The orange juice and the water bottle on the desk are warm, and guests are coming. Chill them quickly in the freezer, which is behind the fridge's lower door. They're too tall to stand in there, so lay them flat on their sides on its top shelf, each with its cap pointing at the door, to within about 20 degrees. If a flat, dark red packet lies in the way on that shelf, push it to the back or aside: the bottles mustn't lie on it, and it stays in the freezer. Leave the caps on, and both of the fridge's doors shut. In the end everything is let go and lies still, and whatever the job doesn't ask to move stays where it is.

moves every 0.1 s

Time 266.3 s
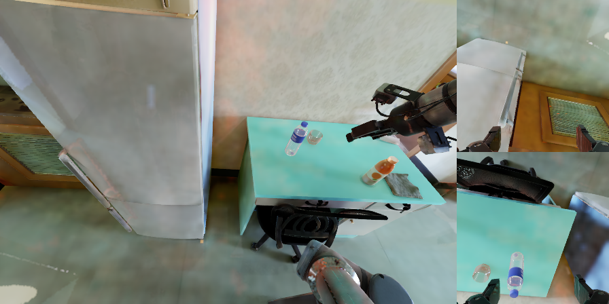C548 R607588349489589544402498480088 L359587296491588547403502478088

R507504501499504503500 L501507502500499501460
R513508501497508505500 L502514503499497501460
R530519502494517512500 L506531508499494503460
R544528504491525518500 L508546511498491504490
R563540504487536526500 L512567516497486505468
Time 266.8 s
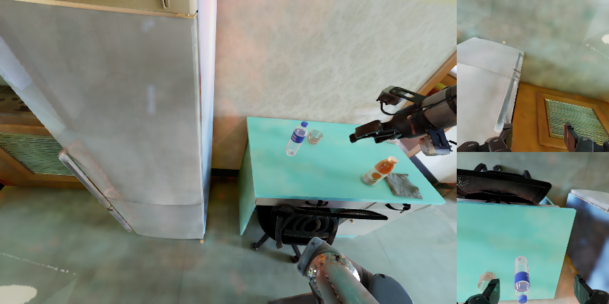C548 R613591349487590542401489492088 L360593298487588545404500474056

R578548505484544533500 L515584520496483507482
R591554504483550537500 L518597523497481508500
R599557502482553540500 L520606524497480508500
R604557500483554541500 L521610525499481509500
R607556497484554542500 L522612524500481509500
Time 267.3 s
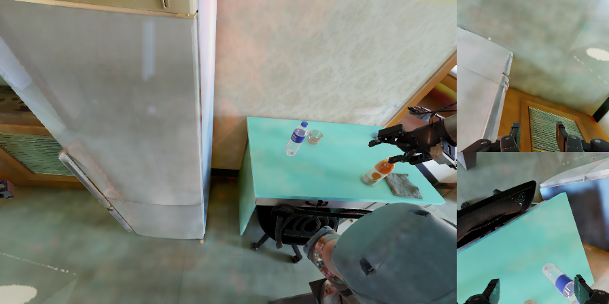C548 R639607351473589536420458543088 L365622305473588538411492456046

R609554495485553542500 L523613524501482509500
R611552493486553541500 L524613523503483509500
R611552495486552542500 L525613523504485508500
R611554497486552542500 L526613522506486508500
R608557504485552543500 L526613522507487508500
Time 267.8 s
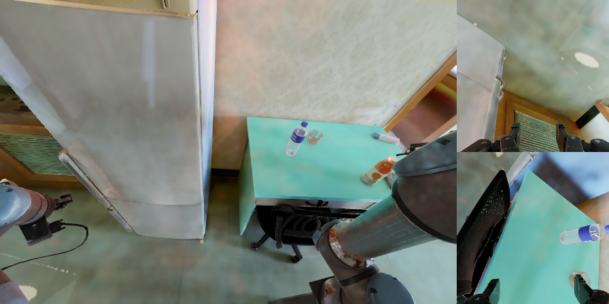C548 R672623350457580543478445580088 L372656313459584535421485441046

R606561511484552544500 L526613522509488508500
R601565520482551545500 L524613523511489509500
R597568528481550545500 L523613524512489509500
R586567534481546543500 L520613527514489510500
R577565538482543541500 L517613529516489510500
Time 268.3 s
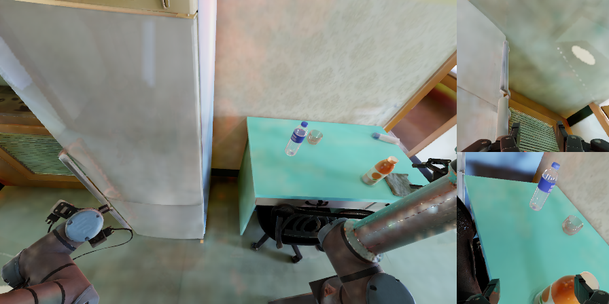C548 R701642357449567554544466583088 L380690321447576538430486430046

R563558536484536536500 L514612532518490511500
R553551534486531531500 L511610534520490511500
R540540527489523524500 L508603533520491510500
R531531521492518519500 L505596532520491510500
R520520515495511512500 L503582528518493509500
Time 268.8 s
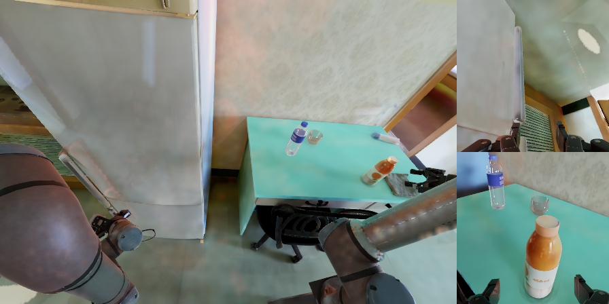C548 R716656366447559561573495568088 L383721331435561545439493421046

R512512509497507508500 L501571525516494508500
R507507505499504504500 L501555520512495506500
R503503503 L500542516510496505500
R502502502 L500528510506498503500
L500517506504499502500
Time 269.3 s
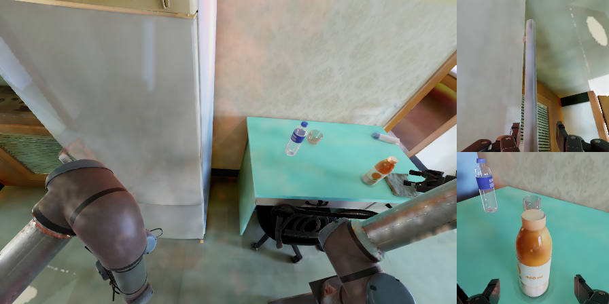C548 R719658368447557563577500564088 L384736337429551548443499418046

L500509503
L501504502
L501502501
hold
hold
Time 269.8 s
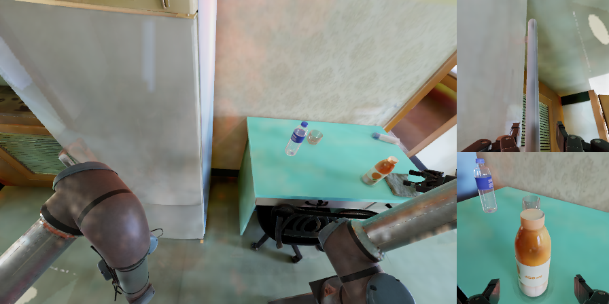C548 R719658368447557563577500564088 L384739337428550549443500418046

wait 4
R496503503 L494504504
R492507508 L488508508
R483517518 L478515514
R475525527 L469521520
R469532533499499500500 L465524523
R466536536 L462526524
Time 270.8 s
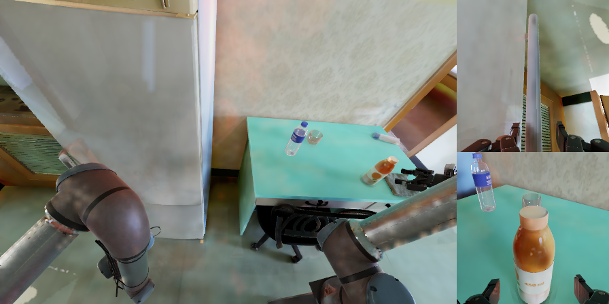C548 R714663373448558563577500564088 L378743342429550549443500418046

R467534535 L466523521
R469532533 L470520518
R475526527 L479513513
R479521522 L486508508
R486515515 L492504504
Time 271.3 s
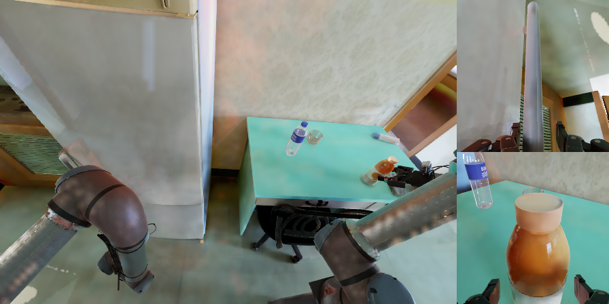C548 R706672382447558562576500565088 L370748347429550549443500418046

R491510510 L496502502
R495506505 L498501501
R497503503 L498501500
R498502501
R498501501
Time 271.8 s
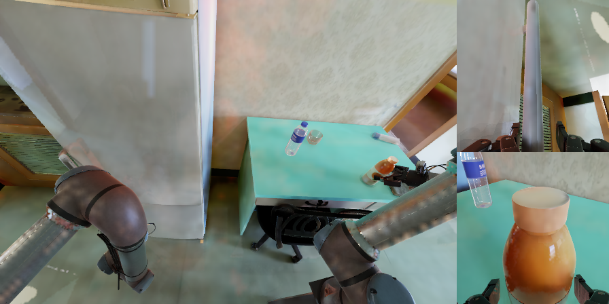C548 R704674384447558562576500565088 L369749347428550549443500418046

hold
hold
hold
hold
hold
R501500499500500500460 L501499497500499500500
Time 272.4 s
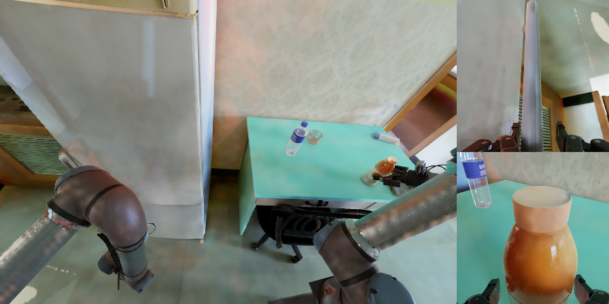C548 R704674384447558562576500565088 L369749347428550549444500417046

R501500499500500500460 L501499495499498500500
R501500499500500500460 L502499493
L503498492500497500500
R501499500500500500460 L502498491
R501500500500500500460 L502499489500497500500
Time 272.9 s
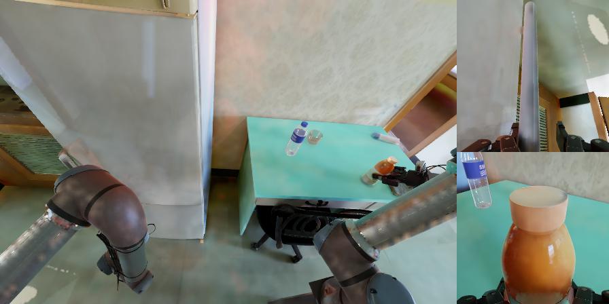C548 R704674384447558562576500565066 L369749345427550547446500416046

R501492500500500500460 L503499482500495500500
R501484500500500500460 L504499475500494500500
R493470500 L507499460500490500500
R486456500 L510499448500487500500
R462455500500497499490 L514498436500484500500
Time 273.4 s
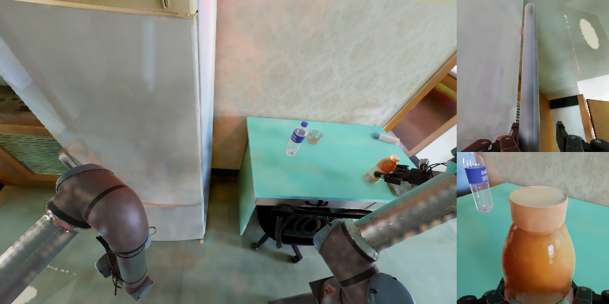C548 R703670384447558562576501565066 L370749338424550542451500413046

R440459500500496499490 L518498427500481500500
R416465500500494499490 L524497417500478500500
R399470500500493499490 L530496409501476500500
R500500500500500500490 L500500500500500500500
R500500500500500500490 L500500500500500500500
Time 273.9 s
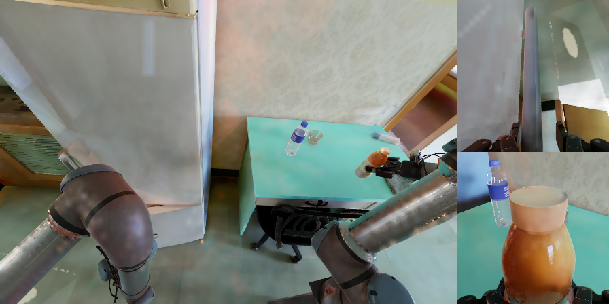C548 R684659384444558559573500568066 L375750321420551530464499407045

R519505500 L497499508
R513503500 L496499505
R505501500 L498499503
R502500500
hold
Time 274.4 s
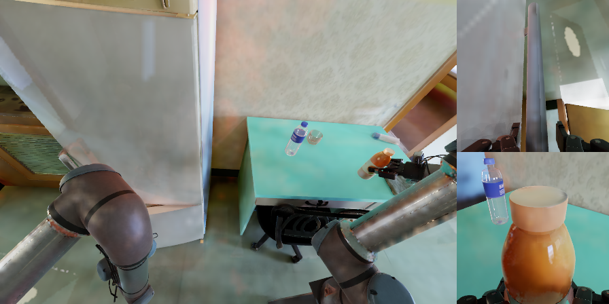C548 R688660384445558560574501568066 L374750322420551531463499407045

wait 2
R493498500 L499497498501499501500
R485497500500499500490 L498495495502499502500
R466495500500498500490 L499495492502498501500
R448492500500496499490 L501495491
R425489499499495499490 L503497490501497500500
R407486498499494499490 L504498489
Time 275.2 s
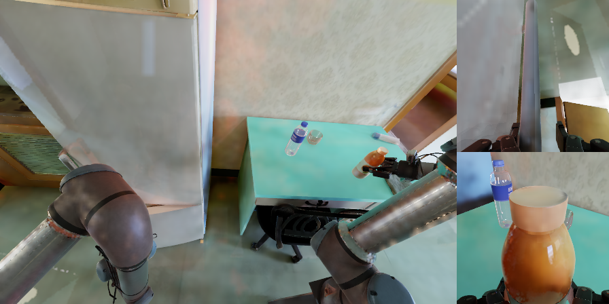C548 R678659384444559558572501569066 L374749320419550530465500406045

R393484498499493499490 L507499483500495500500
R384483497499492499490 L509499476500494500500
R379483497499491499490 L516499461500490500500
R377484498500490499490 L522499448500486500500
R377485498500489500490 L533499432500481500500
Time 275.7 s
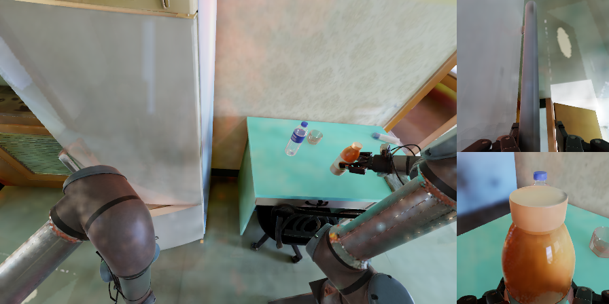C548 R644654383439560552566501575066 L377749312417550524473500404045

R377485498500489500490 L541499419500477500500
R384486498501488500490 L551499411500474500500
R392487497501488500490 L559498406500472501500
R406488497501488500490 L567498407501471501500
R419489496501488500490 L573498409501470501500
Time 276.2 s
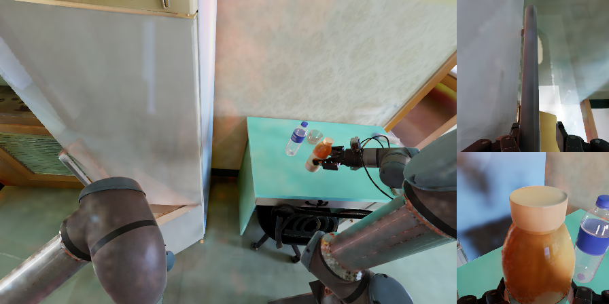C548 R611650383434560545556500583066 L393749286413550501499500400045

R437491496501490500490 L579498413501470501500
R451493497501491501490 L584498417500470501500
R468495498501494501490 L590498423500470500500
R480497498501496501490 L595498428500470500500
R489498499 L600498435500471500500
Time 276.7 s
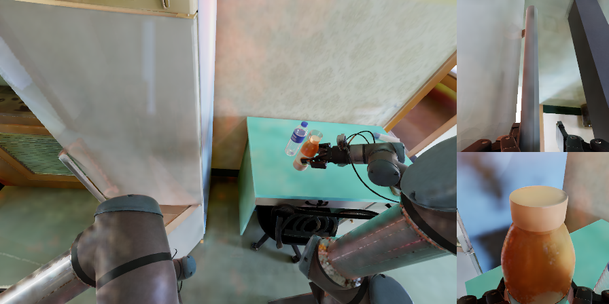C548 R598648382430559540550500587066 L415749265416550477527500404045

R494499499 L603498440500471500500
R496499499 L607498447500471500500
R497499499 L609499452500470500500
R498499499 L609499460500471501500
L609499466500471501500
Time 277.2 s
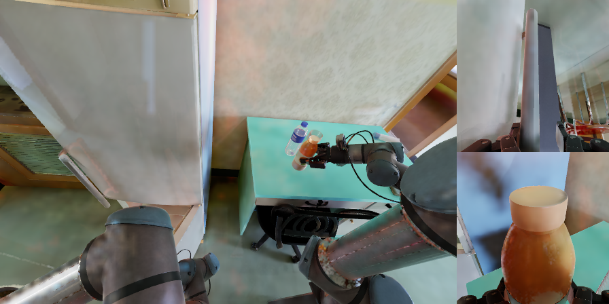C548 R596648382429559540549499587066 L450749248429550451557500418045

L605499475500473501500
L601499481500474501500
L594500487500476500500
L588500492500478500500
L580500496500480500500
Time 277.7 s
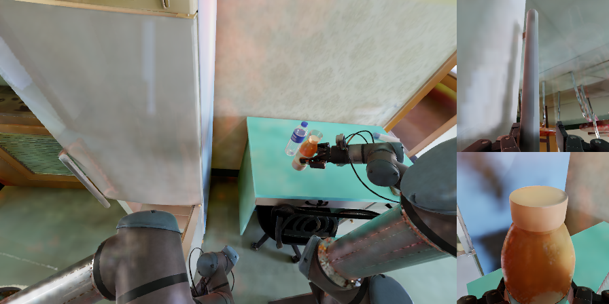C548 R596648382429558540548499587066 L479750242444550434576501435045

L573500500500481500500
L564500502500483500500
L557500504500485500500
L547500504499488500500
L540500504499489501500
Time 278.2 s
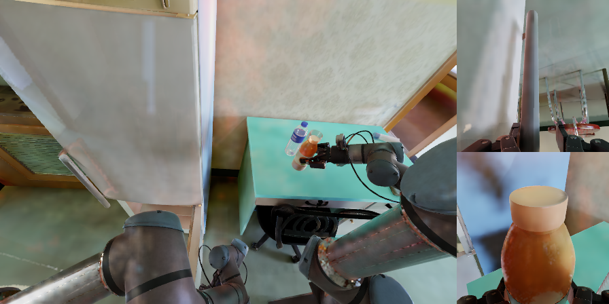C548 R596648382429558540548499587066 L498750243456550426586500449045

L531500504499492501500
L525500503500493501500
L517500502500496500500
L510500501
L505500500
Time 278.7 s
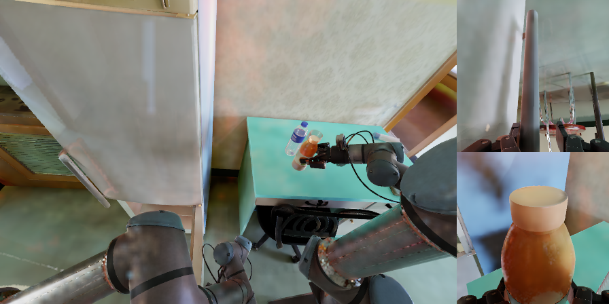C548 R596648381429559540549499587066 L505750244460550423589500454045

L502500500
hold
hold
hold
L503496505500499501514
L506492511500499501514
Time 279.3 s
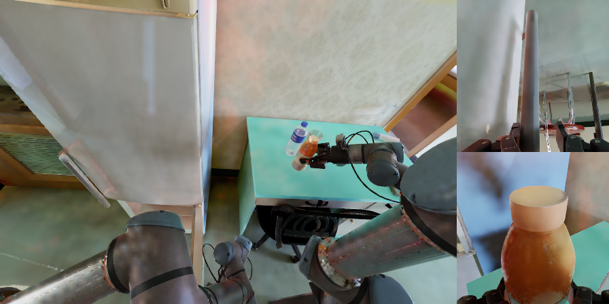C548 R596648382429559540549499587066 L506750245461550423589500455045

R493502497500499499490 L514482523501500500514
R486504494499499499490 L520473534502502499514
R468509487498496497490 L531457543510507493506
R452512481497495497490 L542441550517512488500
R431518472497492495490 L541426554522517483500
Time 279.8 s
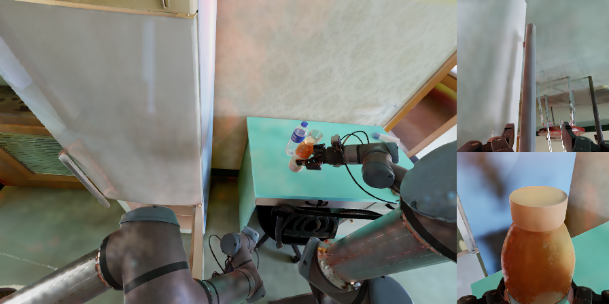C548 R592649380429560538547500588066 L511743253460554426588500453059

R416522465496491495490 L537415557525520479500
R404527459496490494490 L514410558522522477500
R397531455496490494490 L492408559518523477500
R394534451496491495490 L471409559513523477500
R394537449497492496490 L456410560509522478500
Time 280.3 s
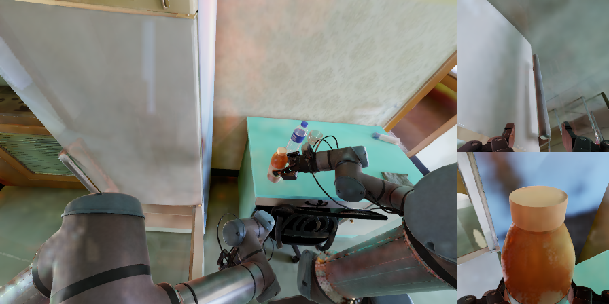C548 R562658368430566528538501593066 L515715272462578451574493433059

R395540447497493497490 L447412559506522478500
R396542445498494497490 L442413559505522479500
R397544444499496498490 L440414558505523479500
R398546442499497498490 L439414558505524479500
R399547442 L438415559507527479500
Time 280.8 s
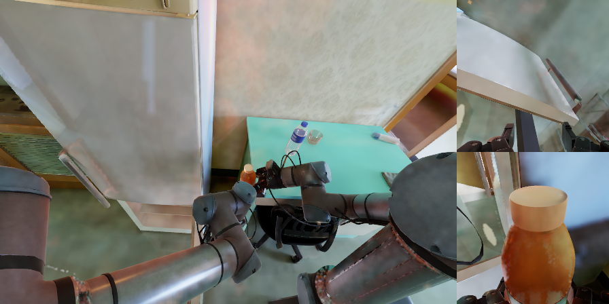C548 R531671353431569523532501595066 L499689290471588463553483417059

R400548441500499500490 L437415560508529478500
R399545442501499502490 L437417560511533477500
R397543444502498503490 L437419560513536477500
R394537448503498505490 L441425557515537477500
R392532450503497506490 L445431553516537478500
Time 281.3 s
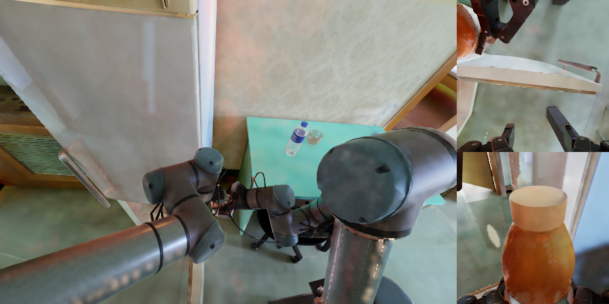C548 R501684337430567522531501595066 L481665307484597481518484403059

R396525455503497508490 L453441546515534481500
R401519460503497508490 L459450540514530483500
R413514467503497508490 L468461531511524487500
R425510472502497507490 L475470523509518490500
R441507479502498506490 L483480515506512494500
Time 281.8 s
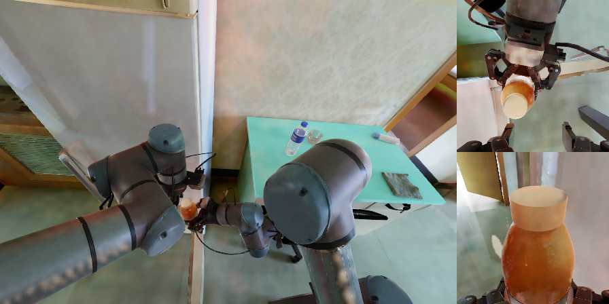C548 R475689326424562522528500596066 L470652318496600496489496401059

R455505484501498505490 L490487509504507496500
R471503489501499503490 L494493505502504498500
R482502493 L497496502
R491501496 L498498501
R495501497 L499498500
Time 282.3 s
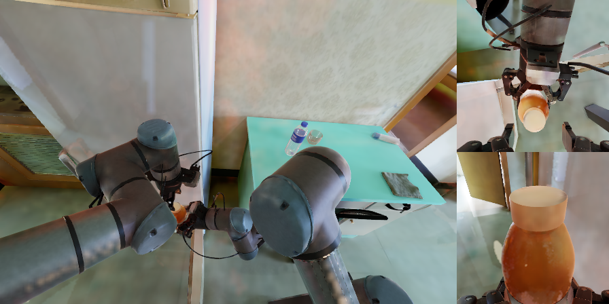C548 R464690323422558522527500596066 L468649320499600499483499401059

R498500498
hold
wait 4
L499507500
L499514500501500499500
L499526501
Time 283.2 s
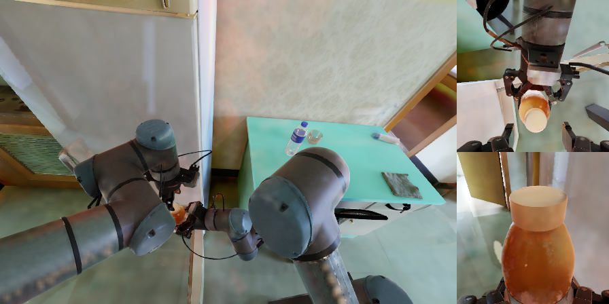C548 R463690322422558522527500596066 L467649320500600500483500402059

L498537502501500498500
L498544502501500498500
L498546502501501497500
L498541501
L498535501
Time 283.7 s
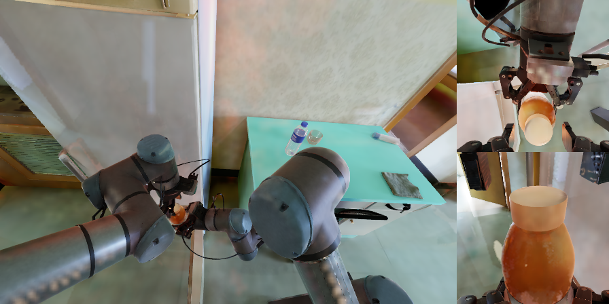C548 R464690322422558522527500596066 L467661321502600501482501402059

L499524501
L499515501
L500509500
L500505500
L500503500
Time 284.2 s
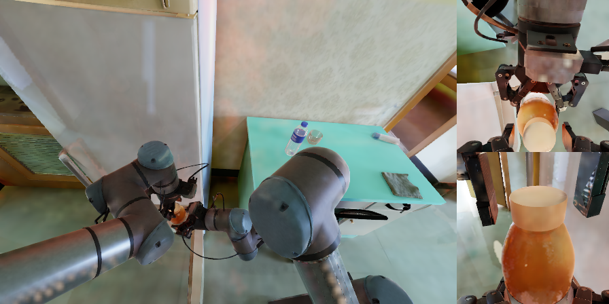C548 R464690322422558522527500596066 L467666321503600501482502402059

L500502500
hold
hold
hold
hold
L500499500500500500460
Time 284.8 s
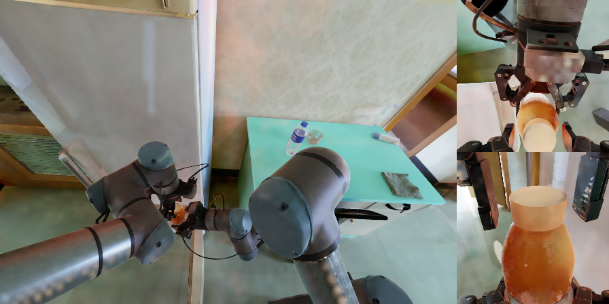C548 R464690322422558522527500596066 L467666321503600501482502402059

L500499500500500500460
L500499500500500500460
hold
L500499500500500499460
L501499500500500499462
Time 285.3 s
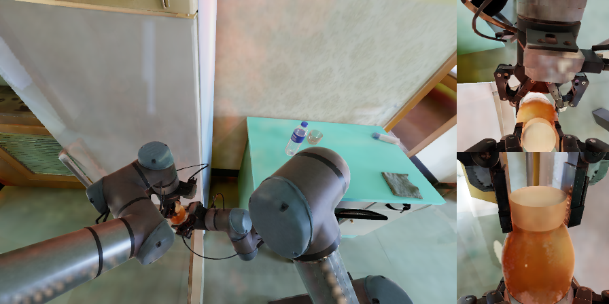C548 R464690322422558522527500596066 L466666321503600501482501402038

L501499500500500499462
L501499500500500500462
hold
hold
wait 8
R500501500500500500522
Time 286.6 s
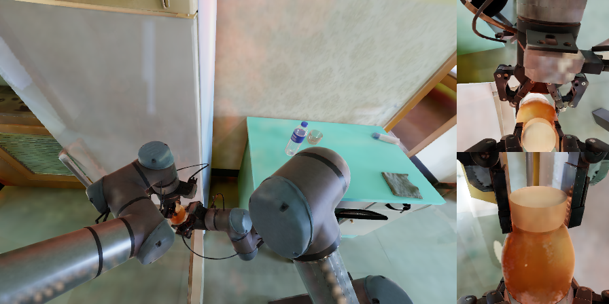C548 R463690322422558522527500596066 L467666321503600501482501402038

R500501500500500500522
R500501500500500500522
R500501500500500500522
R500501500500500500522
R500502500500500500507
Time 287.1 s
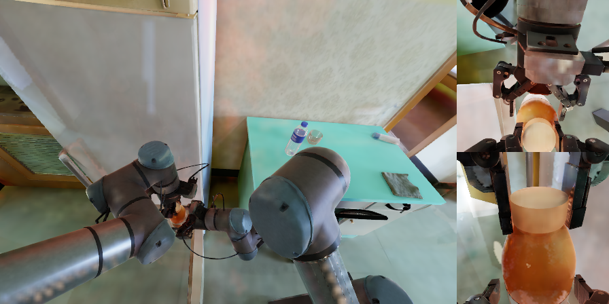C548 R463690322422558522527499596087 L467666321503600501482501402038

R501502500
hold
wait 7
R505495498
R511491496
R526480494 L494506502502499499490
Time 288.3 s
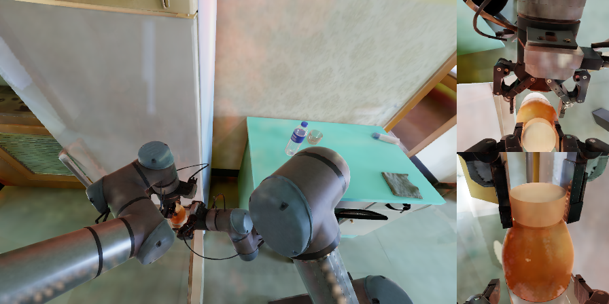C548 R465690322422558522527500596087 L467666321503600501482501402038

R539470492 L488511503503499498490
R558463504499503499500 L475524505506498495490
R573460516498506499500 L463535507508497493490
R583463535496510498500 L447550510512497490490
R589467550495513497500 L434562513514496487490
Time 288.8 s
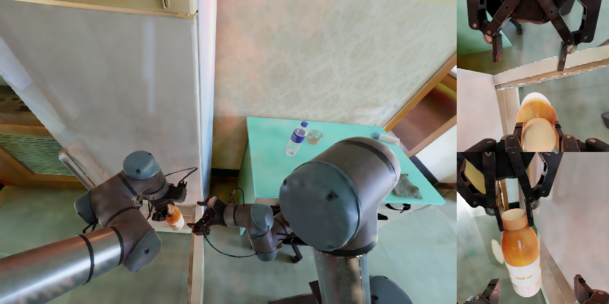C548 R482680325423559524531501595087 L458674323508599507484509402038

R591470561494515497500 L424571514516495486490
R593473567494516496500 L417577514517495485490
R594474570495518497500 L416579514518495485490
R596474570495519497500 L416579513519495485490
R597475569496520497500 L425576512521496489490
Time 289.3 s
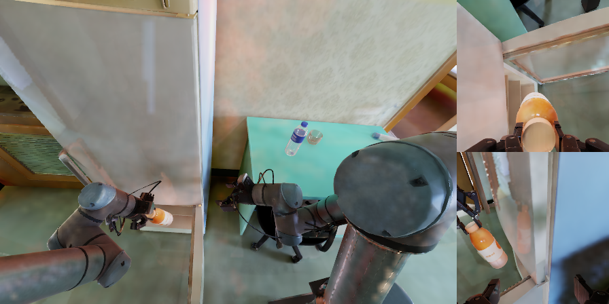C548 R510672345431564533547505588087 L434698328522594525492528404038

R598475568497521498500 L434573511524498492490
R600474566499522498500 L447571510527500497490
R601474565500523499500 L457569509529501501490
R603474563502525499500 L465569510532502505490
R604474562502526499500 L470570511535502507490
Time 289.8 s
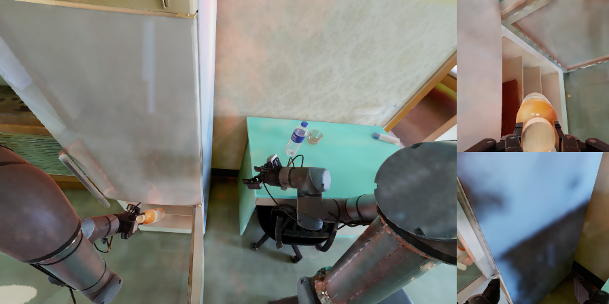C548 R540664366441565548566505575087 L419720332524583550493553416038

R605475561503527500500 L476569518536501506490
R606476560504527500500 L482568524537500503490
R607477560505528500500 L488562530535499501490
R607478560505528500500 L492557534533498499490
R607480560505528500500 L498551536531498500490
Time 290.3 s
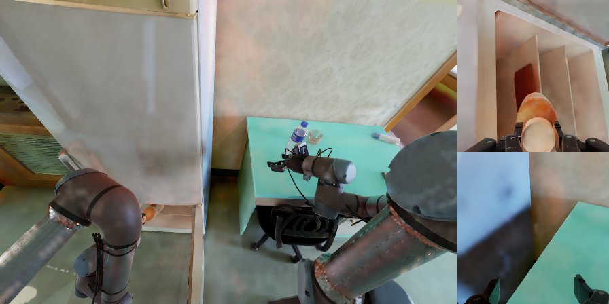C548 R571658384457563565584502554087 L414739340521560577491580440038

R607481559505528500500 L502546537529497502490
R600484555505527500500 L506540539527499510490
R594486551505525500500 L508535541526501517490
R581488544505522500500 L510530544525503529490
R570490537504519500500 L512526546525505539490
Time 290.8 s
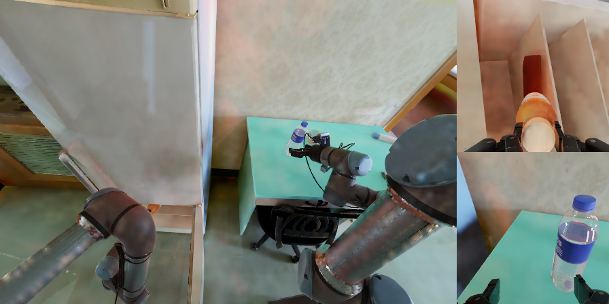C548 R599653400476560577596500529087 L415751353515538591480591465038

R554493529503515500500 L513524548525506547490
R542494522502512500500 L514523549524507552490
R528496515502508500500 L513522550523507556490
R517497509501505500500 L513521551521506558490
R509498506 L512520551519505562490
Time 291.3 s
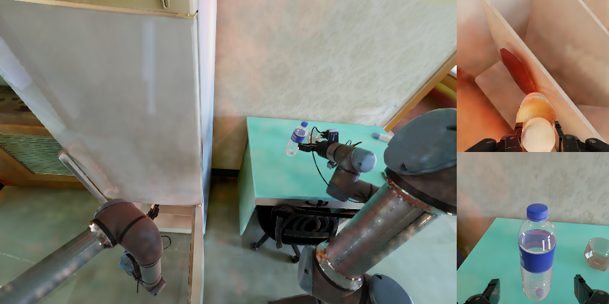C548 R611652406485558580598500518087 L419758368506520598432573489038

R505499503 L511520551518504565490
R503499502 L510518549516502563490
R502499501 L509517546514502560490
L506514545512501550490
L505511544510500540490
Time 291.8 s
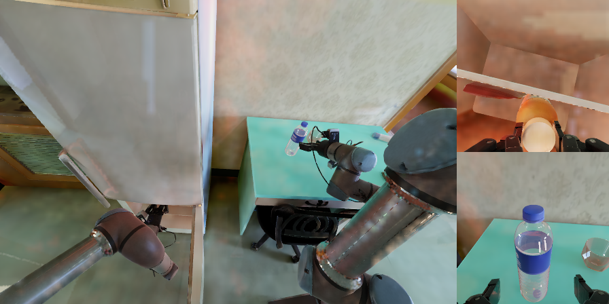C548 R612651407486558580598500517087 L422763383501506600402520500038

L503508539507500527490
L502506534505500517490
L501503524503500509490
L501502515502500505490
L501501503
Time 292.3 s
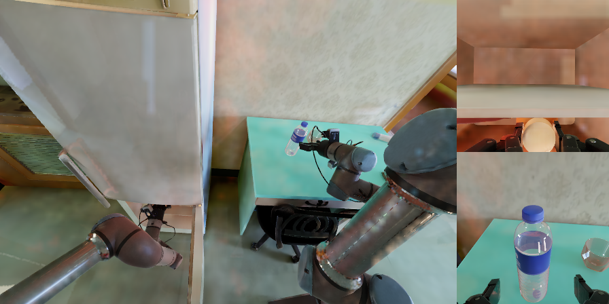C548 R612651407486558580599500517087 L422765392500501600400501500038

L500501493
L500501487
L500501484
L501500487
L502500491
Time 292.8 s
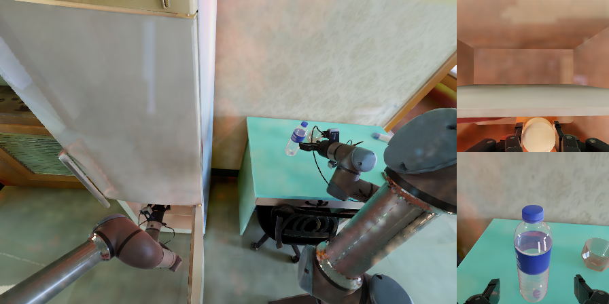C548 R612651407486558580599500517087 L422765389500501600400500500038

L502499495
L502499498
L502499499
L502499500
L502499500
hold
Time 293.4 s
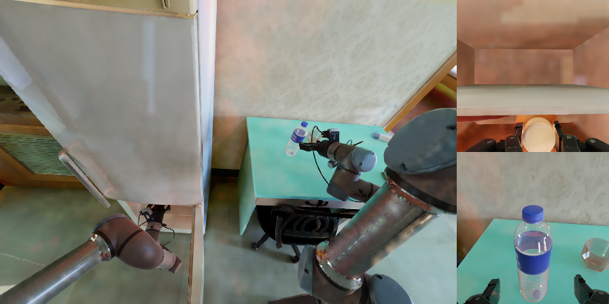C548 R612651407486558580598500517087 L422765388500501600400500500038

hold
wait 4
R499504506 L496499502500497500490
R497508512 L492498503500495500490
R495517525 L488499504500492500490
R493525536 L486500504500491500490
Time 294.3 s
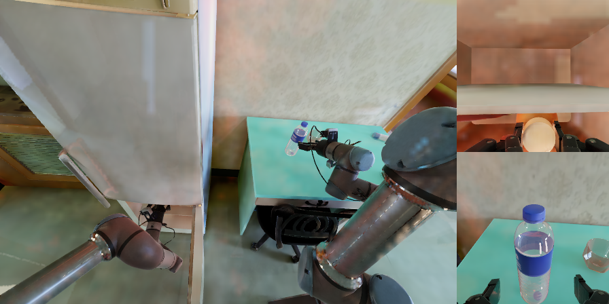C548 R611653409486558580598500517087 L421765388497501600400500497038

R491531544 L489501503500493500490
R490534548 L492501502500495500490
R491533546 L495502500
R492531543 L497503499
R493526535 L498503499
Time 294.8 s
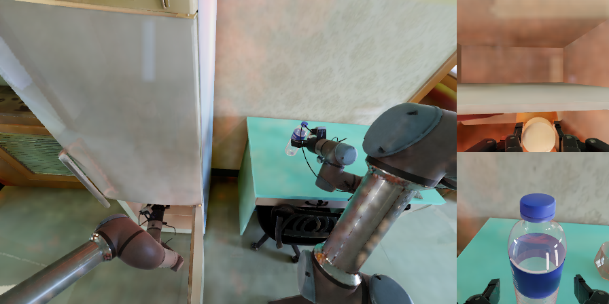C548 R609662422486558580598500517087 L419764389492501600400500492038

R495521529 L498503499
R496515520 L498503499
R498509513 L498503499
R499505507 L499502499
R500503504
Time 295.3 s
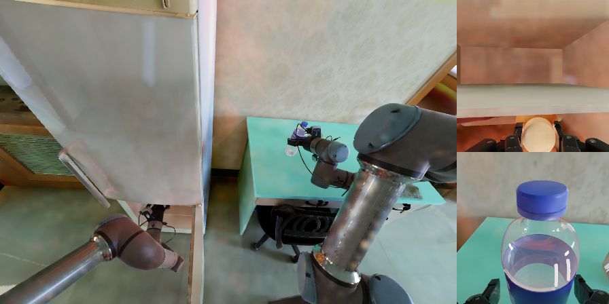C548 R608666428486558580598500517087 L419765389491501600400500491038

R500502502
hold
hold
hold
hold
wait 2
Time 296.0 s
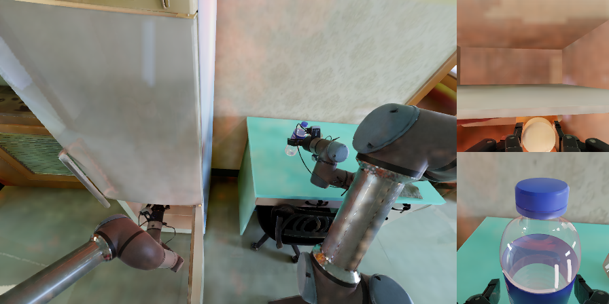C548 R608667429486558580598500517087 L419765389491501600400500491038

R500500500501500500460 L500499500500500499522
R500500500501500500460 L500499500500500499522
R500500500501500500460 L500499500500500499522
L501499501500500500522
R500500499500499500460 L501499501500500500522
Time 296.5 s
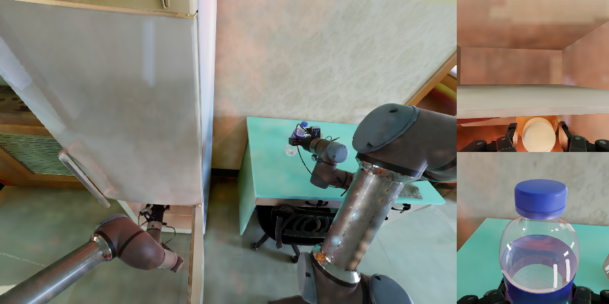C548 R608666429486557581598500517062 L418765389491501600400501491056

R500501499500500500460 L501499501500500500507
R500501499499500500460
R500501499499500500460
R500501499499500500460
hold
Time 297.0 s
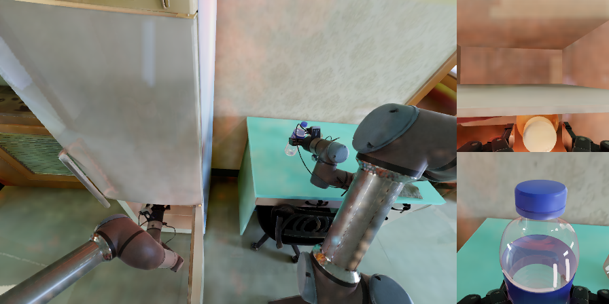C548 R608666429486557581598500518060 L419765389491501600400501491059

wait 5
L500500492
L501500485
R500493500 L502499468
R500485500 L504499455
R494472496500499500490 L504497439494501496500
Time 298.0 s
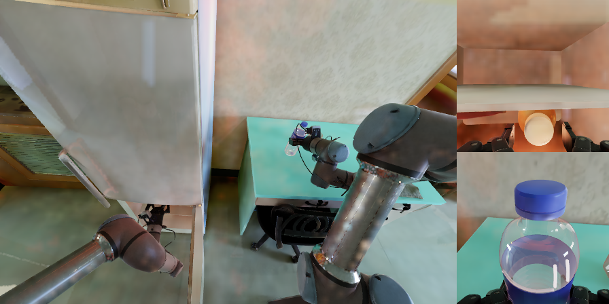C548 R607666428485558580598500518060 L419765383491502600400500491059

R488459492501497500490 L504496428489502492500
R469460480501493500490 L502492422478503485500
R450466469501489500490 L501489420469504479500
R430475456501484500490 L503479420461502472500
R415482447501481500490 L506470420454500468500
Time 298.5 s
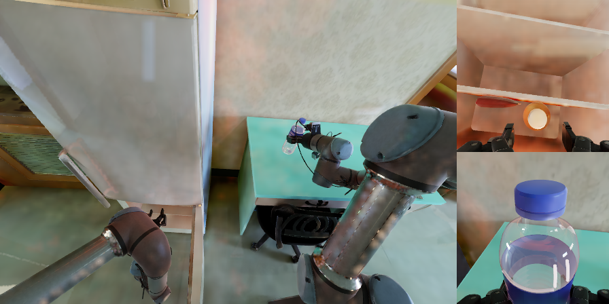C548 R600657423480558579597500524060 L421764363496521598401513494059

R406487440502479500490 L512453426451492465500
R400490436502478500490 L518438432449485465500
R399494432502478500490 L524424439449478467500
R399498429501478500490 L528415444450474469500
R402503426500479500490 L530407448455474473500
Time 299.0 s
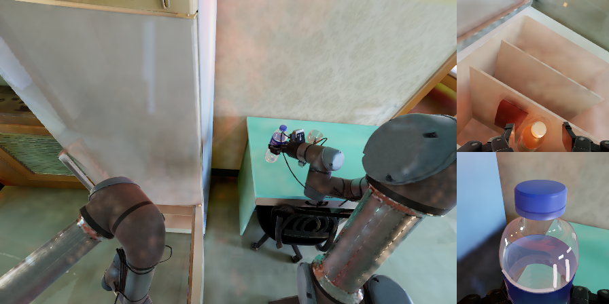C548 R571655404463557574590500544060 L428747345503566575413538470059

R404508423500480500490 L531402452459474476500
R408514420500482499490 L532397457467477481500
R410519418499483499490 L533394463473479484500
R415525416499485499490 L534392468479481488500
R418530414498486499490 L535391471483483490500
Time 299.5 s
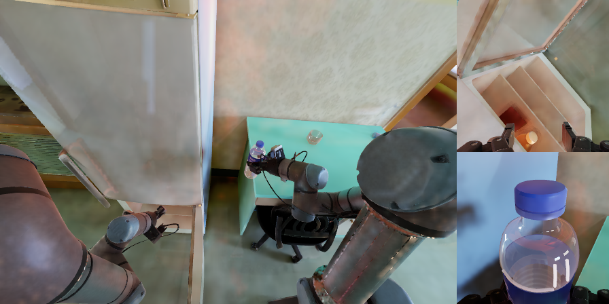C548 R540660378449558564578501562060 L439714332506589545435538434059

R420534414498486499490 L536390474485483492500
R421536413498486499490 L536390476486484493500
R419536416498485499490 L538389478485483494500
R416535418499484500490 L538388480484482495500
R411533422499481500490 L539389482482480496500
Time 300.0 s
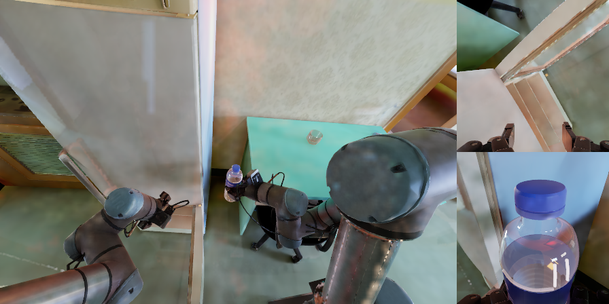C548 R516671353441560554568502573060 L451681326506595532451531419059

R407530426500479500490 L539390484480478497500
R402526433501476501490 L536397487479478499500
R398523437502474501490 L534404489478478500500
R401519445503474501490 L529418491479480501500
R405516452503474502490 L526429493481482502500
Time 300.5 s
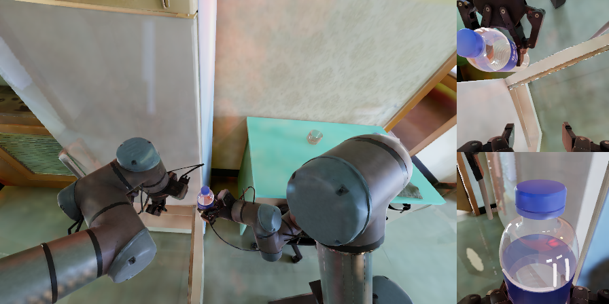C548 R487679333429559538548501588060 L462652322502599512470512405059

R417512461503477501490 L520445495485485502500
R427509468502479502490 L515459497488488502500
R443506476502484501490 L509474498492492501500
R455504482502487501490 L505484499495495501500
R470502488501491501490 L503492500497498500500
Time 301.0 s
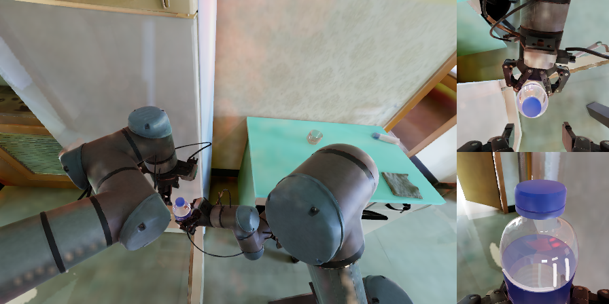C548 R467683323422558524530500596060 L467640321500600501481501402059

R482501493501495501490 L501496500
R490500496501497501490
R494499498
R496498499
R497498500
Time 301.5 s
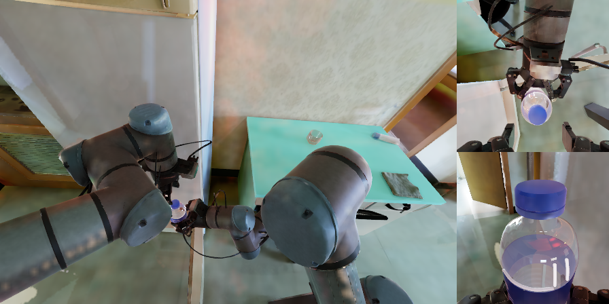C548 R464683322421557522526500596060 L467639321500600499482500402059

R498498500
R499498501
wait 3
L500507500
L501514499
L501527498500499501500
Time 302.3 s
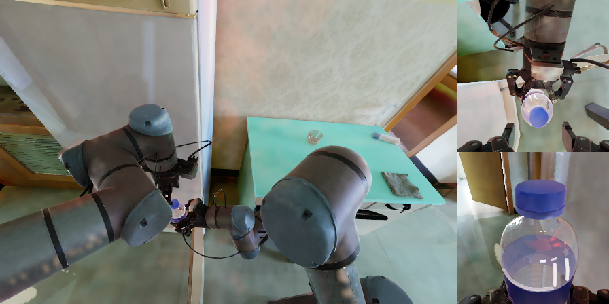C548 R464683322421557522526499597060 L467641321500600500482500402059

L501537498
L502543497
L502546497500500502500
L502541497
L501534498
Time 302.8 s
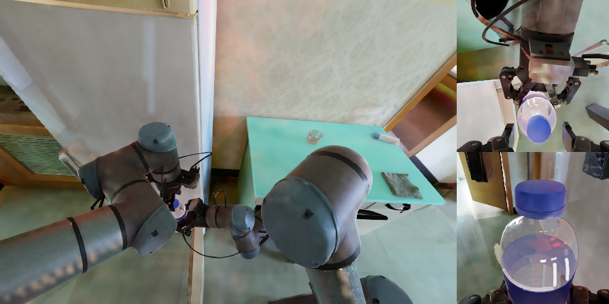C548 R464682322421557522526499597060 L467652321499600500482499402059

L501524498
L500515499
L500508499
L500504499
L500502499
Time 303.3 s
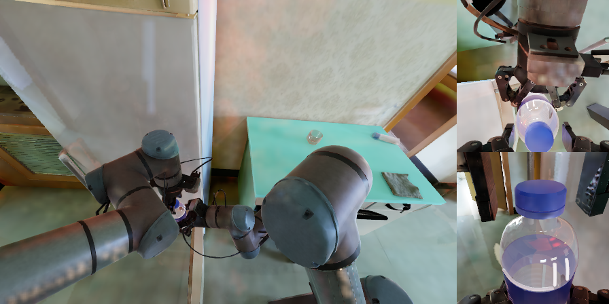C548 R464682322421557522526499597060 L467657321499600500482499402059

hold
hold
L500501500500500500460
L500500500500500500460
L500500500500500500460
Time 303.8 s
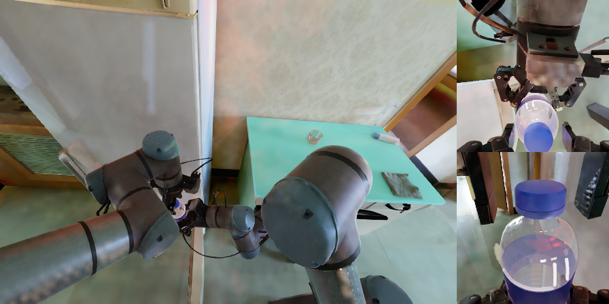C548 R464682322421557522526499597060 L468657320498600500482499402055

hold
L500500500500500500460
L500500500500500500464
L500500500500500500468
L500500500500500500468
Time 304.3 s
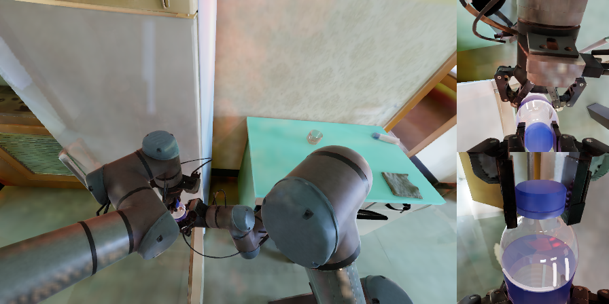C548 R464682322421557522526499597060 L468657321498600500482499402033

L500500500500500500468
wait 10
R500500500500500499528
R500500500500500499528
R500500500500500499528
R500500500500500500528
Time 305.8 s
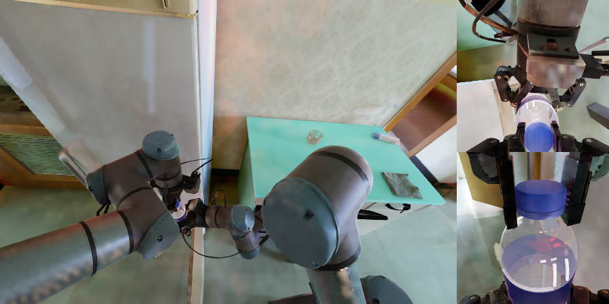C548 R464683322421557522526499597068 L467657320498600500482499402033

R500500500500500500527
R500500500500500500512
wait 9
R506495498
R512491496
R526483491 L494504500502499499490
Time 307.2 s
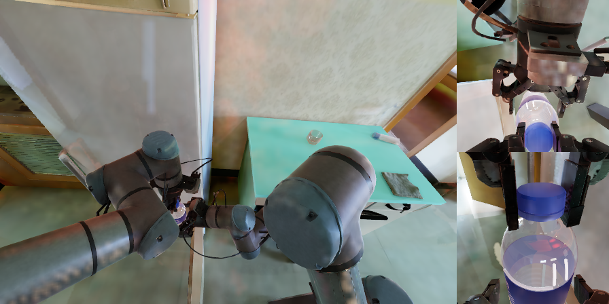C548 R465682321421557522526499597088 L468657321498600500482499402032

R539476488499499499500 L488509500503499499490
R551483477499496494500 L472520500506497497490
R560492468498493489500 L458530500509496495490
R565515454498488480500 L439544501513495493490
R567535443497484473500 L425554501516494491490
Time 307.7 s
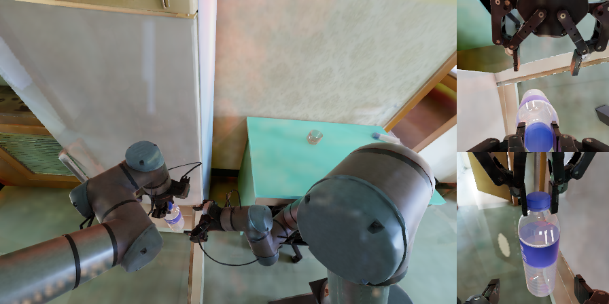C548 R479678314425564517521498598088 L459664321502600507485507401032

R568551435497481467500 L413562501518494490490
R569562430496478463500 L406567500520493489490
R565570428496477463500 L404568500520493489490
R562576428496476463500 L404568500521493489490
R549583432497477468500 L410567501520494491490
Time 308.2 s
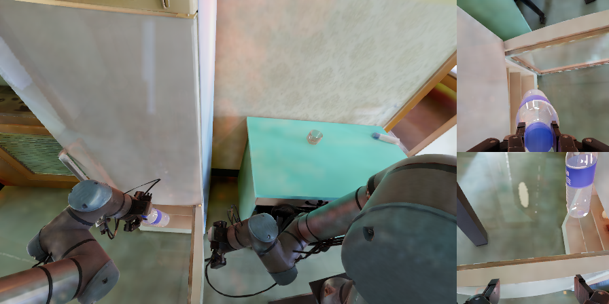C548 R498697295451587501498497600088 L433684322513595527494528404032

R538589437498479473500 L415565503520495492490
R522590447499482481500 L422564506520497495490
R508588456500485487500 L428564508520498496490
R498577466500488493500 L432568511521499498490
R493568473500491496500 L435571514523499499490
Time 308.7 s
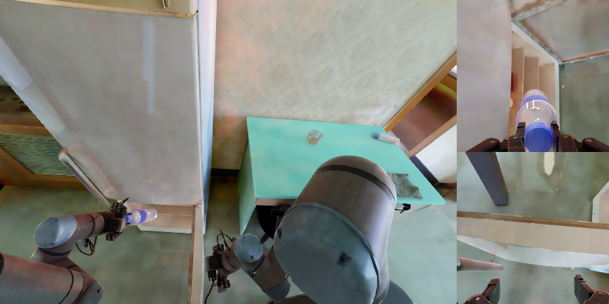C548 R504722280469595494480500598088 L410704325517586547499548412032

R493554480500493498500 L438577520527499500490
R493542485500495499500 L441581524530499501490
R496528491500497500500 L453583532538498502490
R497517494 L463584538544497503490
R499510497 L475579544547500512490
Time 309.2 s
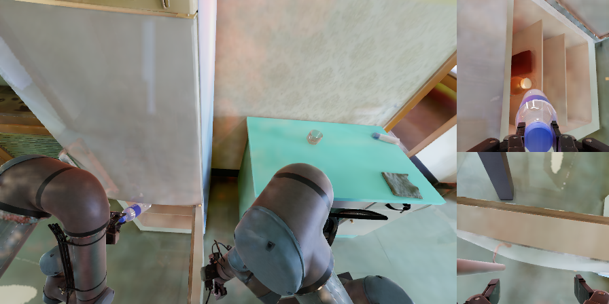C548 R502734276470595492475500597088 L396727336516565574499575434032

R500505498 L485574547547503521490
R500503499 L492563548542507535490
R501502499 L499555549536510547490
L502548551531511557490
L505543553527511563490
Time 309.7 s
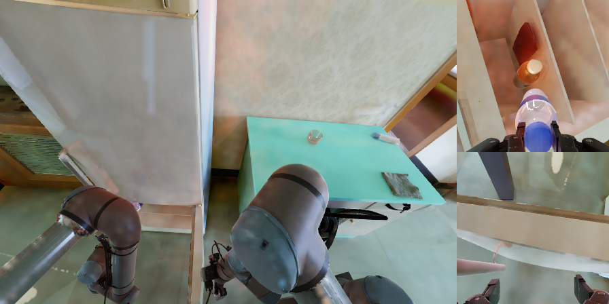C548 R502735275470595492475500597088 L393746351505532595463589472032

L507539557522509566490
L508535561519507567490
L509532563515504567490
L509529565512502566490
L509526563509500562490
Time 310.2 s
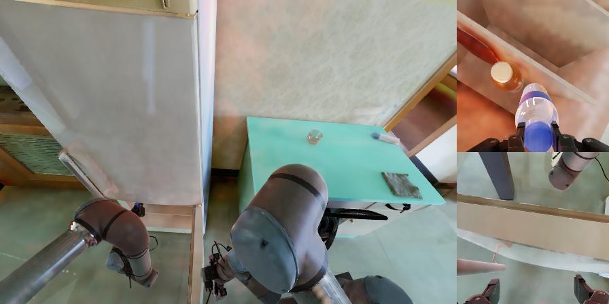C548 R503735275470595492475500597088 L396756370497513599412547491033

L508524560508499558490
L506522554506498546490
L505521548506498536490
L502518538504498523490
L500516531503499514490
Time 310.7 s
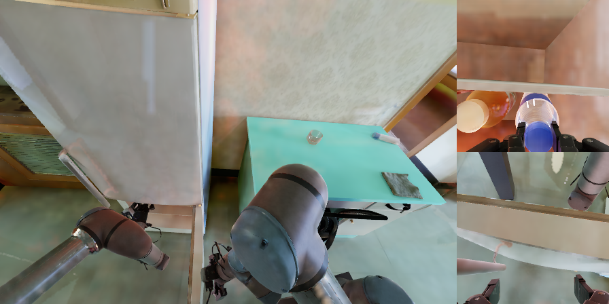C548 R503735275471595492475501597088 L398762386492503600400505492033

L499512520502499508490
L498509512501500504490
L498506506
L498505502
L498504500
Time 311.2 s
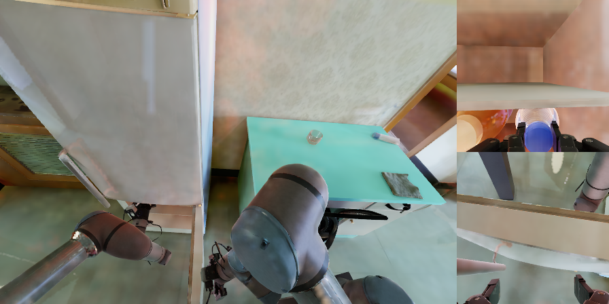C548 R503735275470595492475500597088 L398764390492501600400500492033

L498503499
L499503499
L499502499
hold
hold
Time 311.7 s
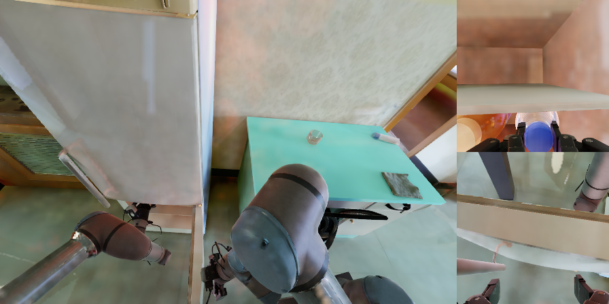C548 R503735275470595492475500597088 L398765390492501600400500492033

hold
hold
R499500500500500500460 L500500500500500500528
R499500500500500500460 L500499500500500500528
R500500500500500500460 L500499500500500500528
L500499500500500500528
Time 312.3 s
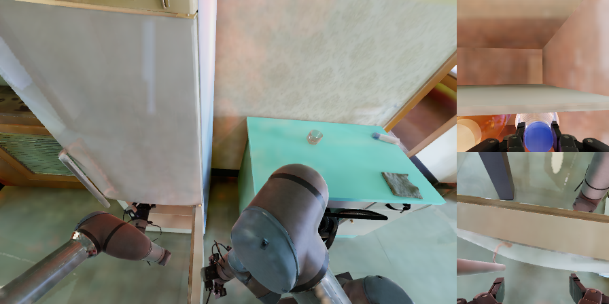C548 R503735275470595492475500597071 L398765390492502600400499492041

R500500499500500500460 L500499501500500500526
R500500499500500500460 L501498501501500500511
R500500500500500500460 L501498501
R500500500500500500460 L501498501
R500500500500500500460
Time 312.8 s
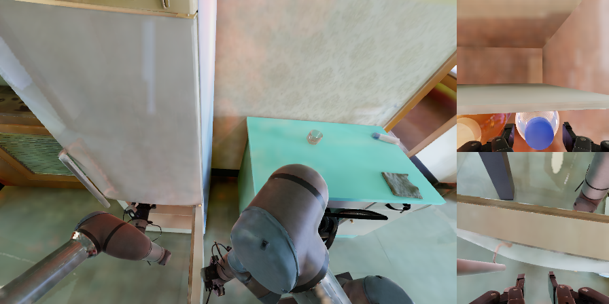C548 R502735275470595492475500597030 L398764390492501600400499492060

R500500500500500500470
R500500500500500500485
R500500500500500500492
L500502499
L500502499
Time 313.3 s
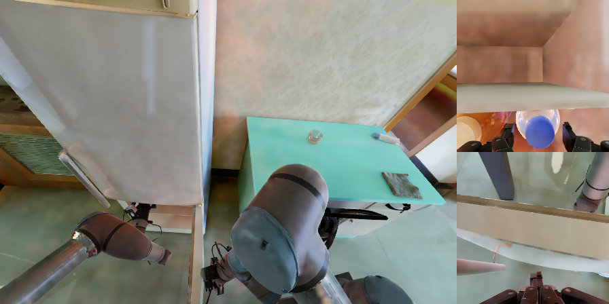C548 R502735275470595492475500597000 L398764390491501600400500491060

L500502499
hold
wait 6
L500500493
L501499485
L502499467
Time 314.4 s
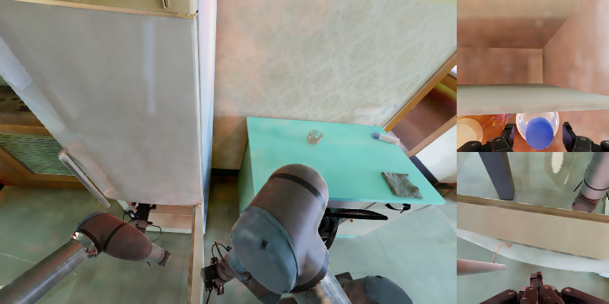C548 R502735275470595492475500597000 L398765389492501600400499492060

L504498453
L506494436495502500500
L508492424489505500500
L509487414478511501500
L510482408469516502500
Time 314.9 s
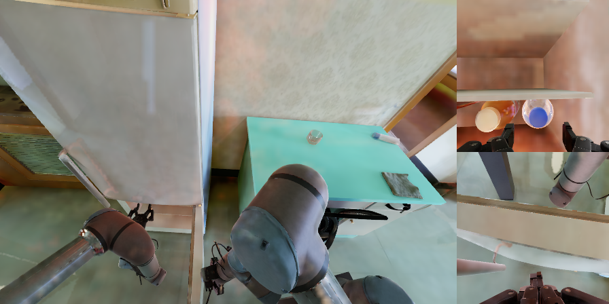C548 R502735275470595492475500597000 L400764369496510599400498496060

L508469404461519503500
L506457402455521504500
L497436412454517504500
L488419423455513504500
L480405437459508504500
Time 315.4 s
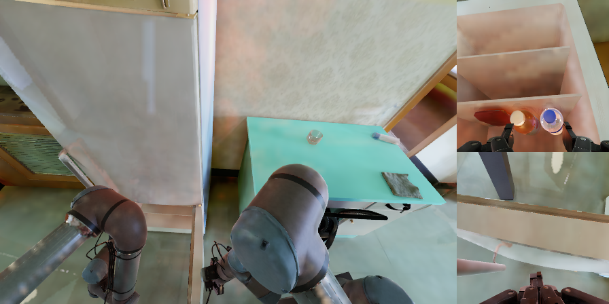C548 R502735275470595492475500597000 L401751344512552585401497516060

L474396448462505504500
L471394456466503505500
L470395460468502505500
L471402464471501505500
L472408467474501504500
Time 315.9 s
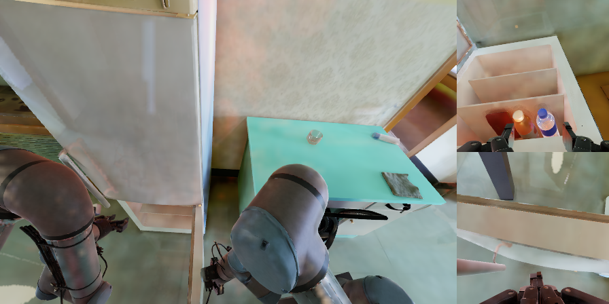C548 R502735275470595492475500597000 L394720332511579560402499520060

L474415469476500504500
L476420471478500504500
L477424473478500504500
L478425475479500504500
L480431477481501503500
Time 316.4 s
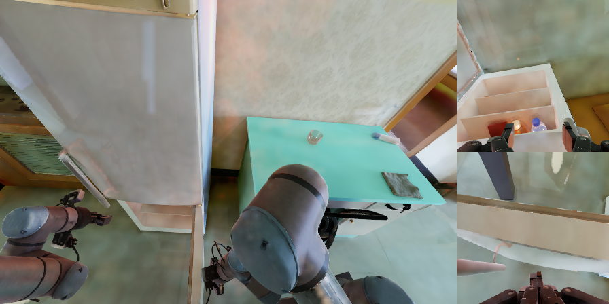C548 R502735275470595492475500597000 L387697324508591540402499521060

L482435480483501503500
L485447483486501502500
L488457487489500502500
L492471491493500501500
L495481495496500501500
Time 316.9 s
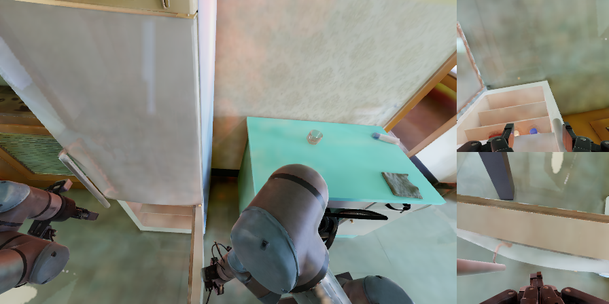C548 R502735275470595492475500597000 L383682320506596526402500521060

L497489497
L498494499
L499497500
L499498500
hold
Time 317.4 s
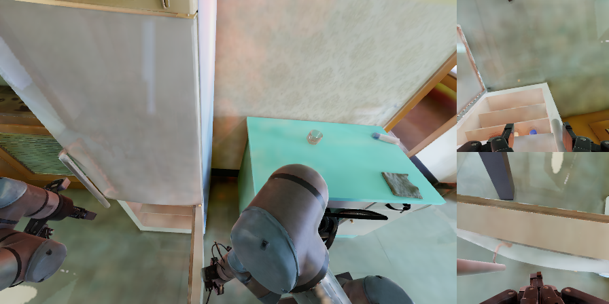C548 R502735275470595492475500597000 L383680319505597525402500521060

hold
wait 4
R495501500
R491501499
R486501498500501502500
R483501497500502502500
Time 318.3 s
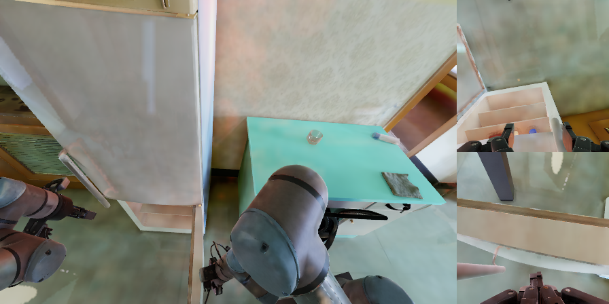C548 R501735275470595492475500597000 L382680319505597526402500521060

R481501497500504503500
R480501496500504503500
R480501496499505503500
R479501496499505503500
R474501496499506503500
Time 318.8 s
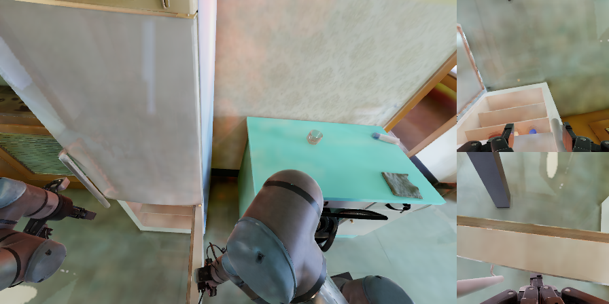C548 R495735274467594493480500598000 L382680319505597525402500521060

R468501496499507504500
R458502496499510505500
R449502497499512507500
R436502500499515508500
R426502503499517510500
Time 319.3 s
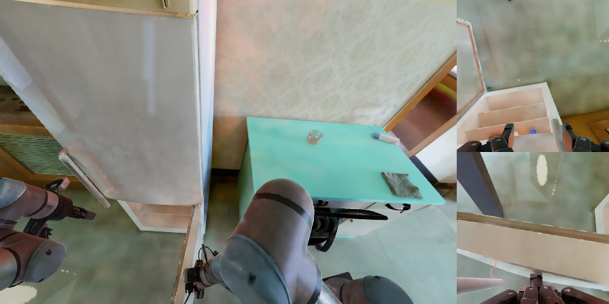C548 R484735273462592496488500599000 L382680319505597525402500521060

R417502508500519511500
R412502513500521512500
R409502520501522513500
R408502526501523513500
R410502533501523513500
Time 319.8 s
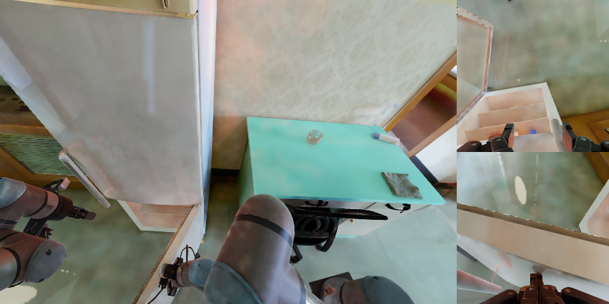C548 R455735278450586507512499599000 L382680319505597525402500521060

R411502539502523513500
R415502545503523513500
R418502551503523513500
R423502557504523513500
R426502562504523512500
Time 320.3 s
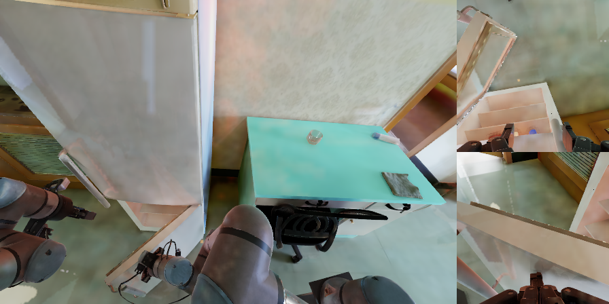C548 R430736292442578522535500594000 L382680319505597525402500521060

R432502568505523512500
R436503572506523512500
R443503576506522511500
R449503579507522511500
R457503579507521510500
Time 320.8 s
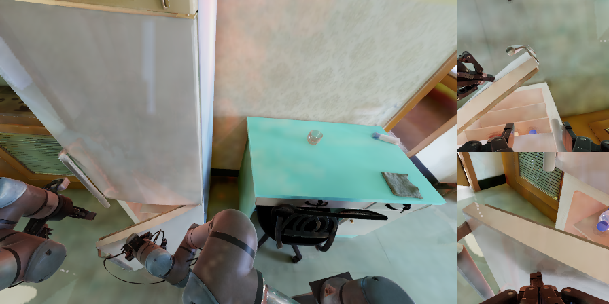C548 R410736314440569541556500583000 L382680319505597525402500521060

R463503577507520509500
R471503573507519508500
R477503568506517507500
R483503561506515506500
R487503555505513505500
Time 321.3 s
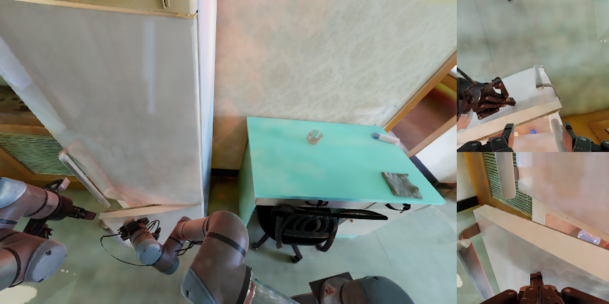C548 R402736333443561555570500572000 L382680319505597525402500521060

R491503547504511504500
R494502543504510503500
R497501536503509503500
R499502528503507502500
R499503517502504501500
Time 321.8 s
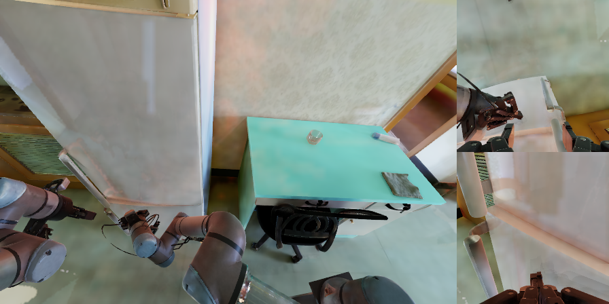C548 R399736346447556564577500564000 L382680319505597525402500521060

R500503511
R501503506
R501503503
R501503502
R501502501
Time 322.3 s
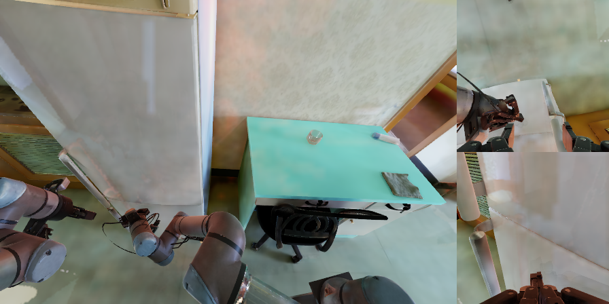C548 R399736348448556565578500563000 L382680319505597525402500521060

hold
hold
hold
hold
R504496495499500500540 L500500500500500500527
R507493490499500500540 L500500500500500500527
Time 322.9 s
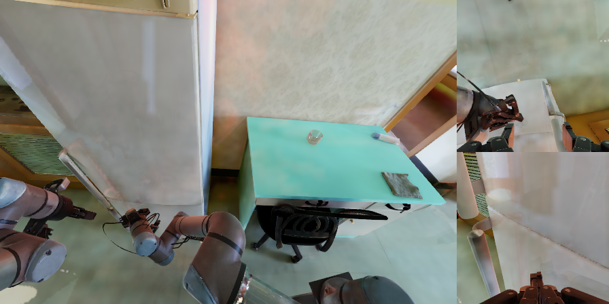C548 R399737348449556565578499563000 L382680319505597525402500521060

R515483479500500500540 L500500500500500500527
R519472470500500501540 L500500500500500500527
R526465460500500501540 L500500500500500500518
R531460455500500501540
R531461455500500501540
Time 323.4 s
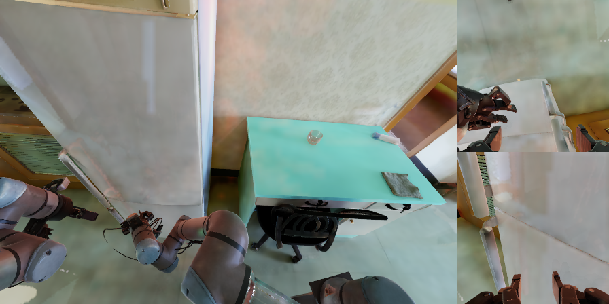C548 R406731339449557565578500562043 L382680319505597525402500521087

R529463458500500501540
R524469466500500501540
R518475473500500501530
R512482482500500501515
R506488488500500501508
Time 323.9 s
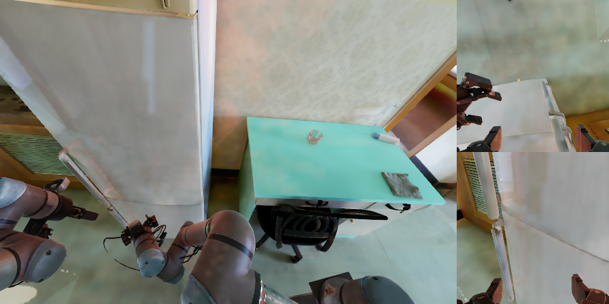C548 R413723330449556565578500562085 L382680319505597525402500521087

R503491493501500501505
R500494496
R499495498
R499495499
R499496499
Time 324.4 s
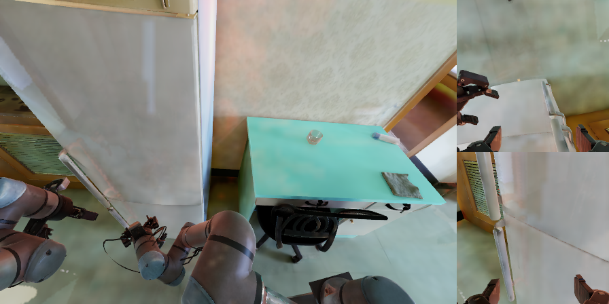C548 R414722329448556565578500562088 L382680319505597525402500521087

R499497499
R499498500
hold
hold
hold
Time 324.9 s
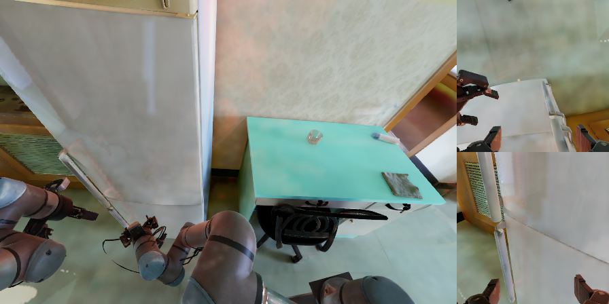C548 R413721329448555565578500562088 L382680319505597525402500521087

hold
hold
hold
hold
hold
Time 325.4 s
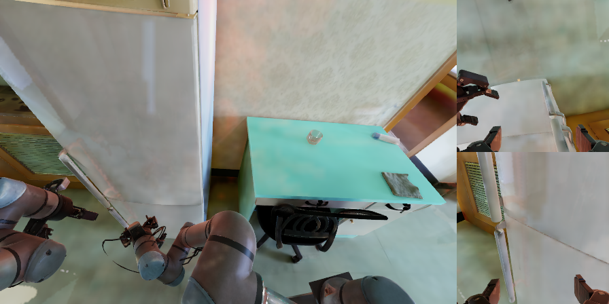C548 R413721329448555565578500562088 L382680319505597525402500521087

hold
hold
hold
hold
hold
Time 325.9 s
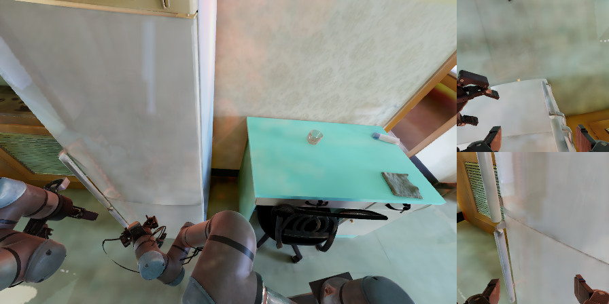C548 R413721329448555565578500562088 L382680319505597525402500521087

done
